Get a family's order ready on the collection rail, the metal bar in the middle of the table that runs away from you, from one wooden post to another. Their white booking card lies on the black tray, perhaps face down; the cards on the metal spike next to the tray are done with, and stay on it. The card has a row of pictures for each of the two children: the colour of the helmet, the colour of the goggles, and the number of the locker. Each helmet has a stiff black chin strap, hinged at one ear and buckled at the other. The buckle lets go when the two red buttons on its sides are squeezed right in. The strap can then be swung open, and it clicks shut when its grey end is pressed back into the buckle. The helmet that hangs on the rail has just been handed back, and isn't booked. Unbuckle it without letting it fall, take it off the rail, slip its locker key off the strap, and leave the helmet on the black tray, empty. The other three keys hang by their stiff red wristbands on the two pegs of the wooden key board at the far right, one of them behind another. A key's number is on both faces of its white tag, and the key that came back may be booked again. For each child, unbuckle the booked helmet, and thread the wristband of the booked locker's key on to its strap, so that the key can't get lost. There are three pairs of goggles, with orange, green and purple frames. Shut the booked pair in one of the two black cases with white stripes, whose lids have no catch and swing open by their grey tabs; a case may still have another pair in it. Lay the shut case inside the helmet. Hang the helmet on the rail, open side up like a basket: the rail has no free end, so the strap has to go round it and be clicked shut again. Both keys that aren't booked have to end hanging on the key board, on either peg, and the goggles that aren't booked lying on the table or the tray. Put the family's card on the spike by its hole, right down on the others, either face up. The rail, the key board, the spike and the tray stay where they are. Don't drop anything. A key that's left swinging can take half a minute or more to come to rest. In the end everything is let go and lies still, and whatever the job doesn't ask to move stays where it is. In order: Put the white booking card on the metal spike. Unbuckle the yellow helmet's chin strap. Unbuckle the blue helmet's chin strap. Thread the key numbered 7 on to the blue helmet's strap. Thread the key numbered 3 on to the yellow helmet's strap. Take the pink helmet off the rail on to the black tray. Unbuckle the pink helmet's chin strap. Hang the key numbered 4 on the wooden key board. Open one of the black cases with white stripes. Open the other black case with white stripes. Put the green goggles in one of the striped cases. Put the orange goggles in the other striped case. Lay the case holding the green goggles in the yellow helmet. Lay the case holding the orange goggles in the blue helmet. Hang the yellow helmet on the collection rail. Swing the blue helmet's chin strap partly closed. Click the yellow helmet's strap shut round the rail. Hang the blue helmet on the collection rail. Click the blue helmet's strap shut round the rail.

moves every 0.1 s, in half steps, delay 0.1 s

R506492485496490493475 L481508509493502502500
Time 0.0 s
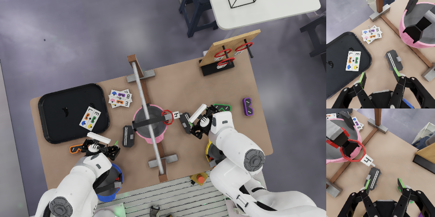C586 R539702257469586540561486578088e620593150 L437704230509588547596505473088e417593103

R511482468493482486475 L462516519484506504500
R520458439488468474478 L426528542471510507500
R528450420485454465488 L409534554462514509500
R533444409479450461500 L399538560460516512500
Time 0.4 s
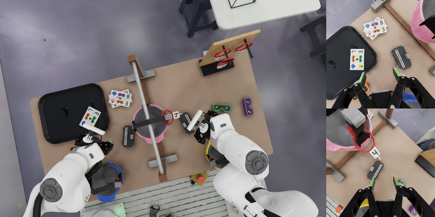C586 R543696245478594527537483591062e626594144 L423710236507596528594504466088e416594114

R533444416479450461500 L402536557461516512500
R530454411482452458500 L420530545466512510500
R528458410484452458500 L434522538473508507500
R522474402491454458500 L460512525484506504500
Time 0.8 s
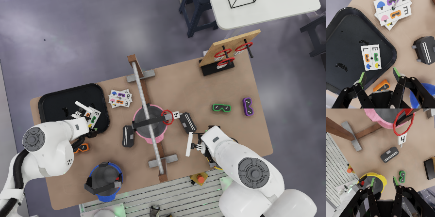C586 R549686226501600509496491600062e633596138 L405718245501600503590500457088e416598135

R519486399495456457500 L475506514491504502500
R512500410500464463500 L493500504
R508504423502472469500 L498498501
R506504454501482480500
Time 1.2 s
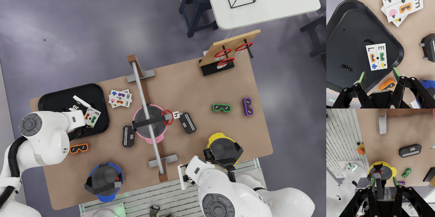C586 R552685208524597510469498595062e634596137 L402718247500600500589500455088e416601140

R503504468502488486500
R501500490502496494500
hold
hold
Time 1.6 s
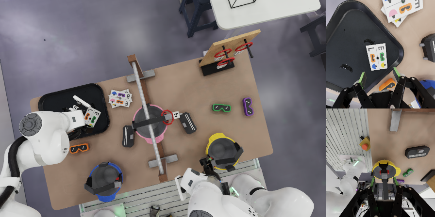C586 R552686202531594513462500592062e634596137 L402718247500600500589500455088e416601141

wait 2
R509520506 L500520500
R516544510501498498500 L498540499
R520562512 L498554501
R518562511 L499552504
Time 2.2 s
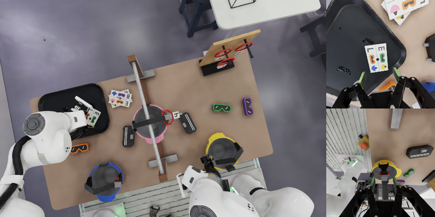C586 R555693204533594513461500592062e634596137 L402726247500600499589499455088e416602143

R512538509 L501538502
R507520506 L501530502
R499504502 L499512502
hold
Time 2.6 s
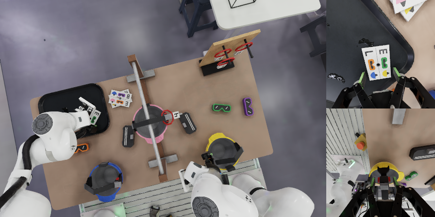C586 R557698205532594514461500592062e633596138 L402732247500600499589499455088e416604147

hold
hold
hold
R500502500500500500460 L500498500500500500460
R500502500500500500460 L500498500500500500460
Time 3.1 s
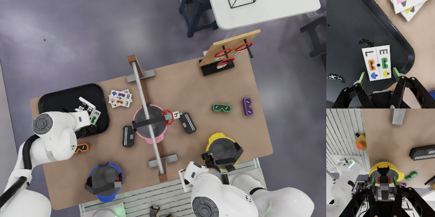C586 R557699205532594514461500592059e633596138 L402732247500600500589500455085e416604147

R500502500502500501460 L501500498500500500460
R500502500502500501460 L501502496500500500460
R501500498500500500462 L501488498500500500460
R501500498500500500471 L501472498500500500460
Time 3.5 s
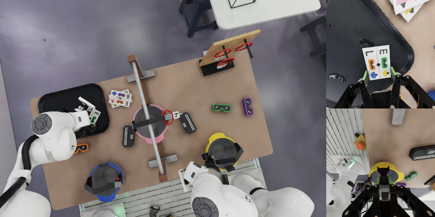C586 R557699205532594514461499592029e633596138 L402731247500600500589499455072e416603145

R501500498500500500471 L505442503500502500460
R501500498500500500471 L511424507
L534434521499512502490
L553454535499518502490
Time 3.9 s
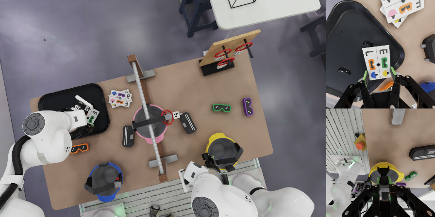C586 R557699205532594514461499592029e633596138 L404719248501600500588499452072e416602142

L579464554499526502490
L586458565499530502490
L581456559499526502490
L568464549499524502490
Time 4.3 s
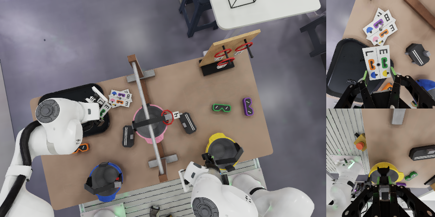C586 R557699205532594514461499592029e633596138 L421710259500600500577500436072e419604146

L541478534500516500490
L527486524500510500490
L510494511
L503496505
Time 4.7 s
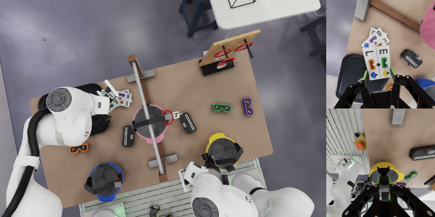C586 R557699205532594514461499592029e633596138 L430706265500600500569500427072e422606150

hold
L498498501
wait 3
R500500500500500500515 L514502516
R500500500500500500515 L529506531
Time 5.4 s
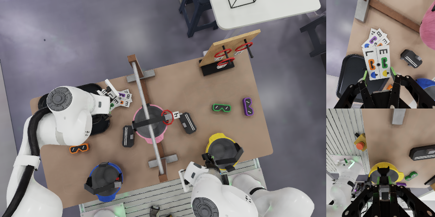C586 R557699205532594514461499592029e633596137 L431706266500600500569500428072e423608152

R496486499500500500515 L544510545
R492474500500500500507 L545512547
R490460499 L529510533
R490458499 L514514516
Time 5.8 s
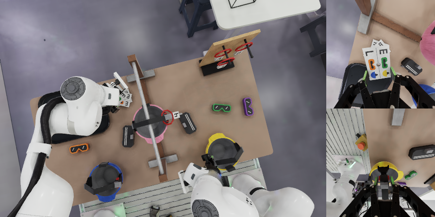C586 R556695204532594513462500592044e634596137 L440709275500600500569500428072e425612158

R494472500 L501516504
R498490499 L499516502
L499520502
R497500503 L500520500
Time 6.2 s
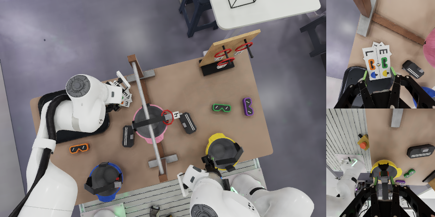C586 R555691204533594513462500592044e634596137 L440712275500600500569500428072e426614160

R497500505 L499532502
R498500506 L500544500
R499500504 L499556502
L501560502
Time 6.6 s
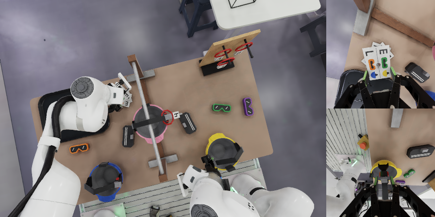C586 R555691204532594513462500592044e634596137 L440719275500600500569500428072e426616161

L502546501
L502532501
L500510500
hold
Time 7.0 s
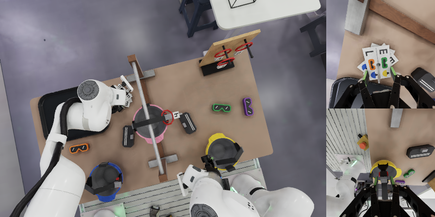C586 R555691204532594514461500592044e634596137 L440728275500600500569500428072e426618164

hold
hold
hold
R500500500500500500460
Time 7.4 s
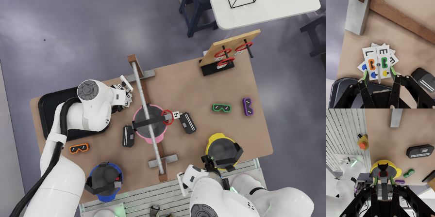C586 R555691204532594514461500592044e634596137 L440728275500600500569500428072e426618164

R500500500500500500460
R500500500500500500460
R500500500500500500470
R502496501499500502478
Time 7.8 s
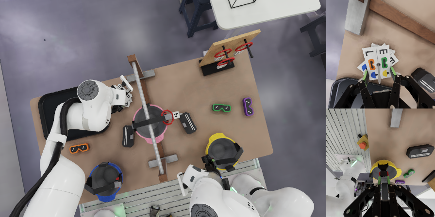C586 R555691204532594514461500592022e634597137 L440728275500600500569500428072e426618164

R502494501499498504478
R504480499494498515478
R509468498491496525490
R516450500484494537490
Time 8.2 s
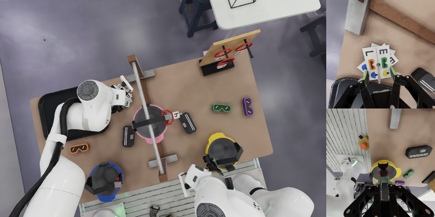C586 R556687205523597510460500592022e640599134 L440728275500600500569500428072e426618164

R522442502480492544490
R531436506476492551490
R537436508475492553490
R544442512473492553490
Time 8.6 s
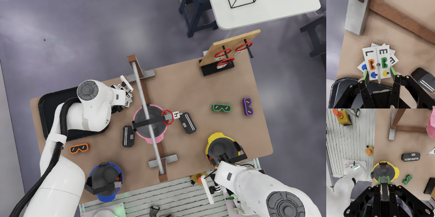C586 R562674207487599495456499590022e657608129 L440728275500600500569500428072e426618164

R547444517471490552490
R552452522469490552490
R555456525469490552490
R559466528470490550490
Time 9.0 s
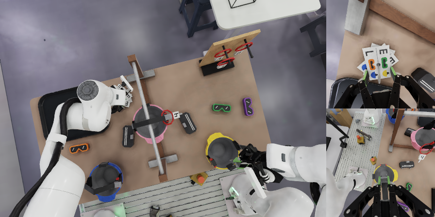C586 R573663212451583473451499587022e669617130 L440728275500600500569500428072e426618164

R558470530468490549490
R559480536466490549490
R561486541466490549490
R557494542466488549490
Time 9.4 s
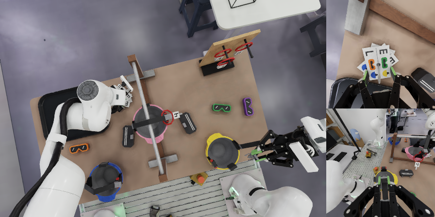C586 R586659221428552454446499584022e677622140 L440728275500600500569500428072e426618164

R556502544467490547490
R545506539471490540490
R539508533477492533490
R523506521484494523490
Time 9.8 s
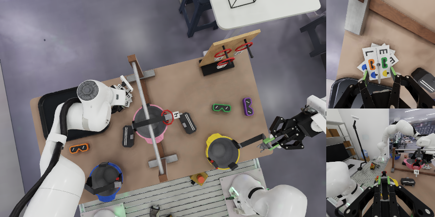C586 R597661229420518442441500581022e684627155 L440728275500600500569500428072e426618164

R517504513489496518490
R507500504496498507490
hold
R499496498
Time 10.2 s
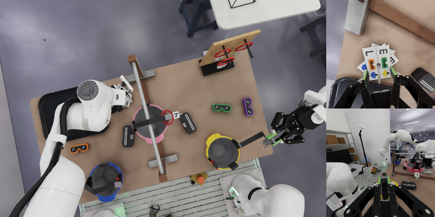C586 R599662231420509441440500580022e687631161 L440728275500600500569500428072e426618164

R499496498
R499496498
R499496498
R498496499
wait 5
L500500500500500500514
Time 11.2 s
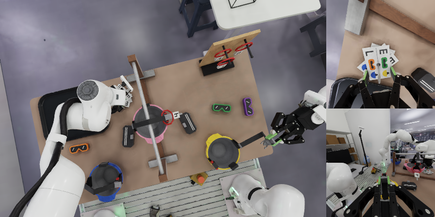C586 R599661231420509441440500580022e686631160 L440728275500600500569500428072e426618164

L500500500500500500509
L500486500500500500509
L500472500
L501432498
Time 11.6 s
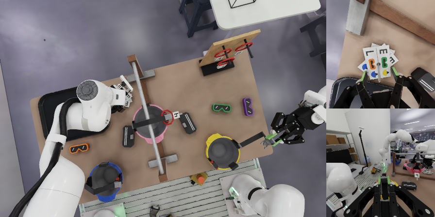C586 R599661231420509441440500580022e686631160 L440726275500600500569500428080e426617163

L499404496
L500402477498504501500
L501422459497506503500
L505446429499512504500
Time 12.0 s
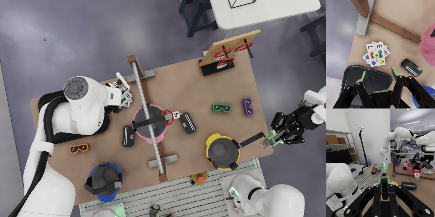C586 R599661231420509441440500580022e686631161 L440706271500600499567500426080e425610153

L506452402499518504500
L503452381499520504500
L503454381501520504500
L505458381501520504500
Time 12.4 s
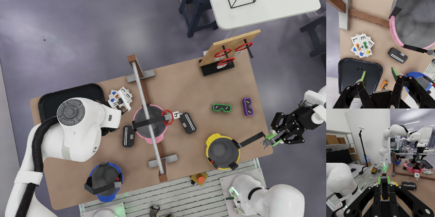C586 R599661231420509441440500580022e686631161 L441696251498600499557500418080e423600137

L507460380500520506500
L510464378497522510500
L514470378497524512500
L521480377494524515500
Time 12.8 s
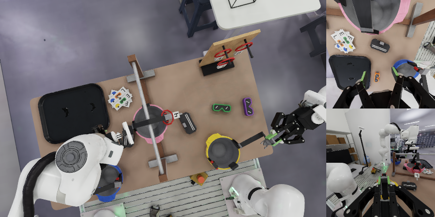C586 R599661231420509441440500580022e686631161 L445687222492600498540502408080e419594111

L523488378493524517500
L528494379494526521500
L530500382494526523500
L526502397494522523500
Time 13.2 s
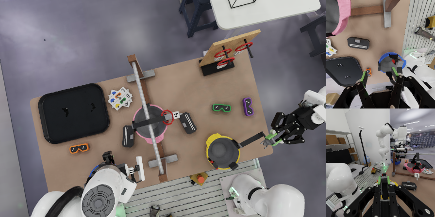C586 R599661231420509441440500580022e686631161 L451685196477597496520501402080e416594094

L522502417495518519500
L513502445497512512500
L508500463498506508500
L502498486
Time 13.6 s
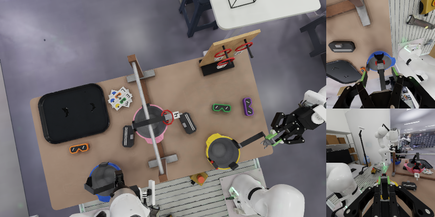C586 R599661231420509441440500580022e686631161 L454686183467594496511500401080e415595086

hold
hold
hold
hold
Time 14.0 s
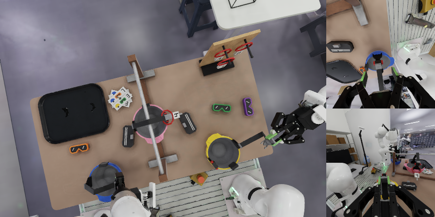C586 R599661231420509441440500580022e686631161 L454686182466594496510500401080e414595086

hold
hold
hold
L494516500500500500482
L489532501500500500482
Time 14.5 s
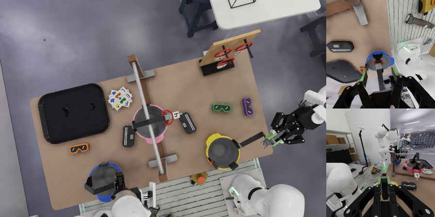C586 R599661231420509441440500580022e686631161 L454686182466594496510499401077e414595086

L485552502502500501485
L481560501501500502495
L483548502
L487534503
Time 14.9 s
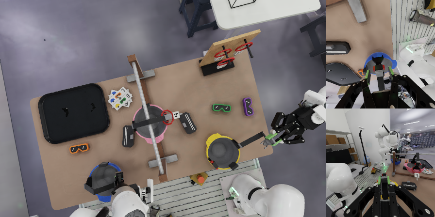C586 R599661231420509441440500580022e686631161 L451698182465593496510499401062e415595087

L495512503
L498504499
hold
hold
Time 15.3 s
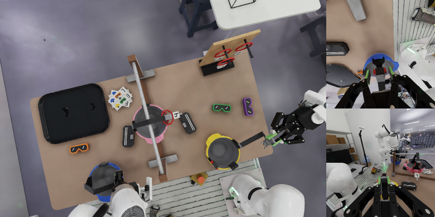C586 R599661231420509441440500580022e686631161 L450699182465594496510500401062e415595088

L498500499501500498460
L498500499501500498460
L498502499500500500460
L501502498500502500460
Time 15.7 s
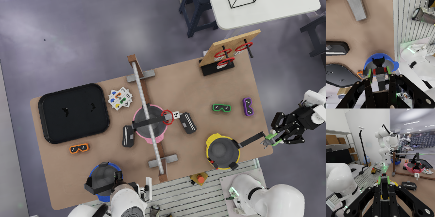C586 R599661231420509441440500580022e686631161 L450699182465594496510500401044e415595088

L502502501500500500461
L500500500500500500471
L500500500500500500471
L500500500500500500515
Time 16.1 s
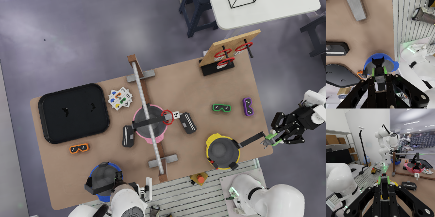C586 R599661231420509441440500580022e686631161 L450699182465594496510500401029e415595087

L500500500500500500515
L502492501500500500515
L504484501500500500507
L508470500
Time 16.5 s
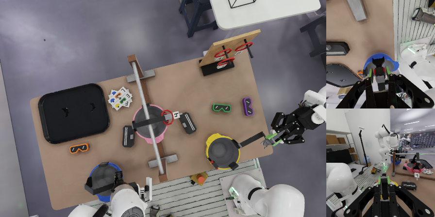C586 R599661231420509441440500580022e686631161 L450698182465594497510500401044e415595087

L511462499
L511466499
L507476498
L503490497
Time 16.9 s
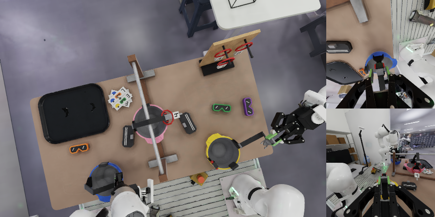C586 R599661231420509441440500580022e686631161 L452692183465594497510500401044e415595087

L501496496
hold
hold
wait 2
R500500500500500500540 L501498498500500500460
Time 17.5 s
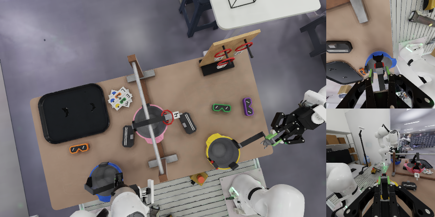C586 R599661231420509441440500580022e686631161 L452691182465594496510500401044e415595087

R500500500500500500540 L500498500500500500460
R518498511500500500540 L500498500500500500460
R535496524500500500540 L500498500500500500470
R536494537499504496540 L500496500501500498478
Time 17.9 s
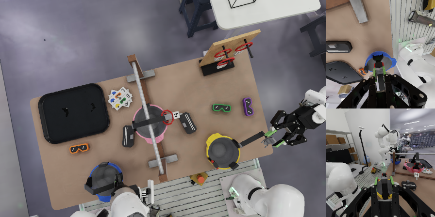C586 R602661233420509441441500581052e686631162 L452691182465594496510500401023e414595086

R521498539497506489531 L498492499500500494478
R489502547496520470522 L496478501502498484478
R470506558495530457512 L491468502502496476490
R456504563496538445500 L484452500504496462490
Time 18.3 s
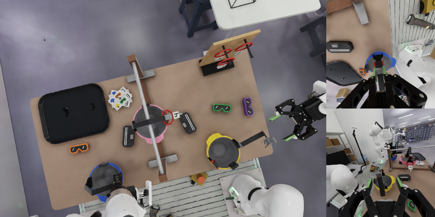C586 R602662244416524452454513588084e681625162 L452687182475597497512500401022e411597081

R454506564494542445500 L477442500507496452490
R454506572494546445500 L466438497509494444490
R454508571494546447500 L460440495509492442490
R453506574496550453500 L452444495509492442490
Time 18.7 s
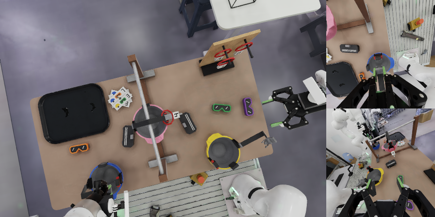C586 R594663258420554474488529595083e667610158 L446675182509600502516500401022e401604068

R453508576497556456500 L448448492511494443490
R455510575502560463500 L441456488513494443490
R455510575505562466500 L437460487514494442490
R457510575509566475500 L432470484513494443490
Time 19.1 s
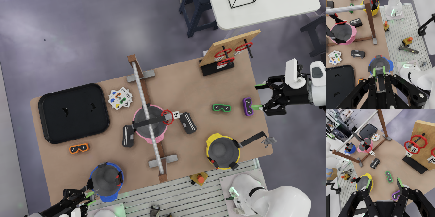C586 R582664277438578509543525587083e648599155 L433663180555583513523500403022e391619053

R459510574512566478500 L430476481513492443490
R460512572513568481500 L430486477515492444490
R460512572515568483500 L428492474517492445490
R466512565514560485500 L429500473517492445490
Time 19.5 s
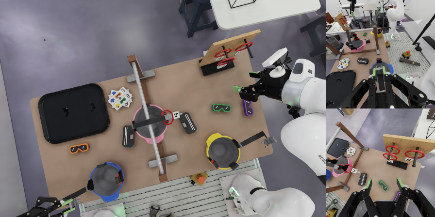C586 R573665293462582542582510556083e634595155 L418659176582551525529500404022e386633043

R474510557512554487500 L431506473516494446490
R485504541509538490500 L441512474514494454490
R490502528506526491500 L452512479512496462490
R501504513503512497500 L469508485509496475490
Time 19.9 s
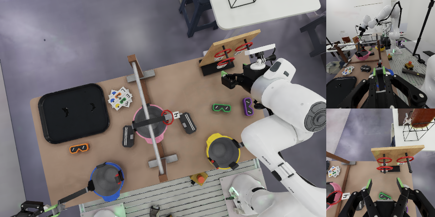C586 R568666302482580557595500530083e621593158 L405661171593516532533500406022e385644037

R502504507 L478506490505498483490
R501506502 L489502495502498494490
R502506501 L494500498
R502506501
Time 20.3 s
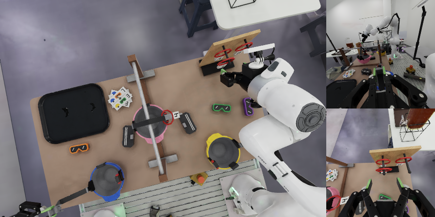C586 R568666302483580558596499529083e620593159 L403662169594509533534500406022e384647036

R502504501
R502504501
hold
hold
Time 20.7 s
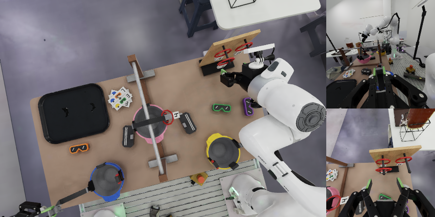C586 R568667302483580557596499529083e620593159 L403662169594509534534500406022e384647036

hold
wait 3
R496512515
R492524529499500502500
R488536546499498502500
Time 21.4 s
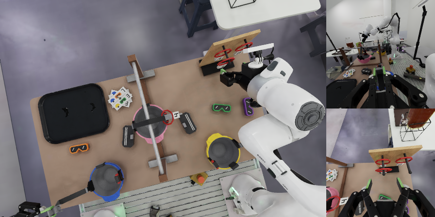C586 R568669305483580557596500528083e618593162 L403661169594509534534500406022e385647036

R485540548
R487530534
R492522523
R498506508
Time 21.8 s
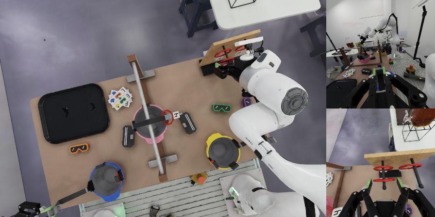C586 R565676312482580557596500529083e613594170 L403661169594509534534500406022e385647036

hold
hold
hold
hold
hold
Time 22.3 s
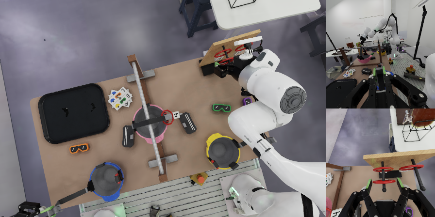C586 R565677313482580557596500530083e613594171 L403661169594509534534500406022e385647036

hold
hold
R500500500499498502460
R500500500499498502460
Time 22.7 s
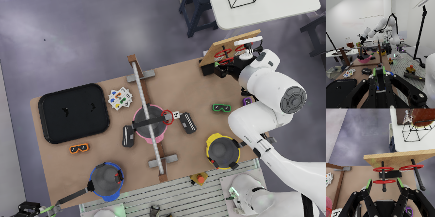C586 R565677313482580557595501530079e613594171 L403661170594509534534500406022e385647036

R500500500500500500460
R500500500500500500460
R501488498500500500460
R501474496500500500460
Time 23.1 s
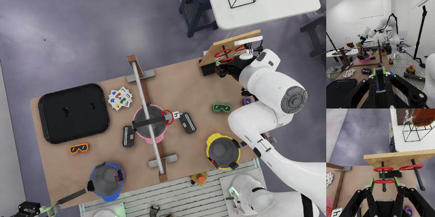C586 R565676313481580557595501530069e614594170 L403661170594509534534500406022e385647036

R509474473
R515486452
R511494437499496498490
R499492435497492495490
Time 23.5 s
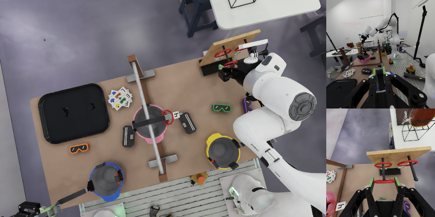C586 R567672304481581556595500531069e618593163 L403661170594509534534500406022e385647036

R472484420495480488490
R455478405492470483490
R443472387489466480490
R447472388489464478490
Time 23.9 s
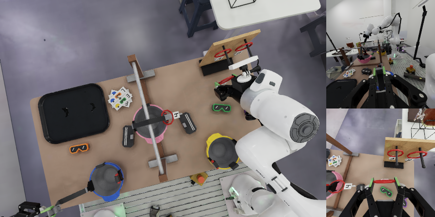C586 R558668285480586547586492550069e625593152 L403661170594509534534500406022e385647036

R445474388489464478490
R445474390489464480490
R445472390489464478490
R443470389489464480490
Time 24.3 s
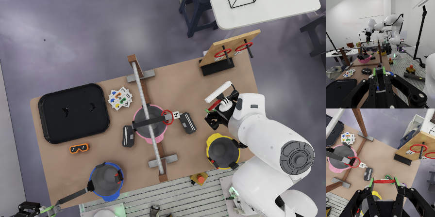C586 R546662260483592535567484573069e630595144 L403661170594509534534500406022e385647036

R443474387489464480490
R443472389489464480490
R445472390489464478490
R441470389489464478490
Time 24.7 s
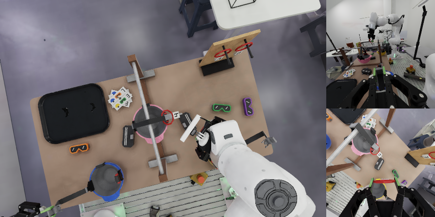C586 R534656236490596524541482589069e632595142 L403661170594509534534500406022e385647036

R440472391489464478490
R440472391489464478490
R442472391487466478490
R442470391487464480490
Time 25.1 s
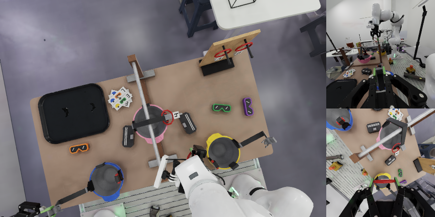C586 R522651212500599516512484598069e627594146 L403661170594509534534500406022e385647036

R438472392489464480490
R435474394489464478490
R425488403489466478490
R413500415489470480490
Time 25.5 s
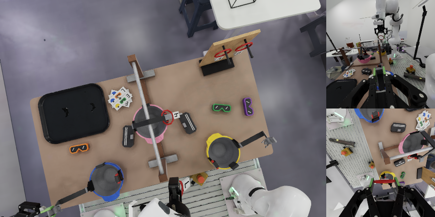C586 R509646188512599510483493598069e614593152 L403661170594509534534500406022e385647036

R402526442492476485490
R396540462495480488490
R394560494498488493490
R395570507497494495490
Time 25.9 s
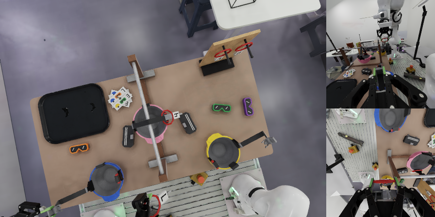C586 R488655179520598507468499595069e592598160 L403661170594509534534500406022e385647036

R397576522
R398578526
R401576529
R404574526
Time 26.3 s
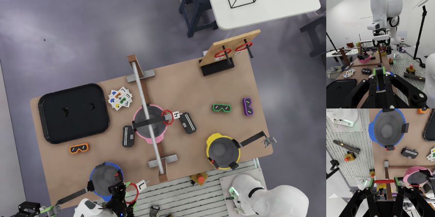C586 R467673185521598507467501594069e572608167 L403661170594509534534500406022e385647036

R423566519
R441560511
R468542504
R482534499
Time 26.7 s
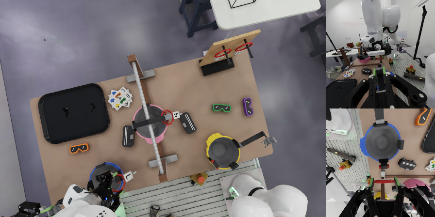C586 R455685187521598507467501594069e559619170 L403661170594509534534500406022e385647036

R494516498
R496506499
hold
hold
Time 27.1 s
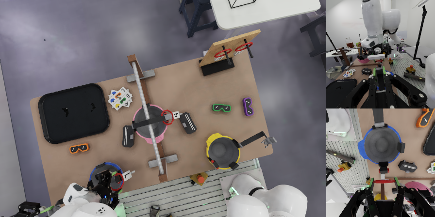C586 R453688187521598507467500594069e557621171 L403661169594509534534500406022e385647036

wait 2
R498520501
R494538498496498499490
R490554497
R490554497
R494552498497500505490
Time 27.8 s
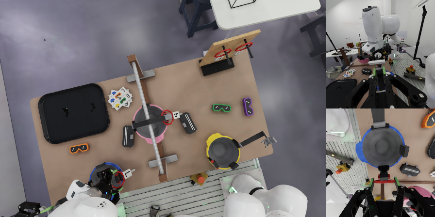C586 R452696187521598506466502594069e556622171 L403661169594509534534500406022e385647036

R497552497495500509490
R502542499495502511490
R507530498495500511490
R505514497496500507490
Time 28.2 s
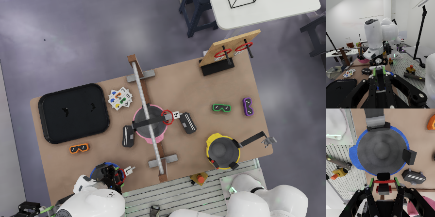C586 R451707186515599503466502594069e558620173 L403661169594509534534500406022e385647036

R502504499
hold
hold
hold
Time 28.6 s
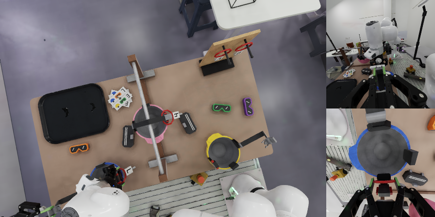C586 R452707187513599502466502594069e560619173 L403661169594509534534500406022e385647036

hold
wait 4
R500500500500500500514
R500500500500500500514
R500478500500500500514
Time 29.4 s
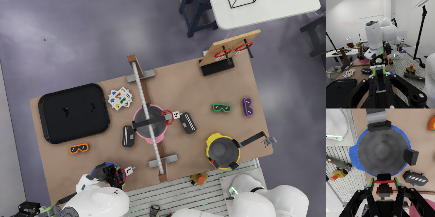C586 R452707186513599502466503594072e560619173 L403661169594509534534500406022e385647036

R500454500500500500507
R502422501
R504408501
R516420510501506502500
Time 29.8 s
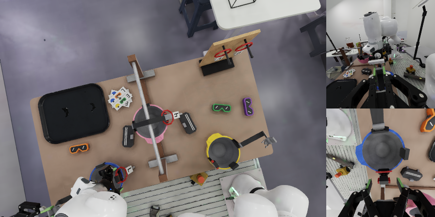C586 R452693187513599502466503594083e562616172 L403661169594509534534500406022e385647036

R525438521501514502500
R552446545504524507500
R569438560506534510500
R584432566506538510500
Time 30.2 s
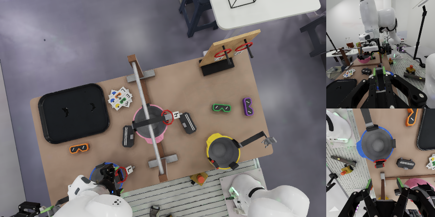C586 R461679196509600503484499599083e571609171 L403661169594509534534500406022e385647036

R582434564506538510500
R577444568506536510500
R582448574506538510500
R584454579506538510500
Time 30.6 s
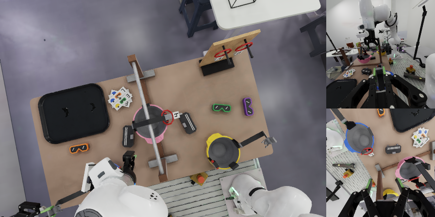C586 R478665211503600505513495599083e588599168 L403661169594509534534500406022e385647036

R582460580506536510500
R583472582504536507500
R585476585504536507500
R584484589504536507500
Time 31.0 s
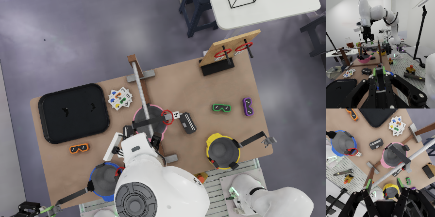C586 R494658227500600508537493593083e599595165 L403661169594509534534500406022e385647036

R582488588506534508500
R583494591506532508500
R583498593508530508500
R583504593511530511500
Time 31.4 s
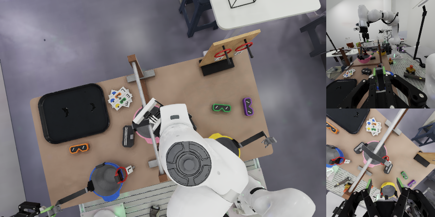C586 R511655247497599512560492580083e607594163 L403661169594509534534500406022e385647036

R581508592515528512500
R583514593517526515500
R581518592517524515500
R580524594519524515500
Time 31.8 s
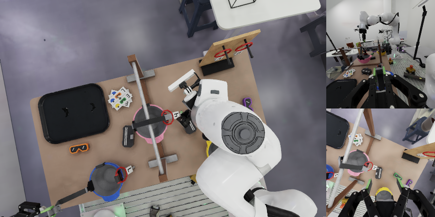C586 R531657270490596525578492562083e613593160 L403661169594509534534500406022e385647036

R578526594521524516500
R579526592521522516500
R579526592521522516500
R579526592521522516500
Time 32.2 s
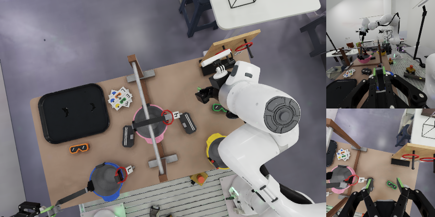C586 R548662290485590541588494546083e616593161 L403661169594509534534500406022e385647036

R576526595521522516500
R565522582517520513500
R552518568515516512500
R532512542510510509500
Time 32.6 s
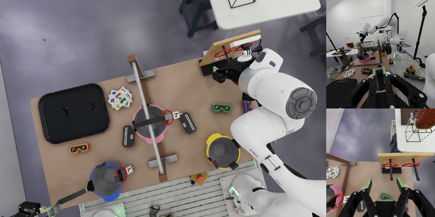C586 R562666308483582554595498532083e615593165 L403661169594509534534500406022e385647036

R525510530507506506500
R510502511
R503500503
hold
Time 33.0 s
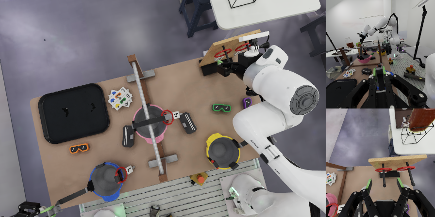C586 R565668312483580557596499530083e614594168 L403661169594509534534500406022e385647036

hold
R496510514
R491522527
R486536544
R485542548
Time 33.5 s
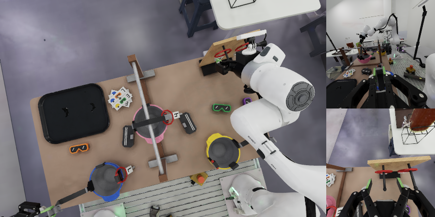C586 R564672316483580557596499530083e612595172 L403661169594509534534500406022e385647036

R490532537
R494522523
R498506508
hold
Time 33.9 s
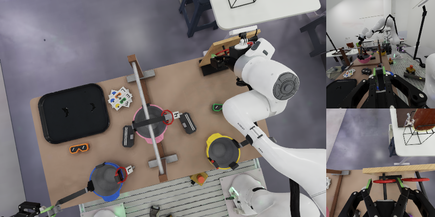C586 R562678322483580557596499530083e608597179 L403661169594509534534500406022e385647036

hold
hold
hold
R501500498500502500460
R501500498500502500460
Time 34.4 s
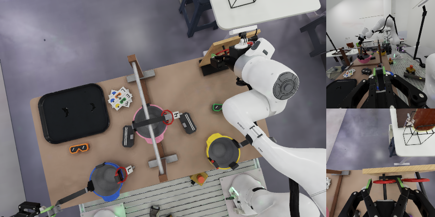C586 R562677322483580557596500529080e608597179 L403661169594509534534500406022e385647036

R501500498500500500460
R502500501500500500460
R501488498500500500460
R501474496500500500460
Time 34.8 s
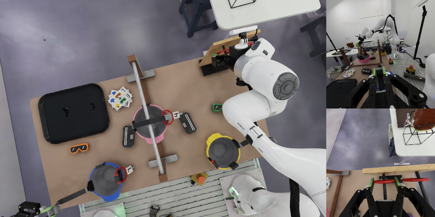C586 R562677322483580557596499529069e608596178 L403661169594509534534500406022e385647036

R507474473
R515486452
R522496427
R525494416
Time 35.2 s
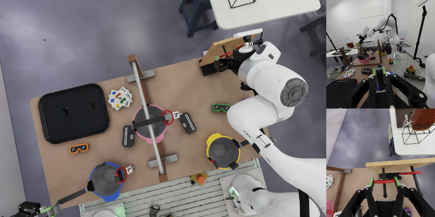C586 R564673315483580557596500529069e612595172 L403661169594509534534500406022e385647036

R518496416498506501490
R510500426493512504490
R496508414480522505490
R489510394471532509490
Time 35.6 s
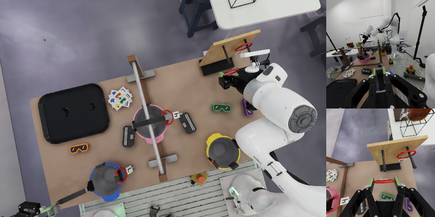C586 R567674295485584552598505520069e620593156 L403661169594509534534500406022e385647036

R486506376467536508490
R488506377468536510490
R487510378466536510490
R485510378468536510490
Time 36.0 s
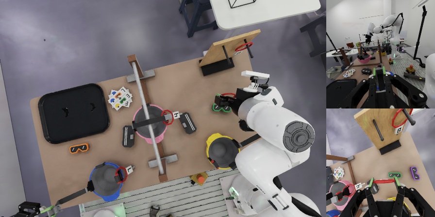C586 R564675269490594533599514490069e625594143 L403661169594509534534500406022e385647036

R483508377466536510490
R484510376468536512490
R485508378468536512490
R484510376468536510490
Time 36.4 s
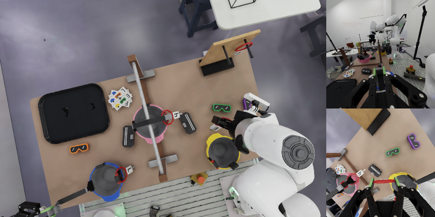C586 R560678242488598512590516460069e629597132 L403661169594509534534500406022e385647036

R482510375466536510490
R481508377466536510490
R484508382468536510490
R484508382470536511490
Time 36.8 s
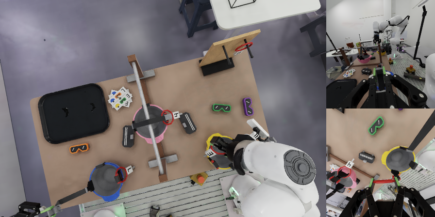C586 R557679216481598491574509433069e635602122 L403661169594509534534500406022e385647036

R487508401475530510490
R488506420480522507490
R495516455486514505490
R500528475493510502490
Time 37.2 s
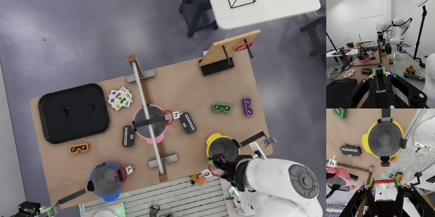C586 R555681200473594481562502422069e640607114 L403661169594509534534500406022e385647036

R507534496498506501490
R509532505
R505518505
R501506504
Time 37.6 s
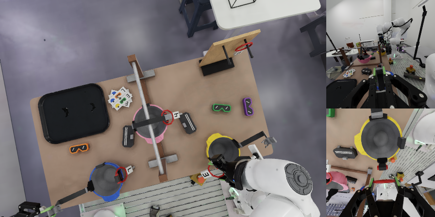C586 R556688199472594480559500419069e641609113 L403661169594509534534500406022e385647036

R498496501
hold
hold
hold
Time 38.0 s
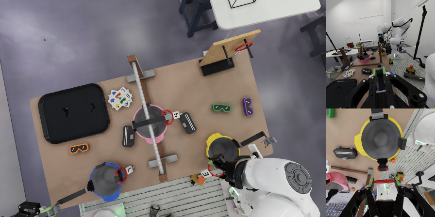C586 R556688199472594480559501419069e640608113 L403661169594509534534500406022e385647036

R503516505
R508530508498500499490
R509546513
R509548513
R506550508
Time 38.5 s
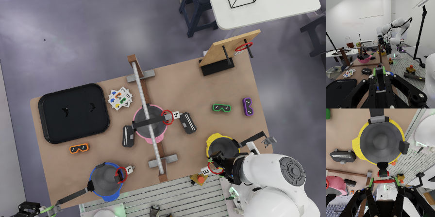C586 R557694200472594479559499420069e639607115 L403661169594509534534500406022e385647036

R507548506
R503542505506500493490
R498538501510500484490
R496528499513500483490
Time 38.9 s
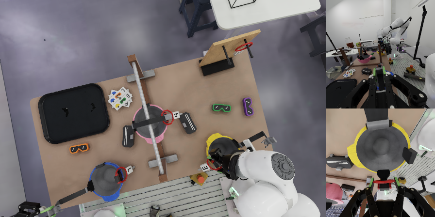C586 R558705201477596482559499420069e636605117 L403661169594509534534500406022e385647036

R498522499509500488490
R501512502505502495490
R502504501e491502494
hold
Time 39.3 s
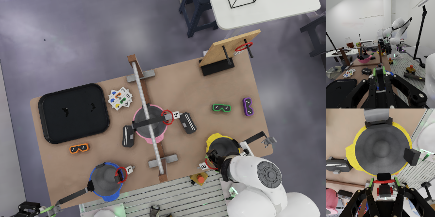C586 R558707201482597486559499419069e635604117 L403661169594509534534500406022e385647036

hold
hold
hold
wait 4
R500500500500500500514 L500500500500500500516
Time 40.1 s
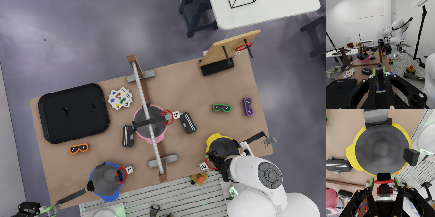C586 R558707201482597486559500419069e634605116 L403661169594509534534500406022e385647036

R500500500500500500508 L500498500500500500516
R499476502500500500508 L479496492500500500516
R501452502 L459494485500500500515
R502420501 L453494491498502499506
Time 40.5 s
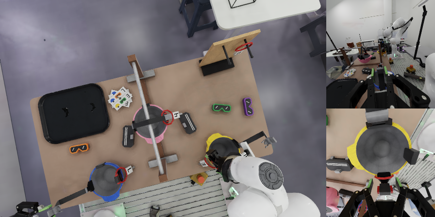C586 R558703201481597487559500419077e635606115 L399661168593509535535501406038e383646037

R504412501 L461496508496502499500
R490428516498502501500 L470496558490502497500
R480452530494506507500 L469496591484500498500
R452472562490510514500 L483494616476498496500
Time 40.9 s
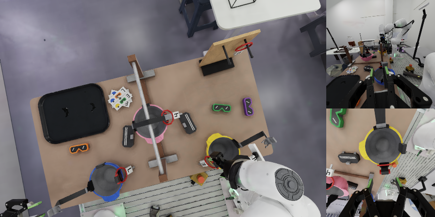C586 R556688204479597486557500418077e634605116 L391661178593510534535494407038e375643044

R432472583488514522500 L489494617471494494500
R417472600487516525500 L516496602457484491500
R417470600487518525500 L541498588445480487500
R418466598489518526500 L569500583437474487500
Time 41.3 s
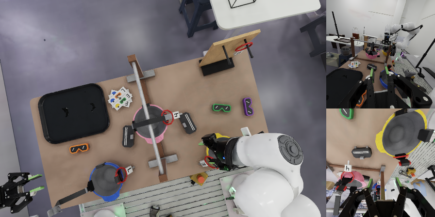C586 R540682223460590481546502411077e626597133 L395661200591516538541462417038e366630061

R416468596488518528500 L577500583431472488500
R415470599486518527500 L581500584431472488500
R417472600487516525500 L579500583431472486500
R426474590490514522500 L577502585431472486500
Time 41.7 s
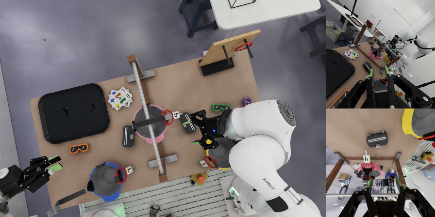C586 R525675241442579480534502406077e618593150 L409662216585528544549427452038e373616072

R436478576490514520500 L577502585431472488500
R455484550494510515500 L576500587431474488500
R470490535495506509500 L579500585431474486500
R488498515 L577500585431472486500
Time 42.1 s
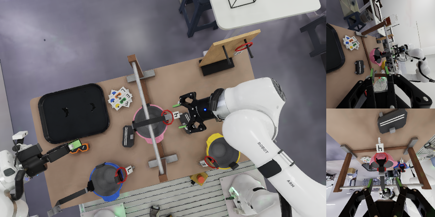C586 R513671255430569482526500403077e612593164 L428663235579545542543411514038e387601094

R497502505 L577500583431472486500
L577500583429474485500
L577502585429474485500
L576508580429470487500
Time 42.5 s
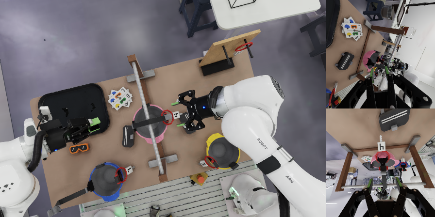C586 R512670255430569482525500403077e611593165 L443664250577555533528425560038e403595114

L576516572427466487500
L569532552428456489500
L562546537427452493500
L551548520439456496500
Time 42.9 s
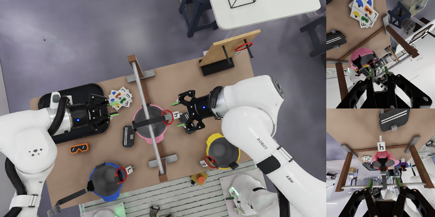C586 R512671255430569481525500403077e611593165 L458670263573564523498468595038e423598133

L541544515451462499500
L544546508469476500500
L553550504485490500500
L542544505494496498500
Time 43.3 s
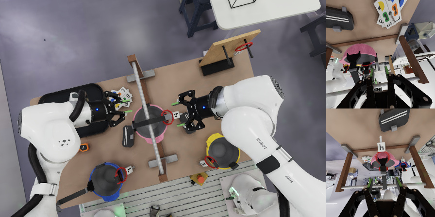C586 R512671255430569482525500403077e611593165 L468680266569570518476498597038e430601138

L530532504
L512512501
L504504501
hold
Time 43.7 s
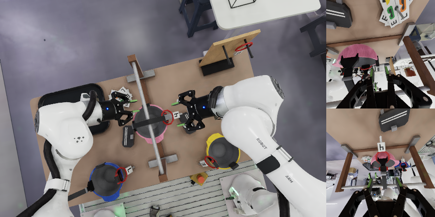C586 R512671255430569482525500403077e611593165 L473685266569570518475499597038e434602140

hold
hold
hold
hold
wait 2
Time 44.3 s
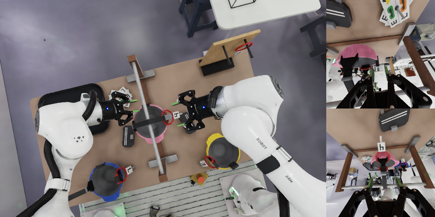C586 R512671256430569482525500403077e611593165 L473685266569570518475500597038e434603141

hold
L514518502501500498494
L528532505501500498494
L535542507501498498495
L535536509
L529526508
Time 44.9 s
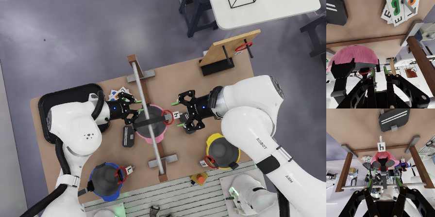C586 R512671256430569482525500403077e611593165 L480692267570569518474500597032e438605143

L525524507
L513512506
hold
L496496499
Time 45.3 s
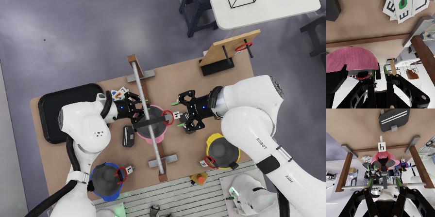C586 R512671256430569482525500403077e611593165 L483696268570569519474500597032e440607145

hold
hold
hold
hold
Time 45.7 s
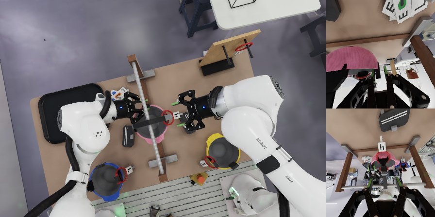C586 R512671256430569482525500403077e611593165 L483695268570569519474500597032e440606145

L501500498500500500468
L501500496500500500468
L501494496498500499472
L501488496498500499482
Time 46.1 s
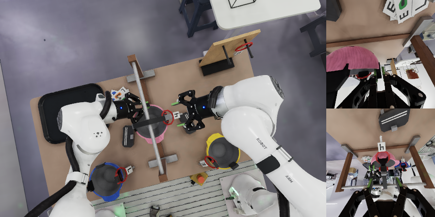C586 R512671256430569482525500403077e611593165 L483695268570569518474500597014e439606144

L501478498495500497486
L502468499493500494486
L502476501497500497486
L499488502
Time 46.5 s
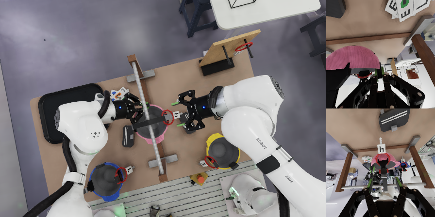C586 R512671256430569482525500403077e611593165 L483692267571569516475503597014e439606144

L502496501
L504492501
L503492503
L503492503
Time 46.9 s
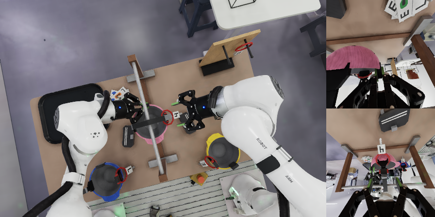C586 R512671256430569482525500403077e611593165 L483692267571569516474503597014e438606144

L502494501
L502496501
hold
hold
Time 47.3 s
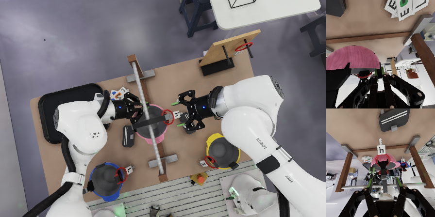C586 R512671256430569482525500403077e611593165 L483691267571569517474503597014e438606144

hold
hold
R486512496501498498486
R474522495501496498486
R460534493502498499489
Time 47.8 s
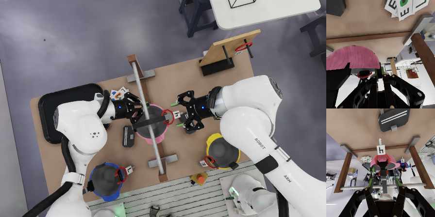C586 R511672255431569481527500404069e610594166 L483691267571568517474503597014e438606144

R460538493
R469528492
R479520494
R492506500
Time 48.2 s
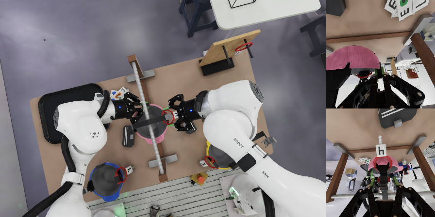C586 R503679253431570481527500404062e607594169 L483691267571568517474503597014e438606144

R496502501
hold
hold
R498500499500498500460
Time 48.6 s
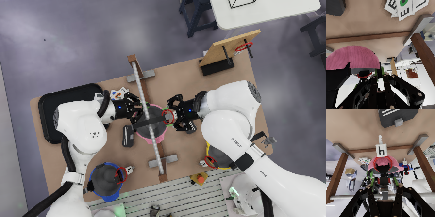C586 R503680253431570481527500404062e607595169 L483691267571568517474503597014e438606144

R498500499500498500460
R498500499500500500460
R500500500500500500460
R501500498500500500461
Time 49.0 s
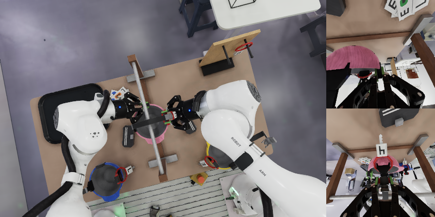C586 R503680253431570481527500404029e607595170 L483691267571568517474503597014e438606144

R501500498500500500471
R501500498500500500471
R501500498500500500515
R500500500500500500515
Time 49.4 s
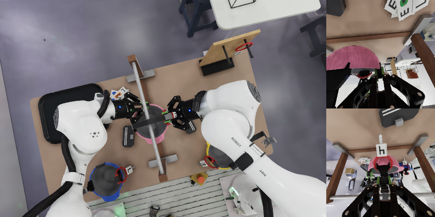C586 R503680253431570481527500404029e607595169 L483691267571568517474503597014e438606144

R502492501500500500515
R504484501500500500507
R510470503
R514464504
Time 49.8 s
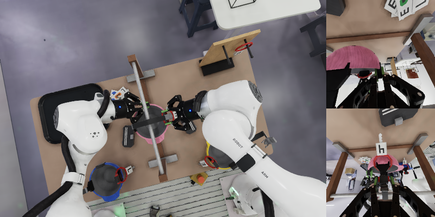C586 R503677253431570481527501404044e607594168 L483691267571568517474503597014e438606144

R511468505
R508480502
R503494503
R503498503
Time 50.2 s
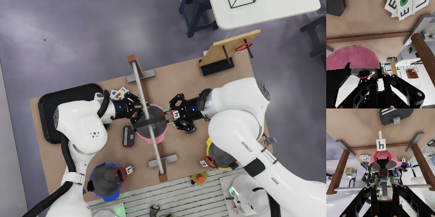C586 R505672253431570481527500404044e609594167 L483691267571568516474503597014e438606144

hold
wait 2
R500498500500500500460
R500498500500500500460
R500500500500500500460
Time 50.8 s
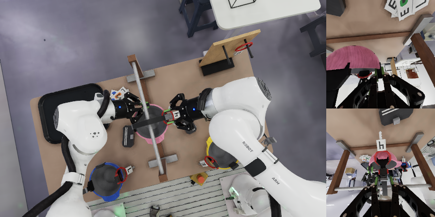C586 R505672254431570481527500404030e609594167 L483691267571568517474503597014e438606144

R500500500500500500470
R500496500501500496478
R498492499502500494478
R494476498505500483478
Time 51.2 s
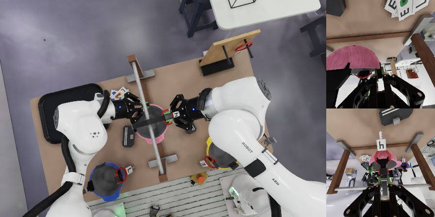C586 R505671254433572481528500404022e608594167 L483691267571568517474503597014e438606144

R492464498508500471490
R481440495512500454490
R473430493515500444490
R459428491517500438490
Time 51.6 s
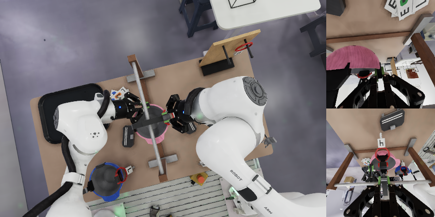C586 R502660252458590489527501404022e604595169 L483691267571568516475503597014e438606144

R451432489517500436490
R451446491515500444490
R453454491513500452490
R466472495506500469490
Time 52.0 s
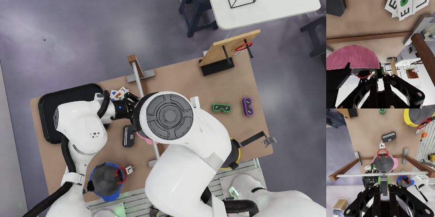C586 R492649250497600500528501404022e591601179 L483691267571568517474503597014e438606144

R478480496504502478490
R492490500500500492490
R496496499
hold
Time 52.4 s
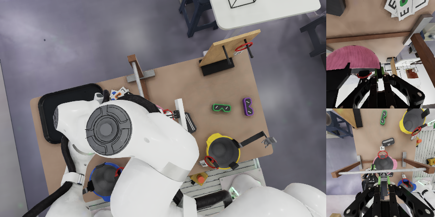C586 R489646249507600502527500404022e580608185 L483691267571568517474503597014e438606144

hold
hold
hold
hold
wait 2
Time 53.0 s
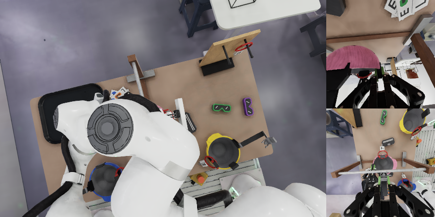C586 R489646249507600502528500404022e581608185 L483691267571568517474503597014e438606144

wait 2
R500498500500500500534
R500498500500500500534
R498480499500500500533
R500462500500502500524
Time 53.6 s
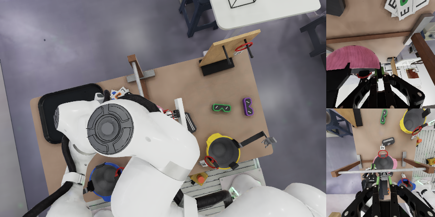C586 R489645249506600502528500404041e580608185 L483691267571568516475503597014e438606144

R504460501500502500515
R509474505501500498505
R530512510500500500500
R550538515
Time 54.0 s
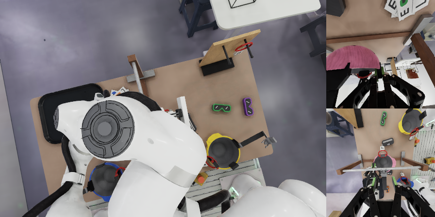C586 R491640250505600501528500404056e582607185 L483691267571568517474503597014e438606144

R575572520498500506500
R584586520498500508500
R577606521498500508500
R564612517498500506500
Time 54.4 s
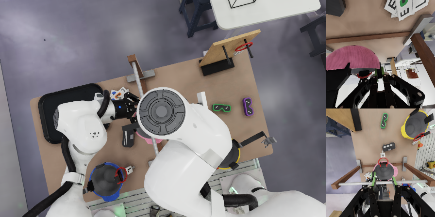C586 R507657255501600500528499404056e595599177 L483691267571568517474503597014e438606144

R543616509498500506500
R537616510
R529600508501500504500
R521584506
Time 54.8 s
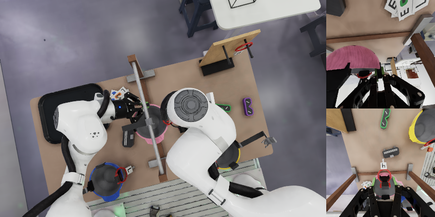C586 R515681257498600499528499404056e600596173 L483691267571568517474503597014e438606144

R516554502499500504500
R512536501
R506512502
hold
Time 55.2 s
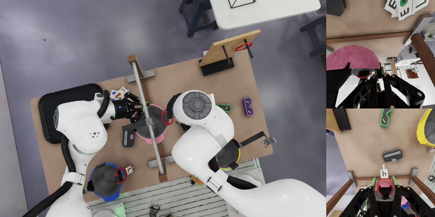C586 R518690258496600498528499404056e601596173 L483691267571568517474503597014e438606144

hold
hold
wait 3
R498518499501502502500
R496534499501502504500
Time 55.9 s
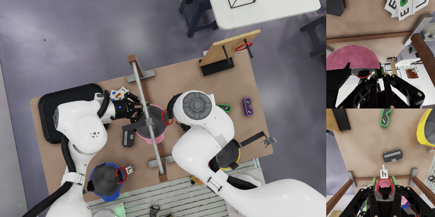C586 R518690258496600498528500404056e601596173 L483691267571568517474503597014e438606144

R495554497502502507500
R494556498502502507500
R494544498
R496530499
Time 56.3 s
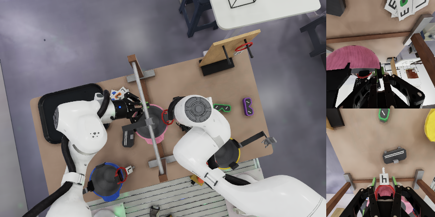C586 R517701257492600500526502404056e600597174 L483691267571568517474503597014e438606144

R498512499
R500504500
hold
hold
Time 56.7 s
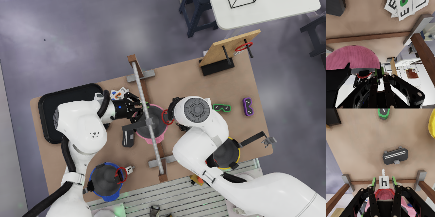C586 R517702257492600500526502404056e600597175 L483691267571568517474503597014e438606144

R500500500500500500460
R500500500500500500460
R500500500500500500460
R500500500500500500460
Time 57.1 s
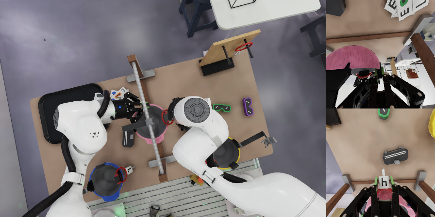C586 R517702257492600500526502404032e600597175 L483691267571568517474503597014e438606144

R498496499500500500468
R498492499500500500468
R493472496498500499468
R489456493
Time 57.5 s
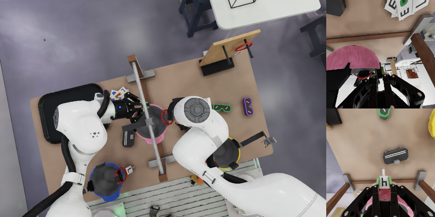C586 R516700257492600500526502404032e600597174 L483691267571568517474503597014e438606144

R489442495
R495442497498500499490
R502436499
R510430501
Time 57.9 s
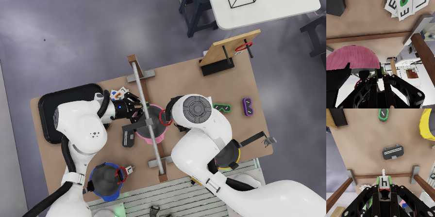C586 R514688256492600499526501404032e602596172 L483691267571568517474503597014e438606144

R531438506 L494498498
R548454513 L490498497
R561478520499504502490 L460492487
R561492520501506504490 L431486479
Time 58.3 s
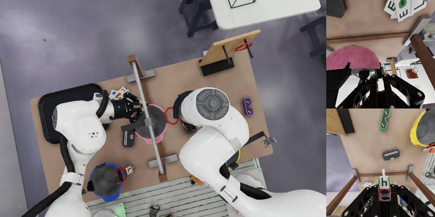C586 R523677259492600499525501403032e606594168 L480691267571569517474503596014e436604143

R557506534506520516490 L396482470
R554512548511536528490 L385484465
R562518560514546539490 L378494477500496500490
R564520563516552542490 L375498493500490500490
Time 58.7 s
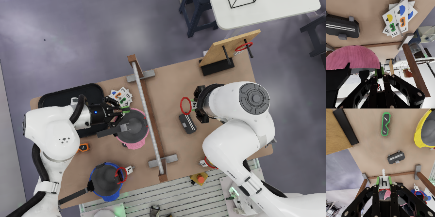C586 R536678269474596509500509400032e612593162 L456688261571569518472504596014e428601139

R567518568517554544490 L375504512500484500490
R565520567517552544490 L377506517500482500490
R564518569517552544490 L376508521500482500490
R564516569515552543490 L378506523501482498490
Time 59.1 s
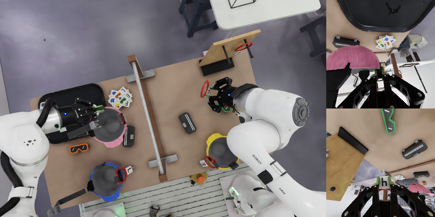C586 R551682285454581536455514412032e617593158 L428689264567569527459504591014e422601141

R554512562516546540490 L375504525501482498490
R531510539510528523490 L432502515502490499490
R524506535509522519490 L432502515502492501490
R524502533507522519490 L463502513500492500490
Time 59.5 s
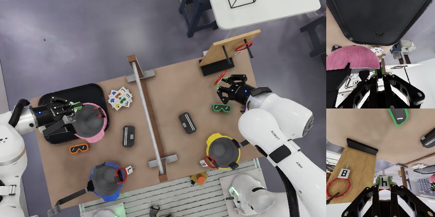C586 R560684294450568554431508428032e617593162 L409689268564569534451504587014e419604146

R535510538509526521490 L415504516500488500490
R533510540509528521490 L400502519501486498490
R523502531508520515490 L365506526500480500490
R512502518504510507490 L370508521501482498490
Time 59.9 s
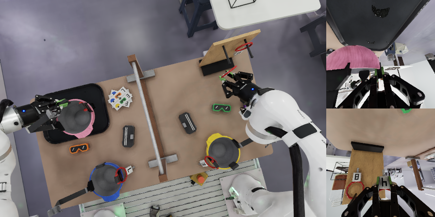C586 R567685301452558566419501441032e616593166 L390690271560569540442504581014e416607151

R500500506 L384504525501482498490
R499500504 L386504525501484498490
L407510521501486498490
L429518518501490498490
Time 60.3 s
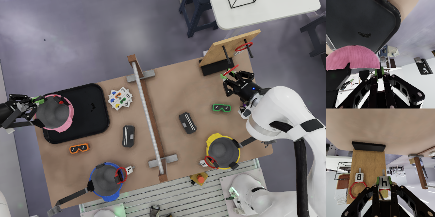C586 R568685302453556568418500443032e615593167 L362692275554569548431504572014e408615160

L463544513
L479562509502496501490
L493566504
L499554504
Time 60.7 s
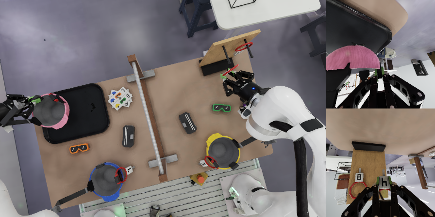C586 R567685302453556568418500443032e615593167 L356704276552570550429504570014e405620165

L501536502
L496528501
L498512501
hold
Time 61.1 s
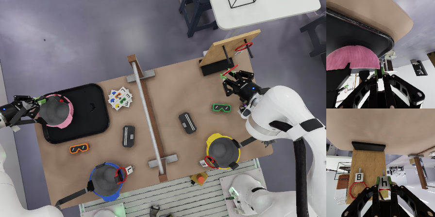C586 R567685302453556568418500443032e615593167 L357709276552569550429504570014e404622166

hold
hold
R493500517503502503490 L495502503500500500518
R489498532505504505490 L493502504500500500518
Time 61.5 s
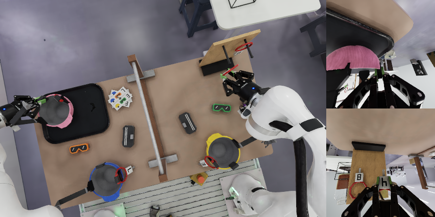C586 R567685303453556568418500443032e613594169 L357709277552569550429504570014e404622166

R485502550 L483488493500500500518
R484506554 L474478481500500500509
R486508544 L458458464
R492514531 L451446458
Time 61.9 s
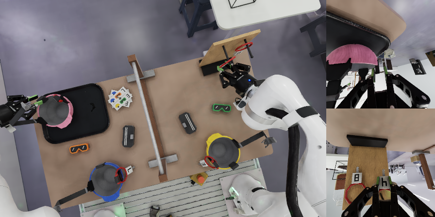C586 R564686312453554570417499445032e610595175 L352705275552568551428503569032e402621165

R496512514 L456448470
R499512504 L467456485
R502506499 L491448512
L504430524
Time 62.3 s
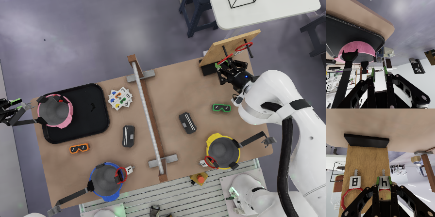C586 R563689315453554570417499445032e607597179 L344691271552568551428503570032e398618161

L513408537
L512400539
L509412536
L506430531
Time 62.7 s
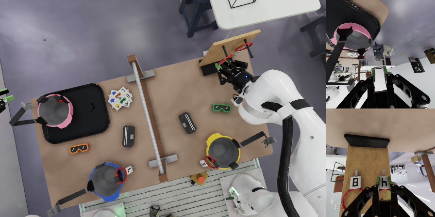C586 R563689315453554570417499445032e607597179 L347669279552568551428503570032e397618161

L503460521
L502474515
L498494506
L498504501
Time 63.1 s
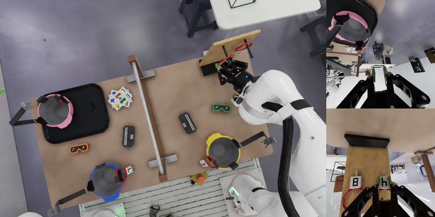C586 R564689315453554570417499444032e607597178 L348661283552568551428503570032e395619161

L498510499
L500506500
L498506499
L498506499
L498506499
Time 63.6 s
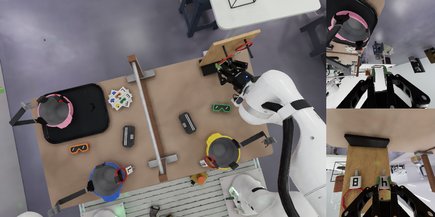C586 R564689315453554570417499444032e607597178 L348662283552569550428503570032e395620161

hold
hold
hold
R500500500500500500518 L518492488498506508510
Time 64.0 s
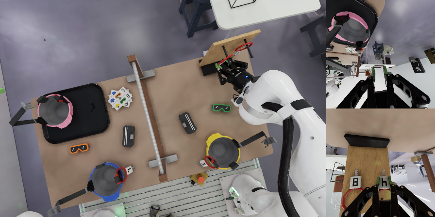C586 R564689315453554570417499444032e607597178 L348662282552569550428503570032e396619161

R500500500500500500518 L535482478496512515510
R501496496500500500518 L569460459490518528507
R505492491500500500511 L585454444490524539500
R518480472 L601468440493532540500
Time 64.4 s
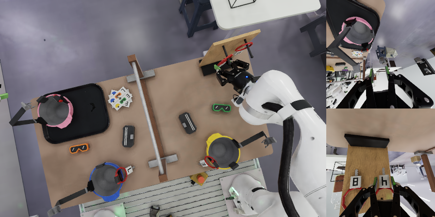C586 R564688314453554570417499444050e609596176 L360655275544581539440494580042e403612155

R528470456501498498500 L599492442497540534500
R517474451500486492500 L595532447501548527500
R502488455500476485500 L596548451504554522500
R479514453499460473500 L597564454506558518500
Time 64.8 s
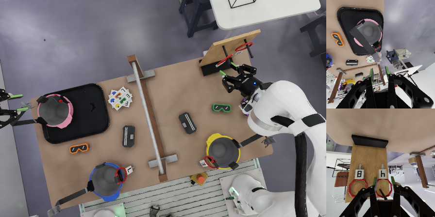C586 R567683306450555567421503439050e614594169 L379656265537589526470485594042e412602143

R468520448500446461500 L594566457506560518500
R464518441499440456500 L594564459506558518500
R466518441500438454500 L594564457506558516500
R467520439500436454500 L595564455506560516500
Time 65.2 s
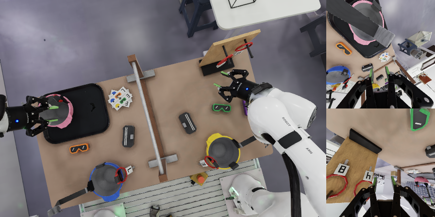C586 R559688292446572542463524410050e617593164 L403671255533594512523480595042e415598133

R468518444502436455500 L592566457506560516500
R467516446502438455500 L594566459506558516500
R467516446502438455500 L594566457506558516500
R467518446502438455500 L592564457506558518500
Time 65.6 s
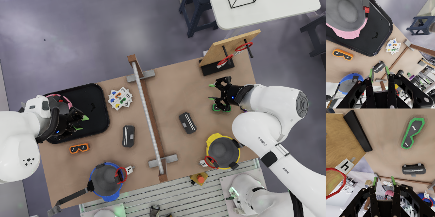C586 R551692279458589519520529406050e616593163 L423685246524597502566482573042e417596127

R464518449502438455500 L594564459506558518500
R464520449501436457500 L594564459506560516500
R462520448501434459500 L592564458506560516500
R462522450499430465500 L588562459506556516500
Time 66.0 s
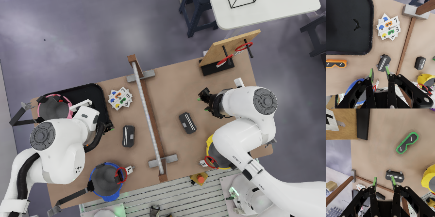C586 R545696268480598507564518426050e612593165 L442697239513599498591489539042e420596126

R457524451496426468500 L587560461506554516500
R456528455491424473500 L570550471505544512500
R456530457485422477500 L554540477504534509500
R457532461482422483500 L526522488501520504500
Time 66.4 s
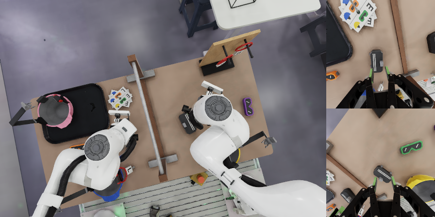C586 R535703255505600496598495482050e604595171 L460709231501600500600499499042e424596126

R457532461479422486500 L515512492499508502500
R461528467480432488500 L502504499
R466524474484444490500
R477514486489460493500
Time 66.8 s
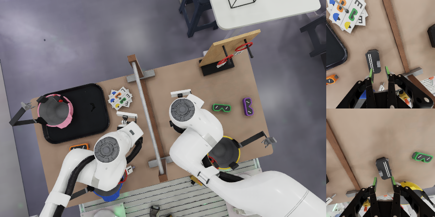C586 R528709247519598489593486534050e596598177 L462710230500600500600500496042e425596127

R484510490493474496500
R492504498496488499500
R496502499
R496500501
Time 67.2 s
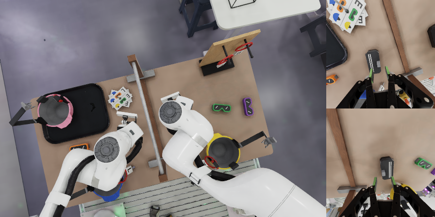C586 R526710246522597488588485545050e593600179 L462710230500600499600500496042e425596127

R496500501
R496500501
hold
hold
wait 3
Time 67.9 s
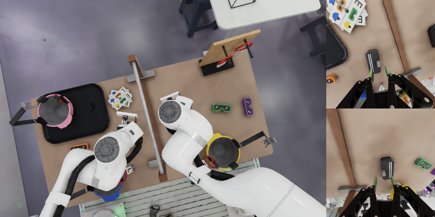C586 R526710246522597488588486545050e593600179 L462710230500600499600500496042e426596127

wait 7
R505520497499500502492 L500514500
R509542496499500502492 L499528502
R512552495499500502494 L499542502
R507546496 L499544502
R503520497 L499532502
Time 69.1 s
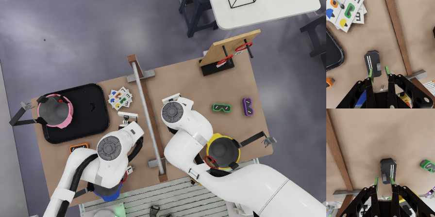C586 R528719245521597487588487545042e593601181 L462718230500600499600500496042e428597129

R502506499 L499522502
L499508502
hold
hold
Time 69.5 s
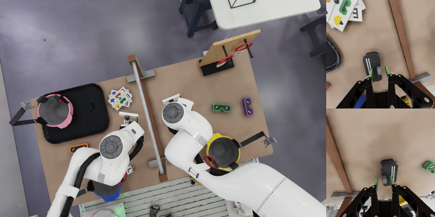C586 R528720245521597487588487545042e592601181 L462721230500600500600500496042e429598131

hold
R502500501500500500460 L500498500500502500460
R502500501500500500460 L500498500500502500460
R499500502500500500461 L500498500500500500461
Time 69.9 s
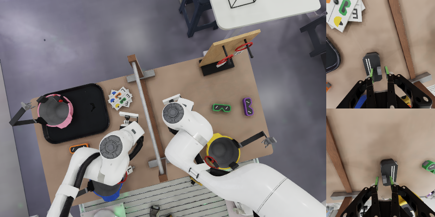C586 R528720245521597487588487545029e592601181 L462721230500600500600500495029e429598131

R500500500500500500472 L501500498500500500471
R500500500500500500482 L501500498500500500481
R500500500500500500486 L501500498500500500487
R501496502495500509487 L496494499500500485487
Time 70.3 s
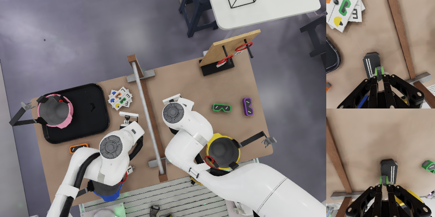C586 R528720245521597487588487545014e593600180 L462721230500600500600500495013e428598130

R505492503490500520487 L494488500499500473487
R513484506482502537490 L483482502499500450490
R517480505477500548490 L482480499498500437490
R517480507473500555490 L477480500498502429490
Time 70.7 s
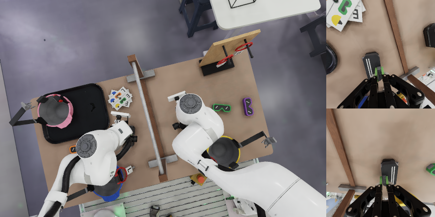C586 R530717246498597475588514545013e598599180 L459717230532595498595468497013e424597130

R519482507473500555490 L477482502498502431490
R519486507471500554490 L478486506497500433490
R518486509471500554490 L475492508499502435490
R518492511473500555490 L477494508499502444490
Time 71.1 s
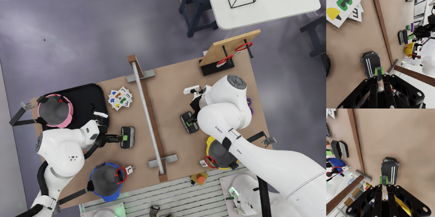C586 R535714247461581457574556537013e603599183 L454713230574567496567426497013e420599135

R517496515473500553490 L481498507498500454490
R513496512478500544490 L490500506499500473490
R511498511482498537490 L495500505500500484490
R506500508489500524490 L498498506
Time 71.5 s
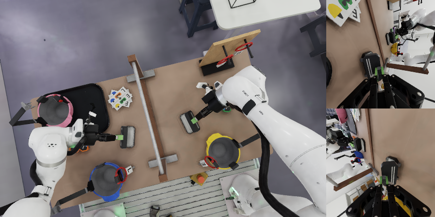C586 R539713250438556445551582526013e605603193 L451713230588548496547412499013e419603145

R503500505491500516490 L499502504
R501500502496500507490 L499504502
hold
hold
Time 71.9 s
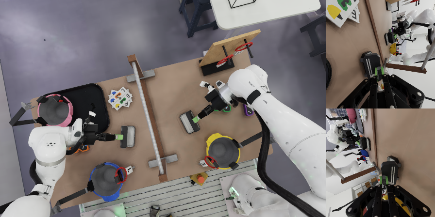C586 R540713250434549443545587522013e606605197 L451713231588546496546411499013e419604146

hold
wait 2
R498500501500500500540 L500500500500500500540
R498500501500500500540 L500500500500500500540
R496502499506500487540 L502502501501500513540
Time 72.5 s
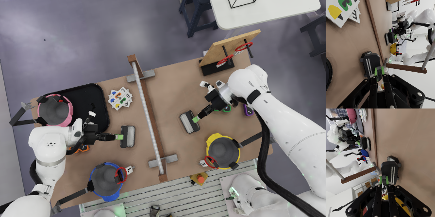C586 R539713250434549443545587522024e606605196 L451713231588547496547411498024e419603145

R495504497513500476540 L502504501501500525540
R489504489524498457532 L509504496502500548532
R490508485528500443523 L508508494502500563523
R490516489531500438513 L510512494504500569514
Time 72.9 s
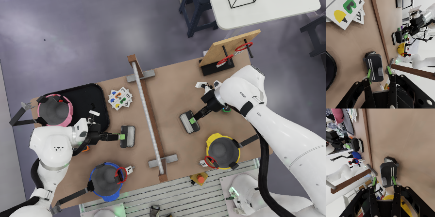C586 R537714250452573452567566534062e604601189 L452715231569572497572431497061e421600138

R494520490531500440500 L506516493502500569505
R502528499527500447500 L495526495502500563500
R506528502523500454500 L494526498502500554500
R515518506517500469500 L488522499502498540500
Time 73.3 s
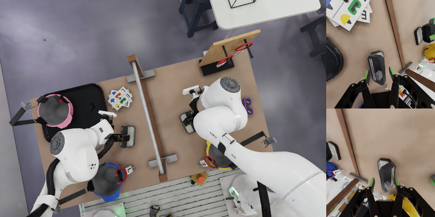C586 R536719248485594469586528543066e602598180 L453719231531595498595469495066e422597129

R518506511512500480500 L485512500500498529500
R538484519508500486500 L465490501501500519500
R555472525506500485500 L446474502502500517500
R553472525505500489500 L440472500501500513500
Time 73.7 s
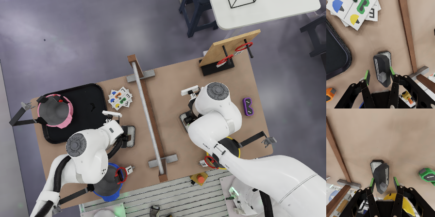C586 R541719251496597475588516545066e601598179 L448720231516599499599484495066e423597129

R540484519504500493500 L447484498500500508500
R520476510 L471478499498500506500
R514454504503498497500 L486458498
R519458507504482499500 L483452493500512506500
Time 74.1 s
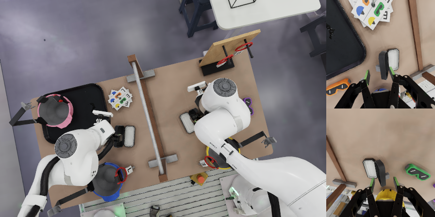C586 R548712255500597477588511545066e604597177 L439713232510599499599490495066e419595125

R530484510506468500500 L468468487502522509500
R551518524511446505500 L438488475501544513500
R569524537518426511500 L416492465500564515500
R577522537520420512500 L403500459495576517500
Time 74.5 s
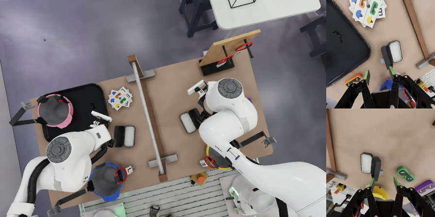C586 R557712260503599486562509578066e606596174 L428708227501600498593498463066e415594120

R574522532518420511500 L405510460493582519500
R557520528514436508500 L414522466488582520500
R546516523512450507500 L417526469487582519500
R525506513507470504500 L427524472488570515500
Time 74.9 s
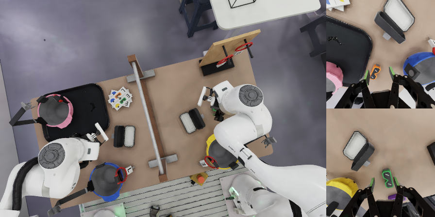C586 R570716267501600498516502599066e610594171 L409712220484599494552503414066e412594116

R514502504504486501500 L438520477490560514500
R504500501502494501500 L457512484494542509500
L472508490496526507500
L486502496499514504500
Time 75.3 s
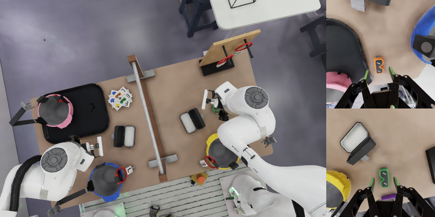C586 R571717267500600500510500599066e611594170 L400715216476597494523500403066e410594115

L496502499
hold
hold
hold
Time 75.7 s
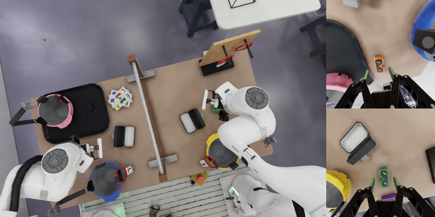C586 R571717267500600500510500599066e611594170 L399716216474597495519500402066e410594115

hold
hold
R504522501 L502514499
R506544502 L504528499
R503556503 L502542501
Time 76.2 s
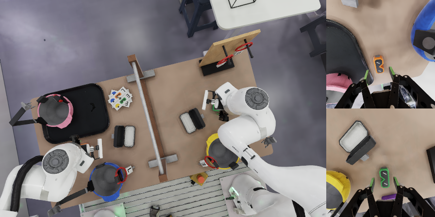C586 R572721267500600500510500599066e610595171 L399718216474597495519500402066e411594116

R499550504500498500500 L499546502
R498524501 L496536501
R498508499 L496526501
L498510501
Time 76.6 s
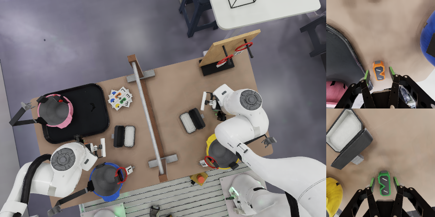C586 R572727267500600500510500600066e608596176 L399725216474596495519500402066e413594120

L499504502
hold
hold
R498500499499500502460 L502500501499500498460
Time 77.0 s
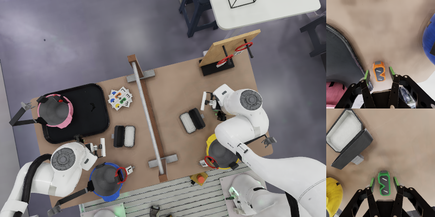C586 R572727267500600500510500600066e608596175 L399726216474596495519500402066e413595121

R498500499500500500460 L502500501499500498460
R498500501500500500460 L499500502500500500460
R499500502500500500460 L499500502499500502460
R499498502500500500460 L500500500500500500460
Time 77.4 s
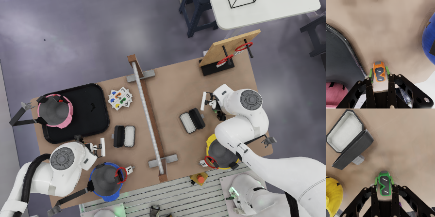C586 R572727267500600500510500600038e609596175 L399726216475597495519500402038e413595121

R500498500500500500462 L500498500500500500463
R500474500500500500462 L500476500500500500463
R500448500500502500462 L500454500500500500463
R485434496498514499490 L512438501501492498490
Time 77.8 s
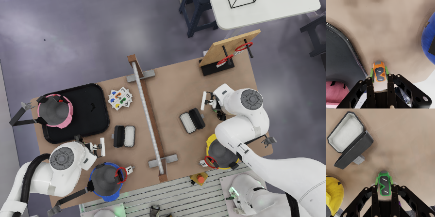C586 R571722268499600500510500599038e609595174 L399722216475597495519500402038e413594119

R471444494498524499490 L524440504502486494490
R437448489500544500490 L552440514503470488490
R417438486500564500490 L571434521506454487490
R398444471498570499490 L591444524503444490490
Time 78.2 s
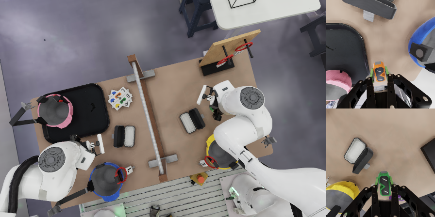C586 R560710266499600500543500590038e610594169 L408709219483598494541502409038e412594116

R394462463498570499490 L601462525500440494490
R398492456501566498490 L606478529499438498490
R405504454501560498490 L606480530498434499490
R429512464500546500490 L604480528498434499490
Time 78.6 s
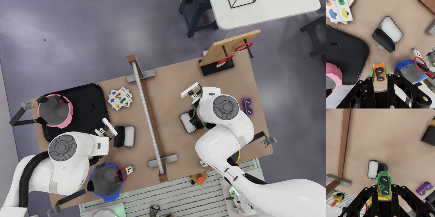C586 R538705256500600500582500558038e606594168 L431703225490599488579500439038e418595122

R446514477500534500490 L604482530496436499490
R473536491500518500490 L594500534491440502490
R485554494500506500490 L585514537486446505490
R496552501 L565526536487460503490
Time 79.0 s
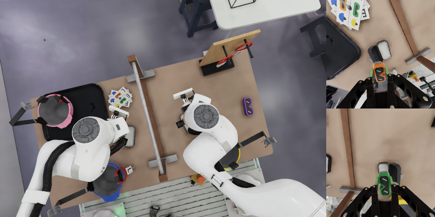C586 R531712252500600499590501544038e603595171 L451703231496598480598500481038e426598132

R499534502 L550526528489470501490
R499510502 L524536513494482500490
L511550507496494501490
L504548501
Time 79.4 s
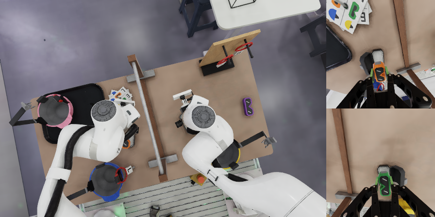C586 R531716252499600499590501544038e601596173 L457710235498597474600500494038e433603142

L501536502
L500512500
hold
hold
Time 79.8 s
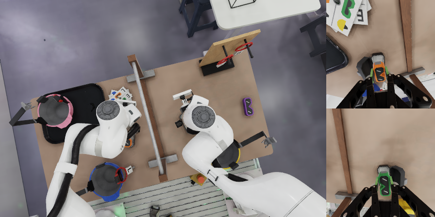C586 R531717253499600500590501544038e601596174 L458716235498596474600501495038e434605145

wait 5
R500520500 L498514499
R502540499502502501490 L498528499
R502548501 L499540502502502501490
R500540500 L499538504
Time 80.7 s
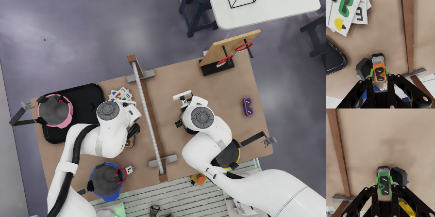C586 R531724252499600500590500543038e600597176 L457720235498597474600500494038e435606146

R500518500 L499528502
R500508500 L499522502
L501514502
L499506502
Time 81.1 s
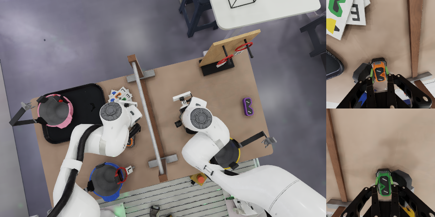C586 R531726252499600500590501543038e599598177 L457725235498597474600500494038e436607147

hold
hold
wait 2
R500492500500500500528 L502494501500500500529
R500486500500500500528 L502488501500500500529
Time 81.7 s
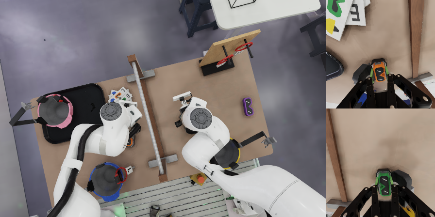C586 R531726252499600501590501543038e600597176 L457725236498597474600500494038e435606147

R502452501500500500528 L501460498500500500529
R502424499499500502520 L499436498500500500520
R515426498497498505510 L491432495503498497511
R528450497491498510500 L483448493505498495500
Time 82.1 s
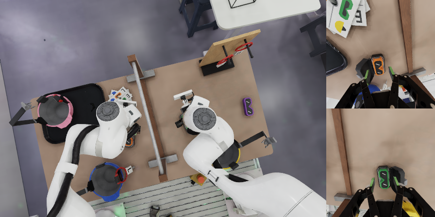C586 R531715253498600501590501543066e602596172 L458715236499597475600499494065e433604143

R553490504487498517500 L464480486514498487500
R567504504485498525500 L455496484522498481500
R558510499490498522500 L446512477525498478500
R535506499494498515500 L449516476525498478500
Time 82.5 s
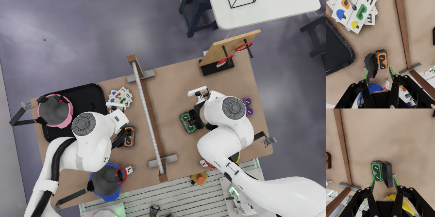C586 R545713254484598492588518543066e608594168 L448711233512599489599487495066e425598132

R507502496496498507500 L467514485519498482500
L476510489513498489500
L493504496505500495500
hold
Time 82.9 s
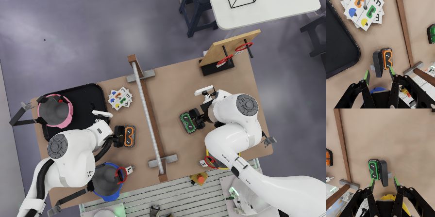C586 R546713253481598491587521544066e610594167 L443713231521598499598479494066e419595125

hold
hold
hold
hold
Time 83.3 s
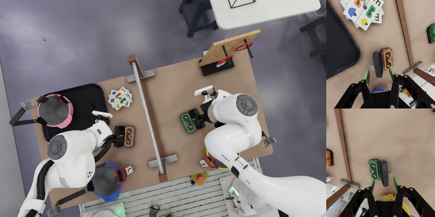C586 R546713253481598491587521544066e609594167 L443713231521598499598479494066e419595125

hold
R500514500500500500522 L502512501500500500522
R498528499500502500522 L504524501500500500522
R494546498500502500519 L506546502500498500518
R490554497500500500509 L510556501500498500509
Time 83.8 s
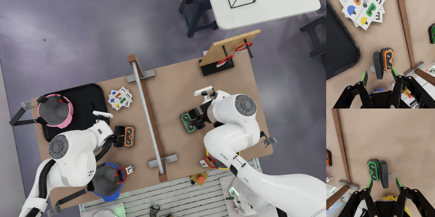C586 R546716253481598490588522543083e609594168 L443716231521598499598479495083e420596126

R481530493 L519536499
R475506491 L527508499
R469474485 L531478500
R471466484 L530470498
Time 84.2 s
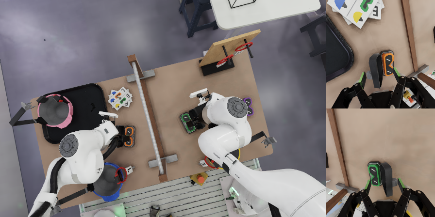C586 R541720251480598490587522543088e606595171 L448721231522598500597478495088e422596129

R458470478 L542470497
R447480473 L555476494
R441496472 L563490496
R449502476 L561498496
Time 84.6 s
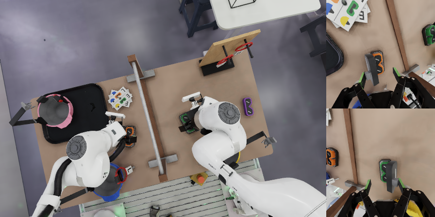C586 R530715245480598490587522543088e606594168 L459715230522598499597478495088e423596127

R477504494504502493500 L537502500499500504500
R501502504507502488500 L518502501500500508500
R531498517512500478500 L479498503501500521500
R542496520514500473500 L458498501500500529500
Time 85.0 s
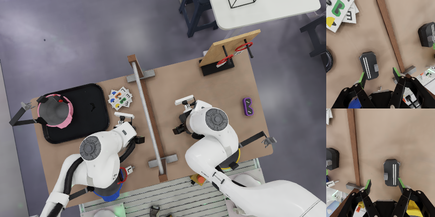C586 R528716245486599493589515544088e604595169 L464716230517598499598483494088e425596128

R533496517510502478500 L460496504501498527500
R516498510505500489500 L470496502501498519500
R507502504 L488498499501500511500
R503502503 L496500499
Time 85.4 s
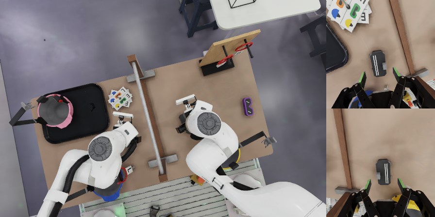C586 R534715247499600499590502544088e605595168 L457715230501600500600499495088e425596128

hold
hold
hold
R498522499 L500506500508500500500
R494542498 L502512501519500499500
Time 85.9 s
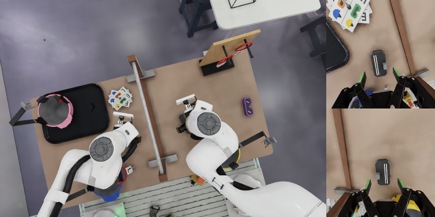C586 R534716247499600499590501544088e604595170 L457715231500600502600500495088e424596127

R494562500 L503526497521500499500
R498564501 L501532496517500498500
R499544502 L501544502508500500500
R499526502 L501554502
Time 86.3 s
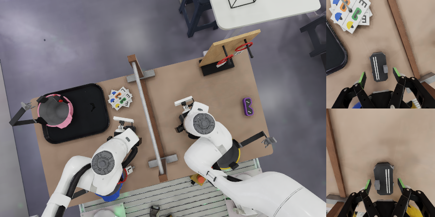C586 R533729247499600499590501544088e601597174 L457722230502599514600499494088e424596126

R499506502 L501548502
L503532503
L502512501
hold
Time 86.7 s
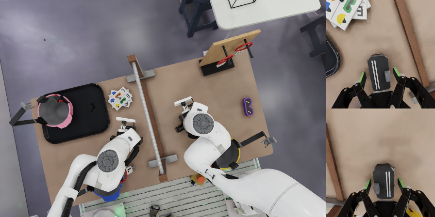C586 R533729247499600499590501544088e600597176 L457729230501599514600500495088e427597130

hold
hold
R500500500501500498460 L502500501501500498460
R500500500501500498460 L502500501500500500460
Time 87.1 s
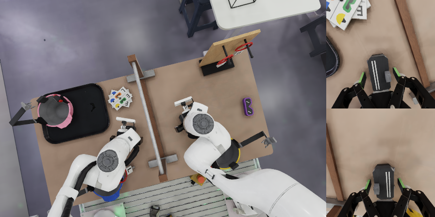C586 R533729247499600499590501544084e600597176 L457729230501599514600499495084e427597130

R500500500500500500460 L500500500500500500460
R500498500500500500460 L500500500500500500460
R498498499500500500460 L499500502500500500460
R498500499500500500460 L500500500500500500460
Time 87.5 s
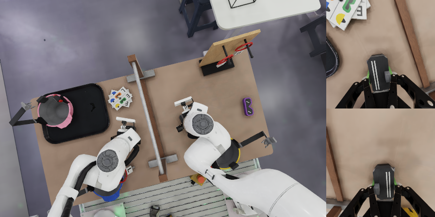C586 R533729247500600500590501544055e600597175 L457729230501599514600499494055e427597130

R500484500500500500460 L500486500500500500460
R500470500500500500460 L500472500500500500460
R512438495500506500490 L494446492498494499490
R522418489501512498490 L488434482498488501490
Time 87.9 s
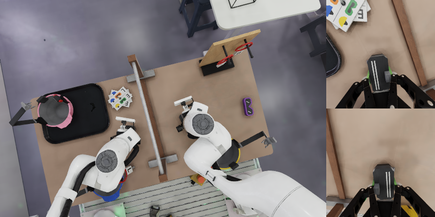C586 R533725247500600500590501543055e602596173 L458726230502599514600499495055e425597128

R543398480501524496490 L473420462496474501490
R555390473499532496490 L463414446494460500490
R566390464500534494490 L454406434492456500490
R567394460500534494490 L454402434491454502490
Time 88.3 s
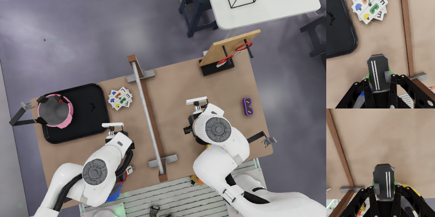C586 R544701242502600499598498522055e613593155 L450706221499600509597499523055e416594112

R576422442502532492490 L457406428491452502490
R586444428502532492490 L458410426491450502490
R590476410502528492490 L457432412494446507490
R588492405502524492490 L458454402495442511490
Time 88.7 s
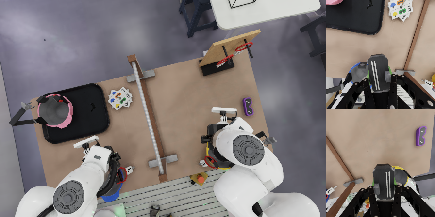C586 R561688228508600499600492499055e625596135 L441688205495600501581503559055e408595092

R574506418502520494490 L468486394498442516490
R559506433502516494490 L472502397499446518490
R538522458501512496490 L479514418500458515490
R523538475501508498490 L482514437501468511490
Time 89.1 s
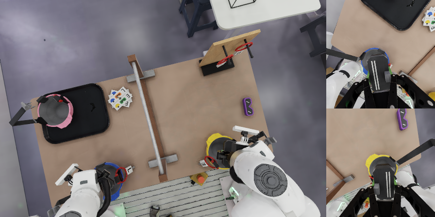C586 R574689213512599498598488486055e633603119 L435687184483599496551512585055e406599077

R508550492 L489530464500480506490
R502546501 L497548479499492504490
R499526502 L501550496
R499512502 L500538500
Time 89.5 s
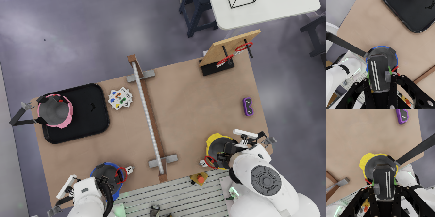C586 R575698212512599498598488485055e634604117 L433695179480598494542514590055e407600072

L499516502
L500504500
hold
hold
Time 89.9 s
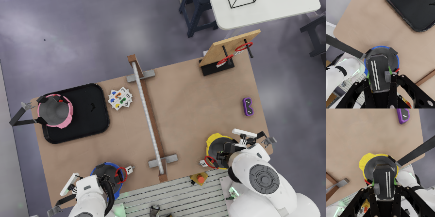C586 R575698212512599498598488485055e634603118 L433697179481598494542514590055e408600074

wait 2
R499522502 L498520499
R501544502 L496542499499502498490
R501576502 L496576501
R499588504502500501490 L497588503
R497578503 L499580502
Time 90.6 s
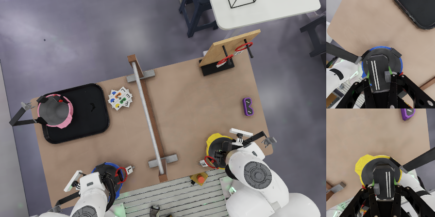C586 R575712212512599498598488485055e631601121 L432710179482598493543514589055e409598078

R498560501 L501564502
R498536501 L499542502
R498528501 L498534501
R498514499 L499516502
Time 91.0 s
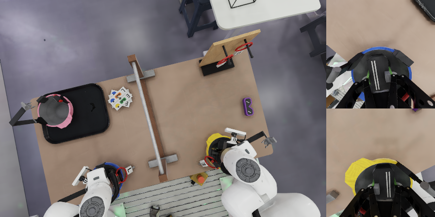C586 R575721212512599499598488485055e628599126 L433720179482598493543514589055e412596084

R500504500 L500504500
hold
hold
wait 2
R500498500501500498514 L500496500501500498514
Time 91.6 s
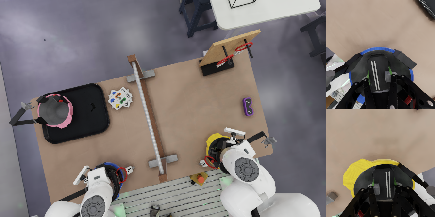C586 R575722212512599499598488484055e627598127 L433721179482598494543514589055e412596085

R500494500501500498511 L500494500501500498511
R500464500500500500511 L501462498500500500511
R502434501 L501434498
R502394499 L502392499
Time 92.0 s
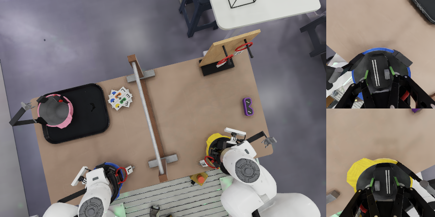C586 R575715213512599500598488484066e629600124 L432714180482598495543513589066e411597080

R503378497 L501376496
R510374503498512499500 L497368497499506496500
R516380509498524499500 L492370498498510493500
R529394522499544502500 L482376499499514489500
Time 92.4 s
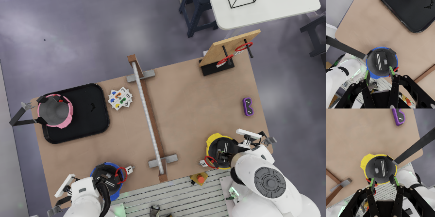C586 R576688213511599498596489475066e633605115 L431686179484599496546512588066e407602069

R538402529499562504500 L474376503499520487500
R545410533498572506500 L465378501502526484500
R543410534500576506500 L459382497501528482500
R544416537498580506500 L447408490503532480500
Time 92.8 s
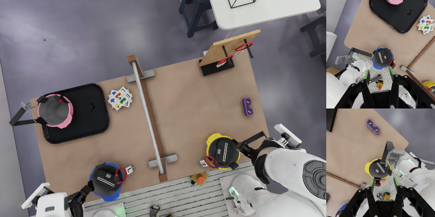C586 R585668220505600495570493429066e626605113 L424660180494600500562504578066e403606063

R546424535497582505500 L438432483503536480500
R549444540493584504500 L419476470508538479500
R549458542491588504500 L405500460510540480500
R551482543486588505500 L399530452512540480500
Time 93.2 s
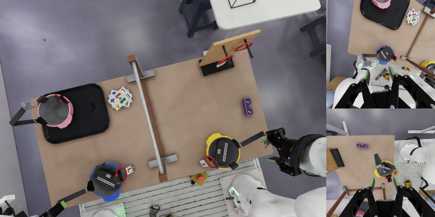C586 R596655228497600491512491401066e617602118 L407651174509599504581490557066e396614056

R551496543486588505500 L401542453512540480500
R549516542485588502500 L421540462509532484500
R549524542483586502500 L435532472507524488500
R542526538485574502500 L465516484503516495500
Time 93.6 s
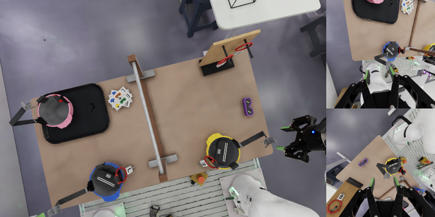C586 R607656236486598485447480417066e611598127 L389658165523597508590476535066e388625047

R536520535487562503500 L481510493503508497500
R521512522491544502500 L496504499
R515508514495528503500
R506506508498514501500 L499504502
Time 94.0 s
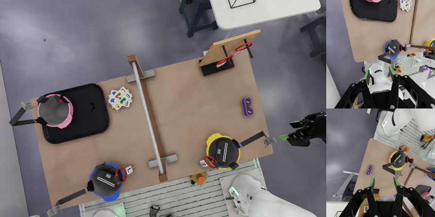C586 R613659241479597484423474442066e609596134 L387659164524597508591474532066e387628046

R501504504 L501504502
R498504501
R499504502
R501504502
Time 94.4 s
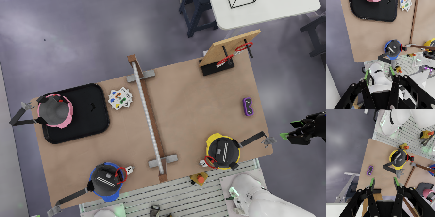C586 R613659241479596485422474443066e609596134 L387659164524597508591474532066e387628046

R501504502
hold
hold
hold
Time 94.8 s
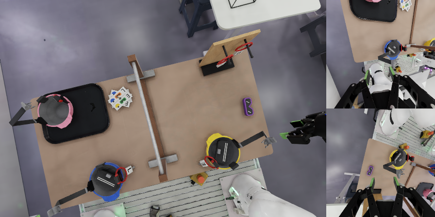C586 R613660241479596484422473443066e609596134 L387659164524597508591474532066e387628046

hold
R495520497500500500466
R491540495501500498466
R482538489502500499470
R476522483502502501480
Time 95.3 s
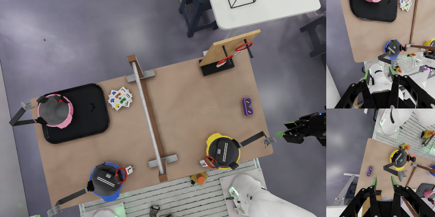C586 R612665241479596484422474443047e609596133 L387660164524597508591474532066e387628046

R457488466502502501491
R443470458
R431464448
R432472446
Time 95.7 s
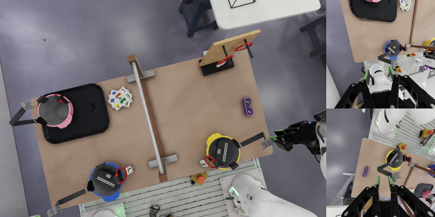C586 R602662234479597486422474443032e607599125 L387660164524597508591474532066e387628046

R431490448
R429496448
R440504455
R452510462
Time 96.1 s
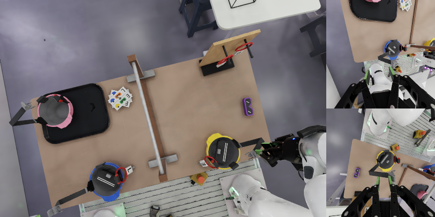C586 R588659223479597485422474443032e606604115 L387660164524597508591474532066e387628046

R479496484
R498480499e478500506
R522464510499492504500e484490521
R534464511498484508500
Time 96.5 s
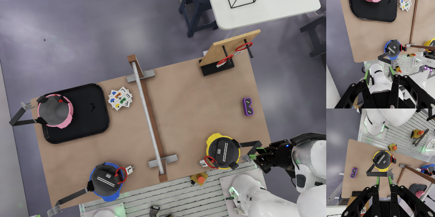C586 R585656221478597486423474442032e606605113 L387660164524597508591474532066e387628046

R558470509501464519500
R578474502505444528500
R582488495507436535500
R570500494509434536500
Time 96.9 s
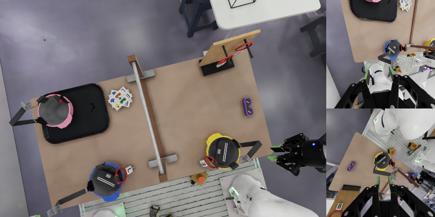C586 R599651222466591479456464418032e611602119 L387659164524597508591474532066e387628046

R543532485513438535500
R526554474515444537500
R502588461519446538500
R489604458521448539500
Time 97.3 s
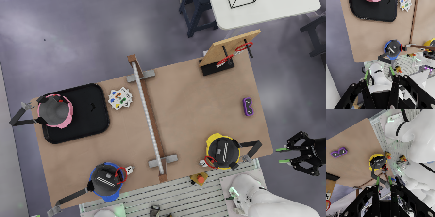C586 R605662217452582470507469405032e621600121 L387659164524597508591474532066e387628046

R479614455520450541500
R480610457520450541500
R487596465519456536500
R487586470515462529500
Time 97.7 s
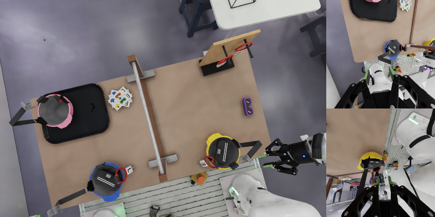C586 R600685207442572461548491413032e627601121 L387659164524597508591474532066e387628046

R476570475509476519500
R463562478506488510500
R463540484503496503500
R472526488
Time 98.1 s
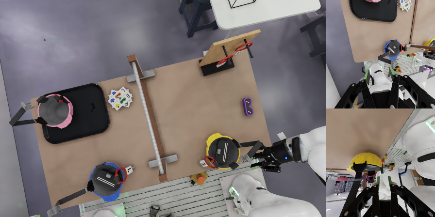C586 R595697203441568457558500419032e630600124 L387659164524597508591474532066e387628046

R486508496
R494502498
hold
hold
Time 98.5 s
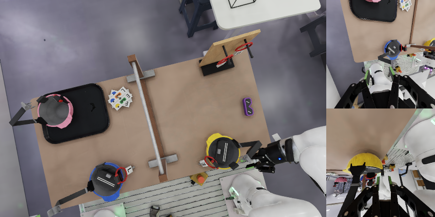C586 R592700202441568457558500419032e630600124 L387659164524597508591474532066e387628046

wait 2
R488514491
R474528483
R464540478
R466536480
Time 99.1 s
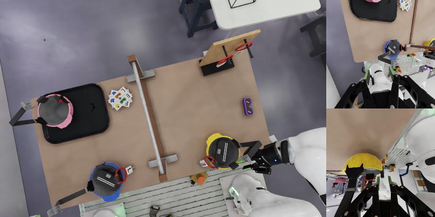C586 R588704198441568457558500419032e630601123 L387659164524597508591474532066e387628046

R473530484
R476526487
R487514494
R494504498
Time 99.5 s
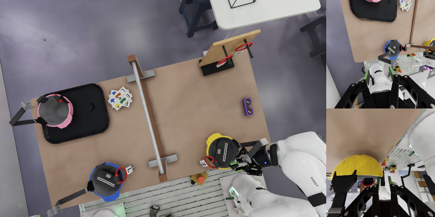C586 R583710195441568457558500419032e631601122 L387659164524597508591474532066e387628046

hold
hold
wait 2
R500498500500498500468 L510518503500500500460
R499498502500498500468 L520536503500500500460
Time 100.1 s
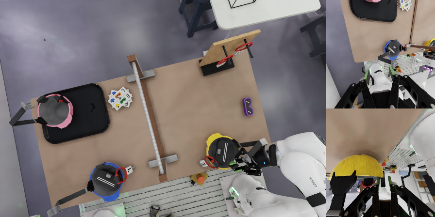C586 R583709196441568457559500419029e631601122 L387660164524597508591474532062e387628045

R499500502500498500472 L531538508500498500460
R499502502500500500482 L535524509502498501460
R499502502500500500486 L552492516502500501460
R498502501500500500486 L567474522502500501468
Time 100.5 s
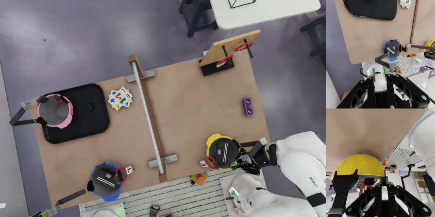C586 R583709196441568457559500419014e631601123 L395665166525597508591474531022e388627046

R498502501500500500486 L575466528499498502478
R497502503 L577468529500498500488
R497492503e491498502 L581480530
R497482503e489500495 L581488528
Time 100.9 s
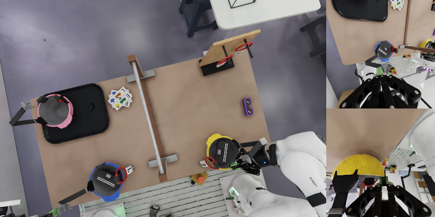C586 R583709196441568457559500419014e631601122 L412658172525597509591474532000e388622051

R494454507 L576502527
R491428510 L570508525
R472434528501504502490 L543504516
R456460542499508502490 L521496508
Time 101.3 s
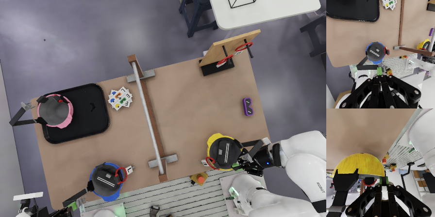C586 R581698198440569458558500418014e630601121 L425659177524597508591474532000e389617055

R426482569499512502490 L496476501
R410480590501514502490 L486462498498498499500
R398474601503516503490 L504464516494490498500
R401474598501516502490 L526478536493482496500
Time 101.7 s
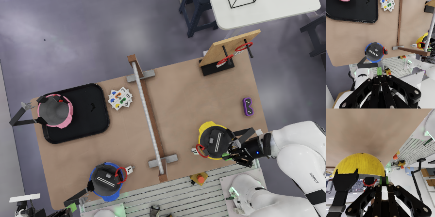C586 R564696215436569465549500413014e628597133 L425653178526596508590473535000e391613059

R404476596503516505490 L558484569489472495500
R402476596503516505490 L574476588488464491500
R402476596501516502490 L582472597486462490500
R402476596501516502490 L582474595484460490500
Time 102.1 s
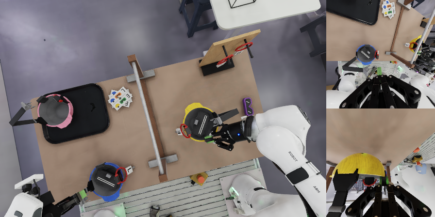C586 R544693234432568473538501407014e621593150 L439649195530595506576473559000e398603074

R402474594503516503490 L578470594484460490500
R403476590503514503490 L580470596486460490500
R400480562501510502490 L580472596486460490500
R396484538501508502490 L580472594486460490500
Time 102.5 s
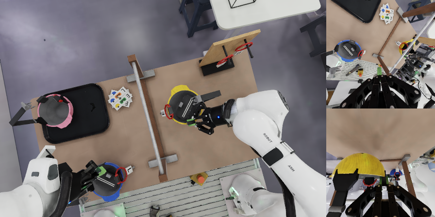C586 R524690251429568481528502404014e613593163 L457644215536593505552475582000e408595095

R397490505501504502490 L578472595484460490500
R397492489 L580472596484460490500
R405496483 L578472595486460490500
R412498487 L578470595486460490500
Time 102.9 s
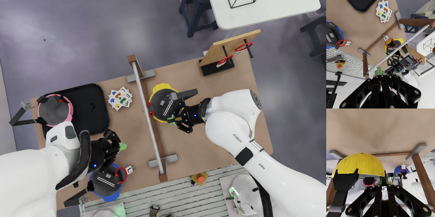C586 R504691249429568482527502404014e606595169 L474639236541591507523483596000e418594116

R423496487 L578470595486460490500
R428496489 L579472598484460490500
R446496494 L577472591486462490500
R459496497 L572470588486464490500
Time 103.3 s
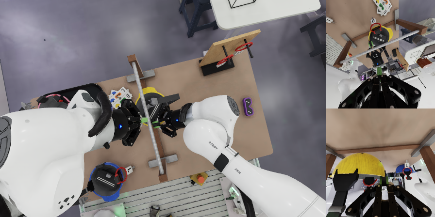C586 R489693245429568482527502404014e601596172 L491634256546588510492493599000e427600135

R481490503 L557478567489472493500
R493488504 L542488553491480494500
R497488505 L523514529495486497500
R497488503 L510536515498492499500
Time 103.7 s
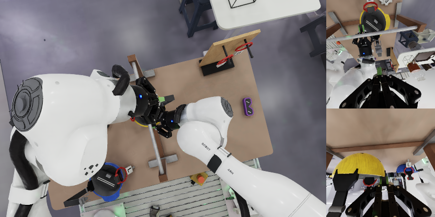C586 R487693245429568482526502404014e600597174 L500632267548587512476500597000e433607148

R497490503 L503542505
R497490503 L500534500
R497492503 L495514497
R499496502 L496502499
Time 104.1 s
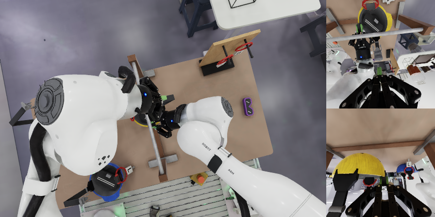C586 R487692245428567482526503404014e600597173 L501640268548587512474500597000e433607148

hold
hold
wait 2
L480506499
L460512495500496500500
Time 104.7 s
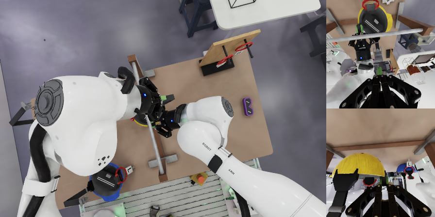C586 R487692245428567482526503404014e600596173 L500640268548587513474500597000e432605146

L427522485
L414526475
L410540472
L416552473
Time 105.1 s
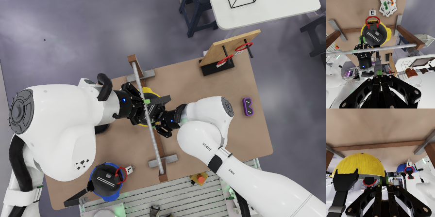C586 R487692245428567482526503404014e600596173 L485644265547587513472500596000e428601140

L430568477
L437572479
L452572485
L464566488
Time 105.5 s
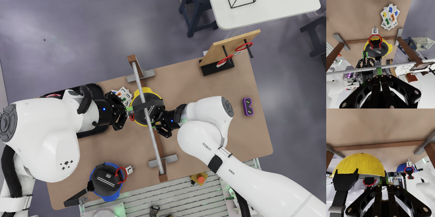C586 R487692245428567482526503404014e600596173 L469660260547587513472501596000e423598133

L479552492
L487540494
L493528496
L494522498
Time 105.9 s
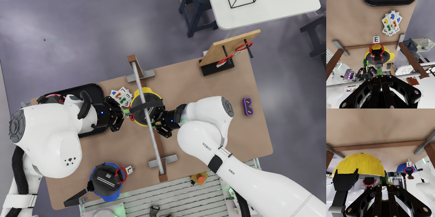C586 R487692245428567482526503404014e600596173 L465670259547587513472500596000e422597132

L494518498
L494518498
L496514499
L498506499
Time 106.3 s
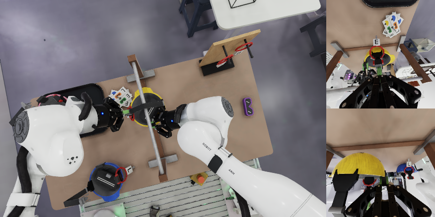C586 R487692245428567482527503404014e600596173 L465673259548587514472500596000e422597132

hold
hold
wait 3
L493480496
L483458493
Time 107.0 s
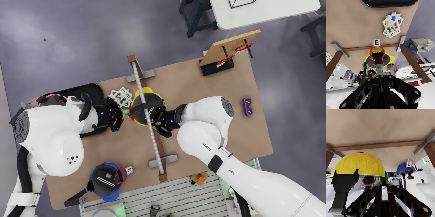C586 R487691245428567482526503404014e600596173 L464673259548587513472500596000e421597131

L459442489
R501504496 L442444486
R496502514 L414456479
R489500532501500502490 L397460474
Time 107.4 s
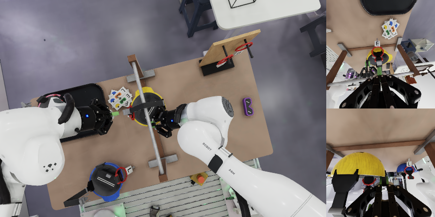C586 R487691246428567483526503404014e599597175 L453662256548587514472500596000e418596127

R482500559 L400466473
R480500573501500504490 L419470478
R481500561 L454482488
R486502544 L471486494
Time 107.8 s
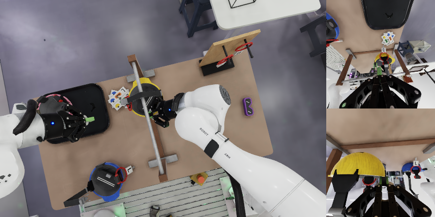C586 R484691258426566484525505403014e596600181 L436656251548587514472500596000e415595123

R491512516 L488492499
R495518509 L496494501
R501524502
R501520502
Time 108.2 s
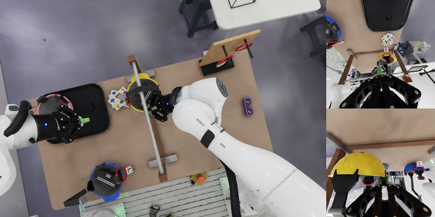C586 R482694262426566483526504403014e594602185 L433655251548587513472500596000e414595122

R500512500
R501512498
R501512498
R501512498
R501512498
R501512498
R501510498
R502510499
R502510499
R502510499
R503508495500498500518 L491514479501500498532
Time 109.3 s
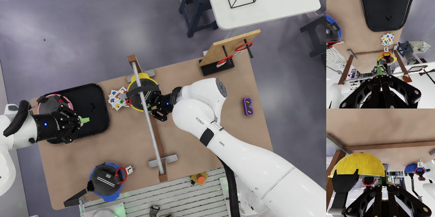C586 R482694262426565484526505403014e593602185 L433655251548587514472500596000e414594120

R506508491500498500518 L484526460502500494532
R526490497498500499518 L468550425505498489529
R542464505500500500509 L461562405506496485519
R563442504 L459572392507496483510
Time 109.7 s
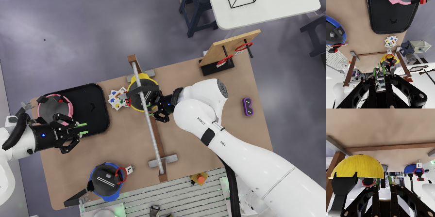C586 R486692262426565484526505404033e596601183 L427664237553583515471501596032e411594110

R570444500 L460570394507496483500
R554460498 L462570396507498483500
R538472496 L462570396508498486500
R516492494 L461568398508496486500
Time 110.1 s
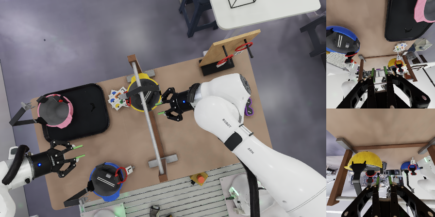C586 R497683262426565483526505404033e602597178 L418679215562576519470501595033e408595092

R507498496 L462566401508496486500
L472558420506498487500
L480548437505498491500
L509544467
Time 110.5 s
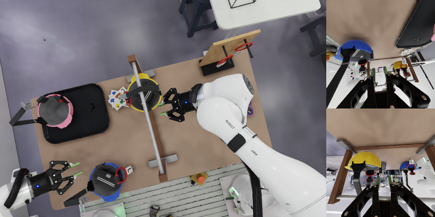C586 R498682262426565483526505404033e602597177 L412691198568569523468501595033e407598080

L527544483503500497500
L537538500
L530530504
L515514504
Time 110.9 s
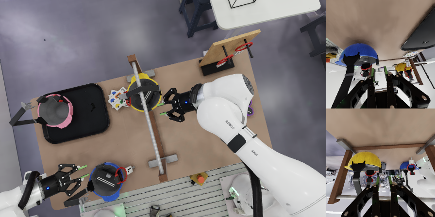C586 R498682262426565483527505404033e602597177 L418699196569568523468501595033e407598079

L505504503
hold
hold
hold
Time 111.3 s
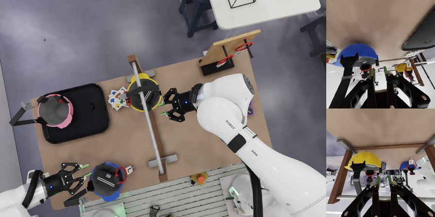C586 R498682262426565483527505404033e603597177 L418699196569568524468500595033e406597081

hold
L514518502
L529534506
L540542513
L539536517
L530528512
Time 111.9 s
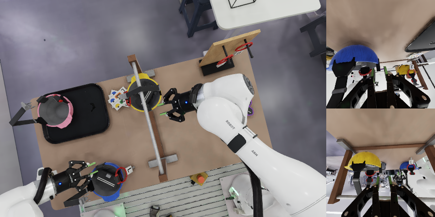C586 R498682262426565483527505404033e603597177 L425706198569568523468500595033e406596085

L525526509
L514514504
L506504502
hold
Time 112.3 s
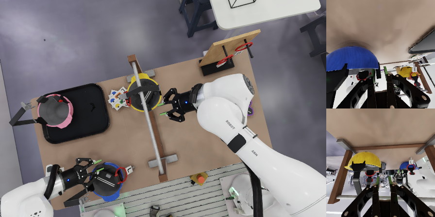C586 R498682262426565483527505404033e603597177 L428710199569568523468500595033e405596089

hold
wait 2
R500498500500500500468 L500498500500498500468
R500498500500500500468 L500498500500498500468
R499498502500500500472 L501500498500500500471
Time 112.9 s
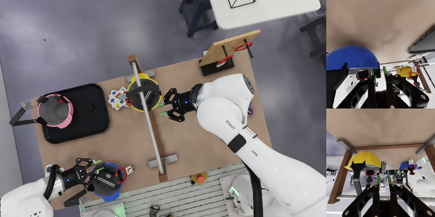C586 R498682262426565483527505404019e603597177 L428710199569568524467500594019e405596088

R499500502500500500482 L501500498500500500481
R499500502500500500492 L500500500500500500486
L501500498500500500486
L501500498500500500486
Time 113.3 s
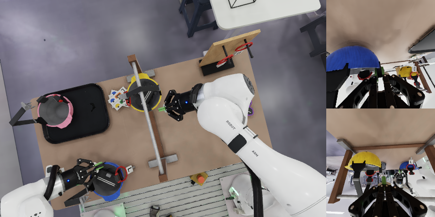C586 R498682262426565483527505404000e603597177 L429710198569568524467500594014e405596087

hold
L501490496
L501478496
R501496498502498501500 L504450501
R503492497504496499500 L506428508
R514464487520480493500 L523436531
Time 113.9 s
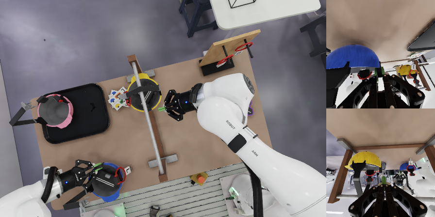C586 R498682262427566483528506404000e603596175 L429702199569568524467499594014e406596085

R523440477534464488500 L534458552499502498490
R527412468543454487500 L558472586497506497490
R530410465550448484500 L568466609497506497490
R512410462548446484500 L572462619497506497490
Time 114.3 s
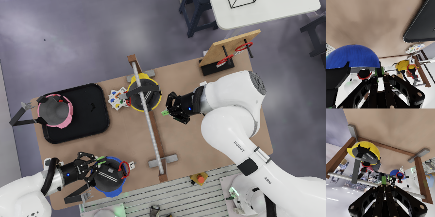C586 R504665256439578483559531426000e607594169 L439695214570569521470501596014e407595095

R491408456546444483500 L569464614497506495490
R462414455540444484500 L574468601497504495490
R448416453535448485500 L583470591497504495490
R435420449531450484500 L596480565
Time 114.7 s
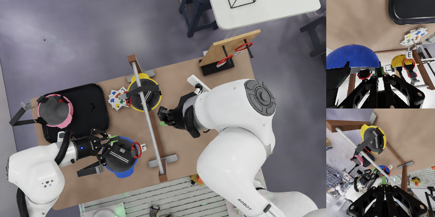C586 R498646246455588488586539469000e607594165 L455690235571568517474503597014e413594115

R433424449529450483500 L599488549
R434440439523452483500 L595496532
R440454432521454485500 L592498529
R454476440515462490500 L580498526
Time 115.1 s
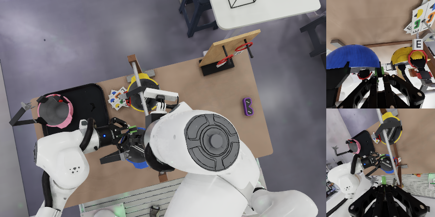C586 R485634234468594491594532505000e600595168 L473690242572568516475503597014e419595124

R465486451510472492500 L576500525
R483518477505484495500 L563498521
R489540487503492497500 L553498518
R495548495 L530494512
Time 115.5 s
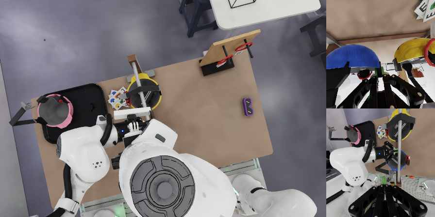C586 R479636226476597492594526524000e596597170 L488692246572568517475503597014e424597129

R499536496 L515492506
R501514496 L503490503
R501504496 L503490503
L503490503
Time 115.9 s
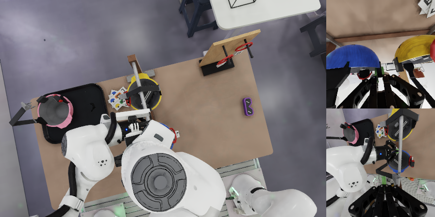C586 R479640225476597493594525525000e596596169 L489693247572568517475503597014e425597130

L504490501
L502494501
hold
hold
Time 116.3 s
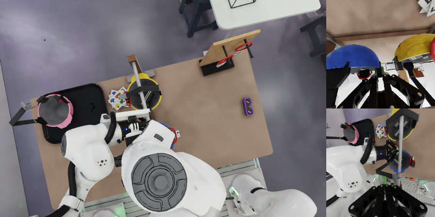C586 R479640225475597493593526525000e597596169 L490692247572567517474503597014e425597130

hold
hold
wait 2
R522504504
R546506506500496500500
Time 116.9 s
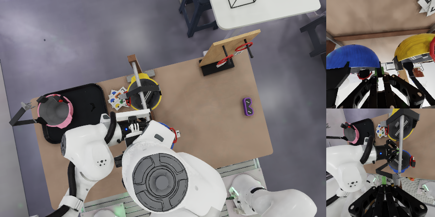C586 R480641225475597493593526525000e599596167 L490691247572567517474503597014e425597130

R580522517
R595536523
R594562527
R583572522
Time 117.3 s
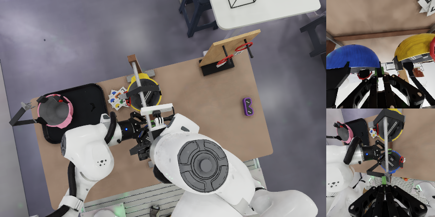C586 R499648230476597492593526527000e607594160 L490691247572567517474503597014e425597130

R564582517
R554586515
R533572509
R519556505
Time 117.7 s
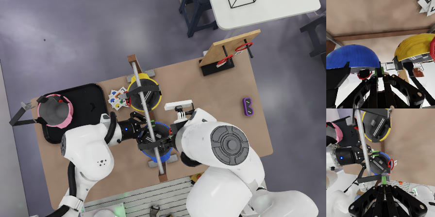C586 R511665233476597492593526527000e613593155 L490691247572567517474503597014e425597130

R508534502
R506528502
R506522502
R504520501
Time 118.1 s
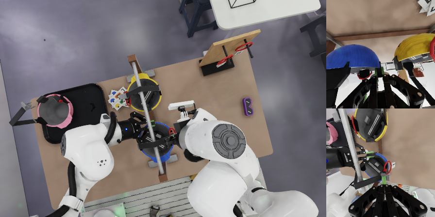C586 R512672234475597492593526527000e613593155 L490691247572567517474503597015e425597130

R502512501
R501506502
hold
hold
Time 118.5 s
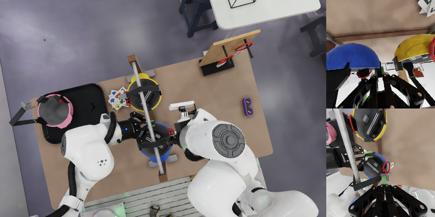C586 R513673234475597492593526527000e613593155 L490692247572567517474503597014e425597130

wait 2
R499506502
R499508502
R499508502
R499506502
R498504501
R498504501
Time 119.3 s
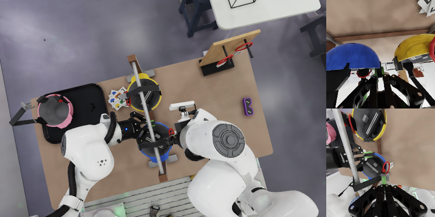C586 R513673234475597492593526527000e614593154 L490691247572567517474503597015e425597130

R498504501
R498504501
R498504501
R498504501
R501482502
R507460504
R525442507
R541440509 L493512502
R570452517 L499508502500498494490
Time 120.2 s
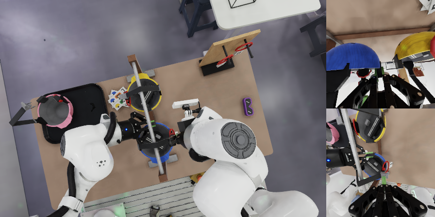C586 R517664235475597493593526527000e616593152 L490691247572567517474504597015e425597130

R593458523 L506498502498498485490
R596464522 L506508500500498485490
R583466516 L500522500502498494490
R553478510 L500524500
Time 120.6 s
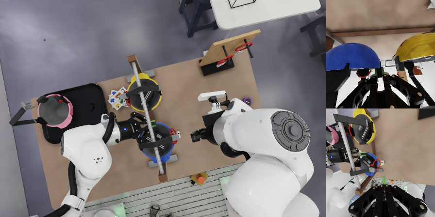C586 R534657240475596493593526526000e621593148 L491692247577561517474506596015e425598131

R537486508 L502518501
R516492502 L499510502
R504496499 L499510502
L500508500
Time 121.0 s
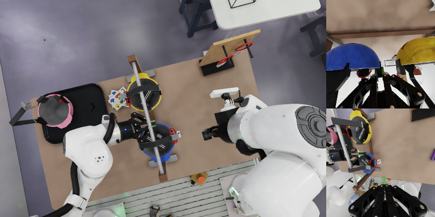C586 R540655241475597492593526527000e623593146 L491694247578560518473506596014e425598132

L500508500
L500508500
L500508500
L500506500
L500504500
hold
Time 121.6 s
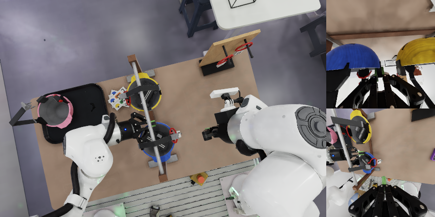C586 R540655241475597492593526527000e623593146 L491694247577561518473506596014e425598132

hold
hold
hold
R504484501500500500540 L499500504498500499518
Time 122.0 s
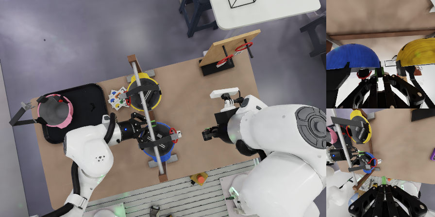C586 R540655241475597492593526527000e623593146 L491695247577561518473506596014e426598133

R510468503500500500540 L498500506498500499518
R514454504500500500540 L482488504500500500518
R514456504500500500540 L465476499500502500509
R508472502500500500537 L439456490
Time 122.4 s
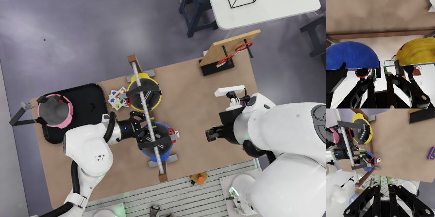C586 R542648241475597493593526527028e623593146 L490693248577561518473506596032e425598132

R504486501500500500528 L425448486
R502498501500500500518 L412436487
R501500502500500500508 L410428488
L411420484
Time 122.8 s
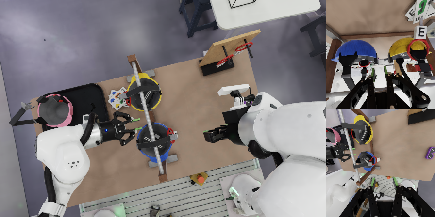C586 R543645242475597493593526527060e623593146 L472679247578560518473506596032e418595124

L415420477
L430432477
L439444481
L459466489
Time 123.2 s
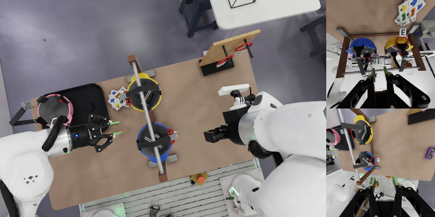C586 R543645242475597493593526527060e623593146 L457664243578560518473506596032e413594116

L471478492
L485492494
L493498496
L495502497
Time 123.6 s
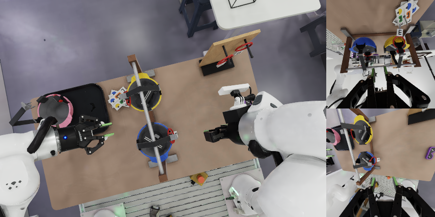C586 R543645242475597493593526527060e623593146 L454661243578560517474506596032e412594114

L495502497
L495502497
L495502497
L497500497
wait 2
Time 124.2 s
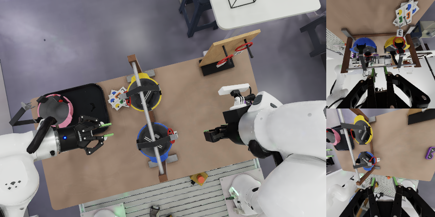C586 R543645242475597493593526527060e623593146 L453661242578561517474507596032e412594114

hold
hold
hold
hold
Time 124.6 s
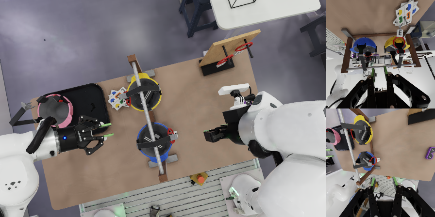C586 R543645242475597493593526527060e623593146 L453661242578561517474507596032e412594114

hold
hold
hold
hold
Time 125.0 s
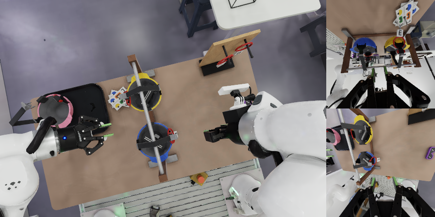C586 R543645242475597493593526527060e623593146 L453661242578561517474507596032e412594114

hold
hold
hold
hold
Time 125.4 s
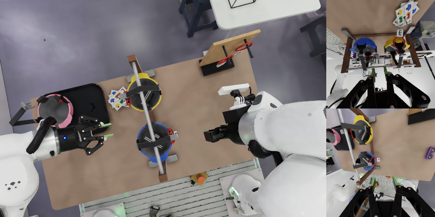C586 R543645242475597493593526527060e623593146 L453661242578561517474507596032e412594114

done
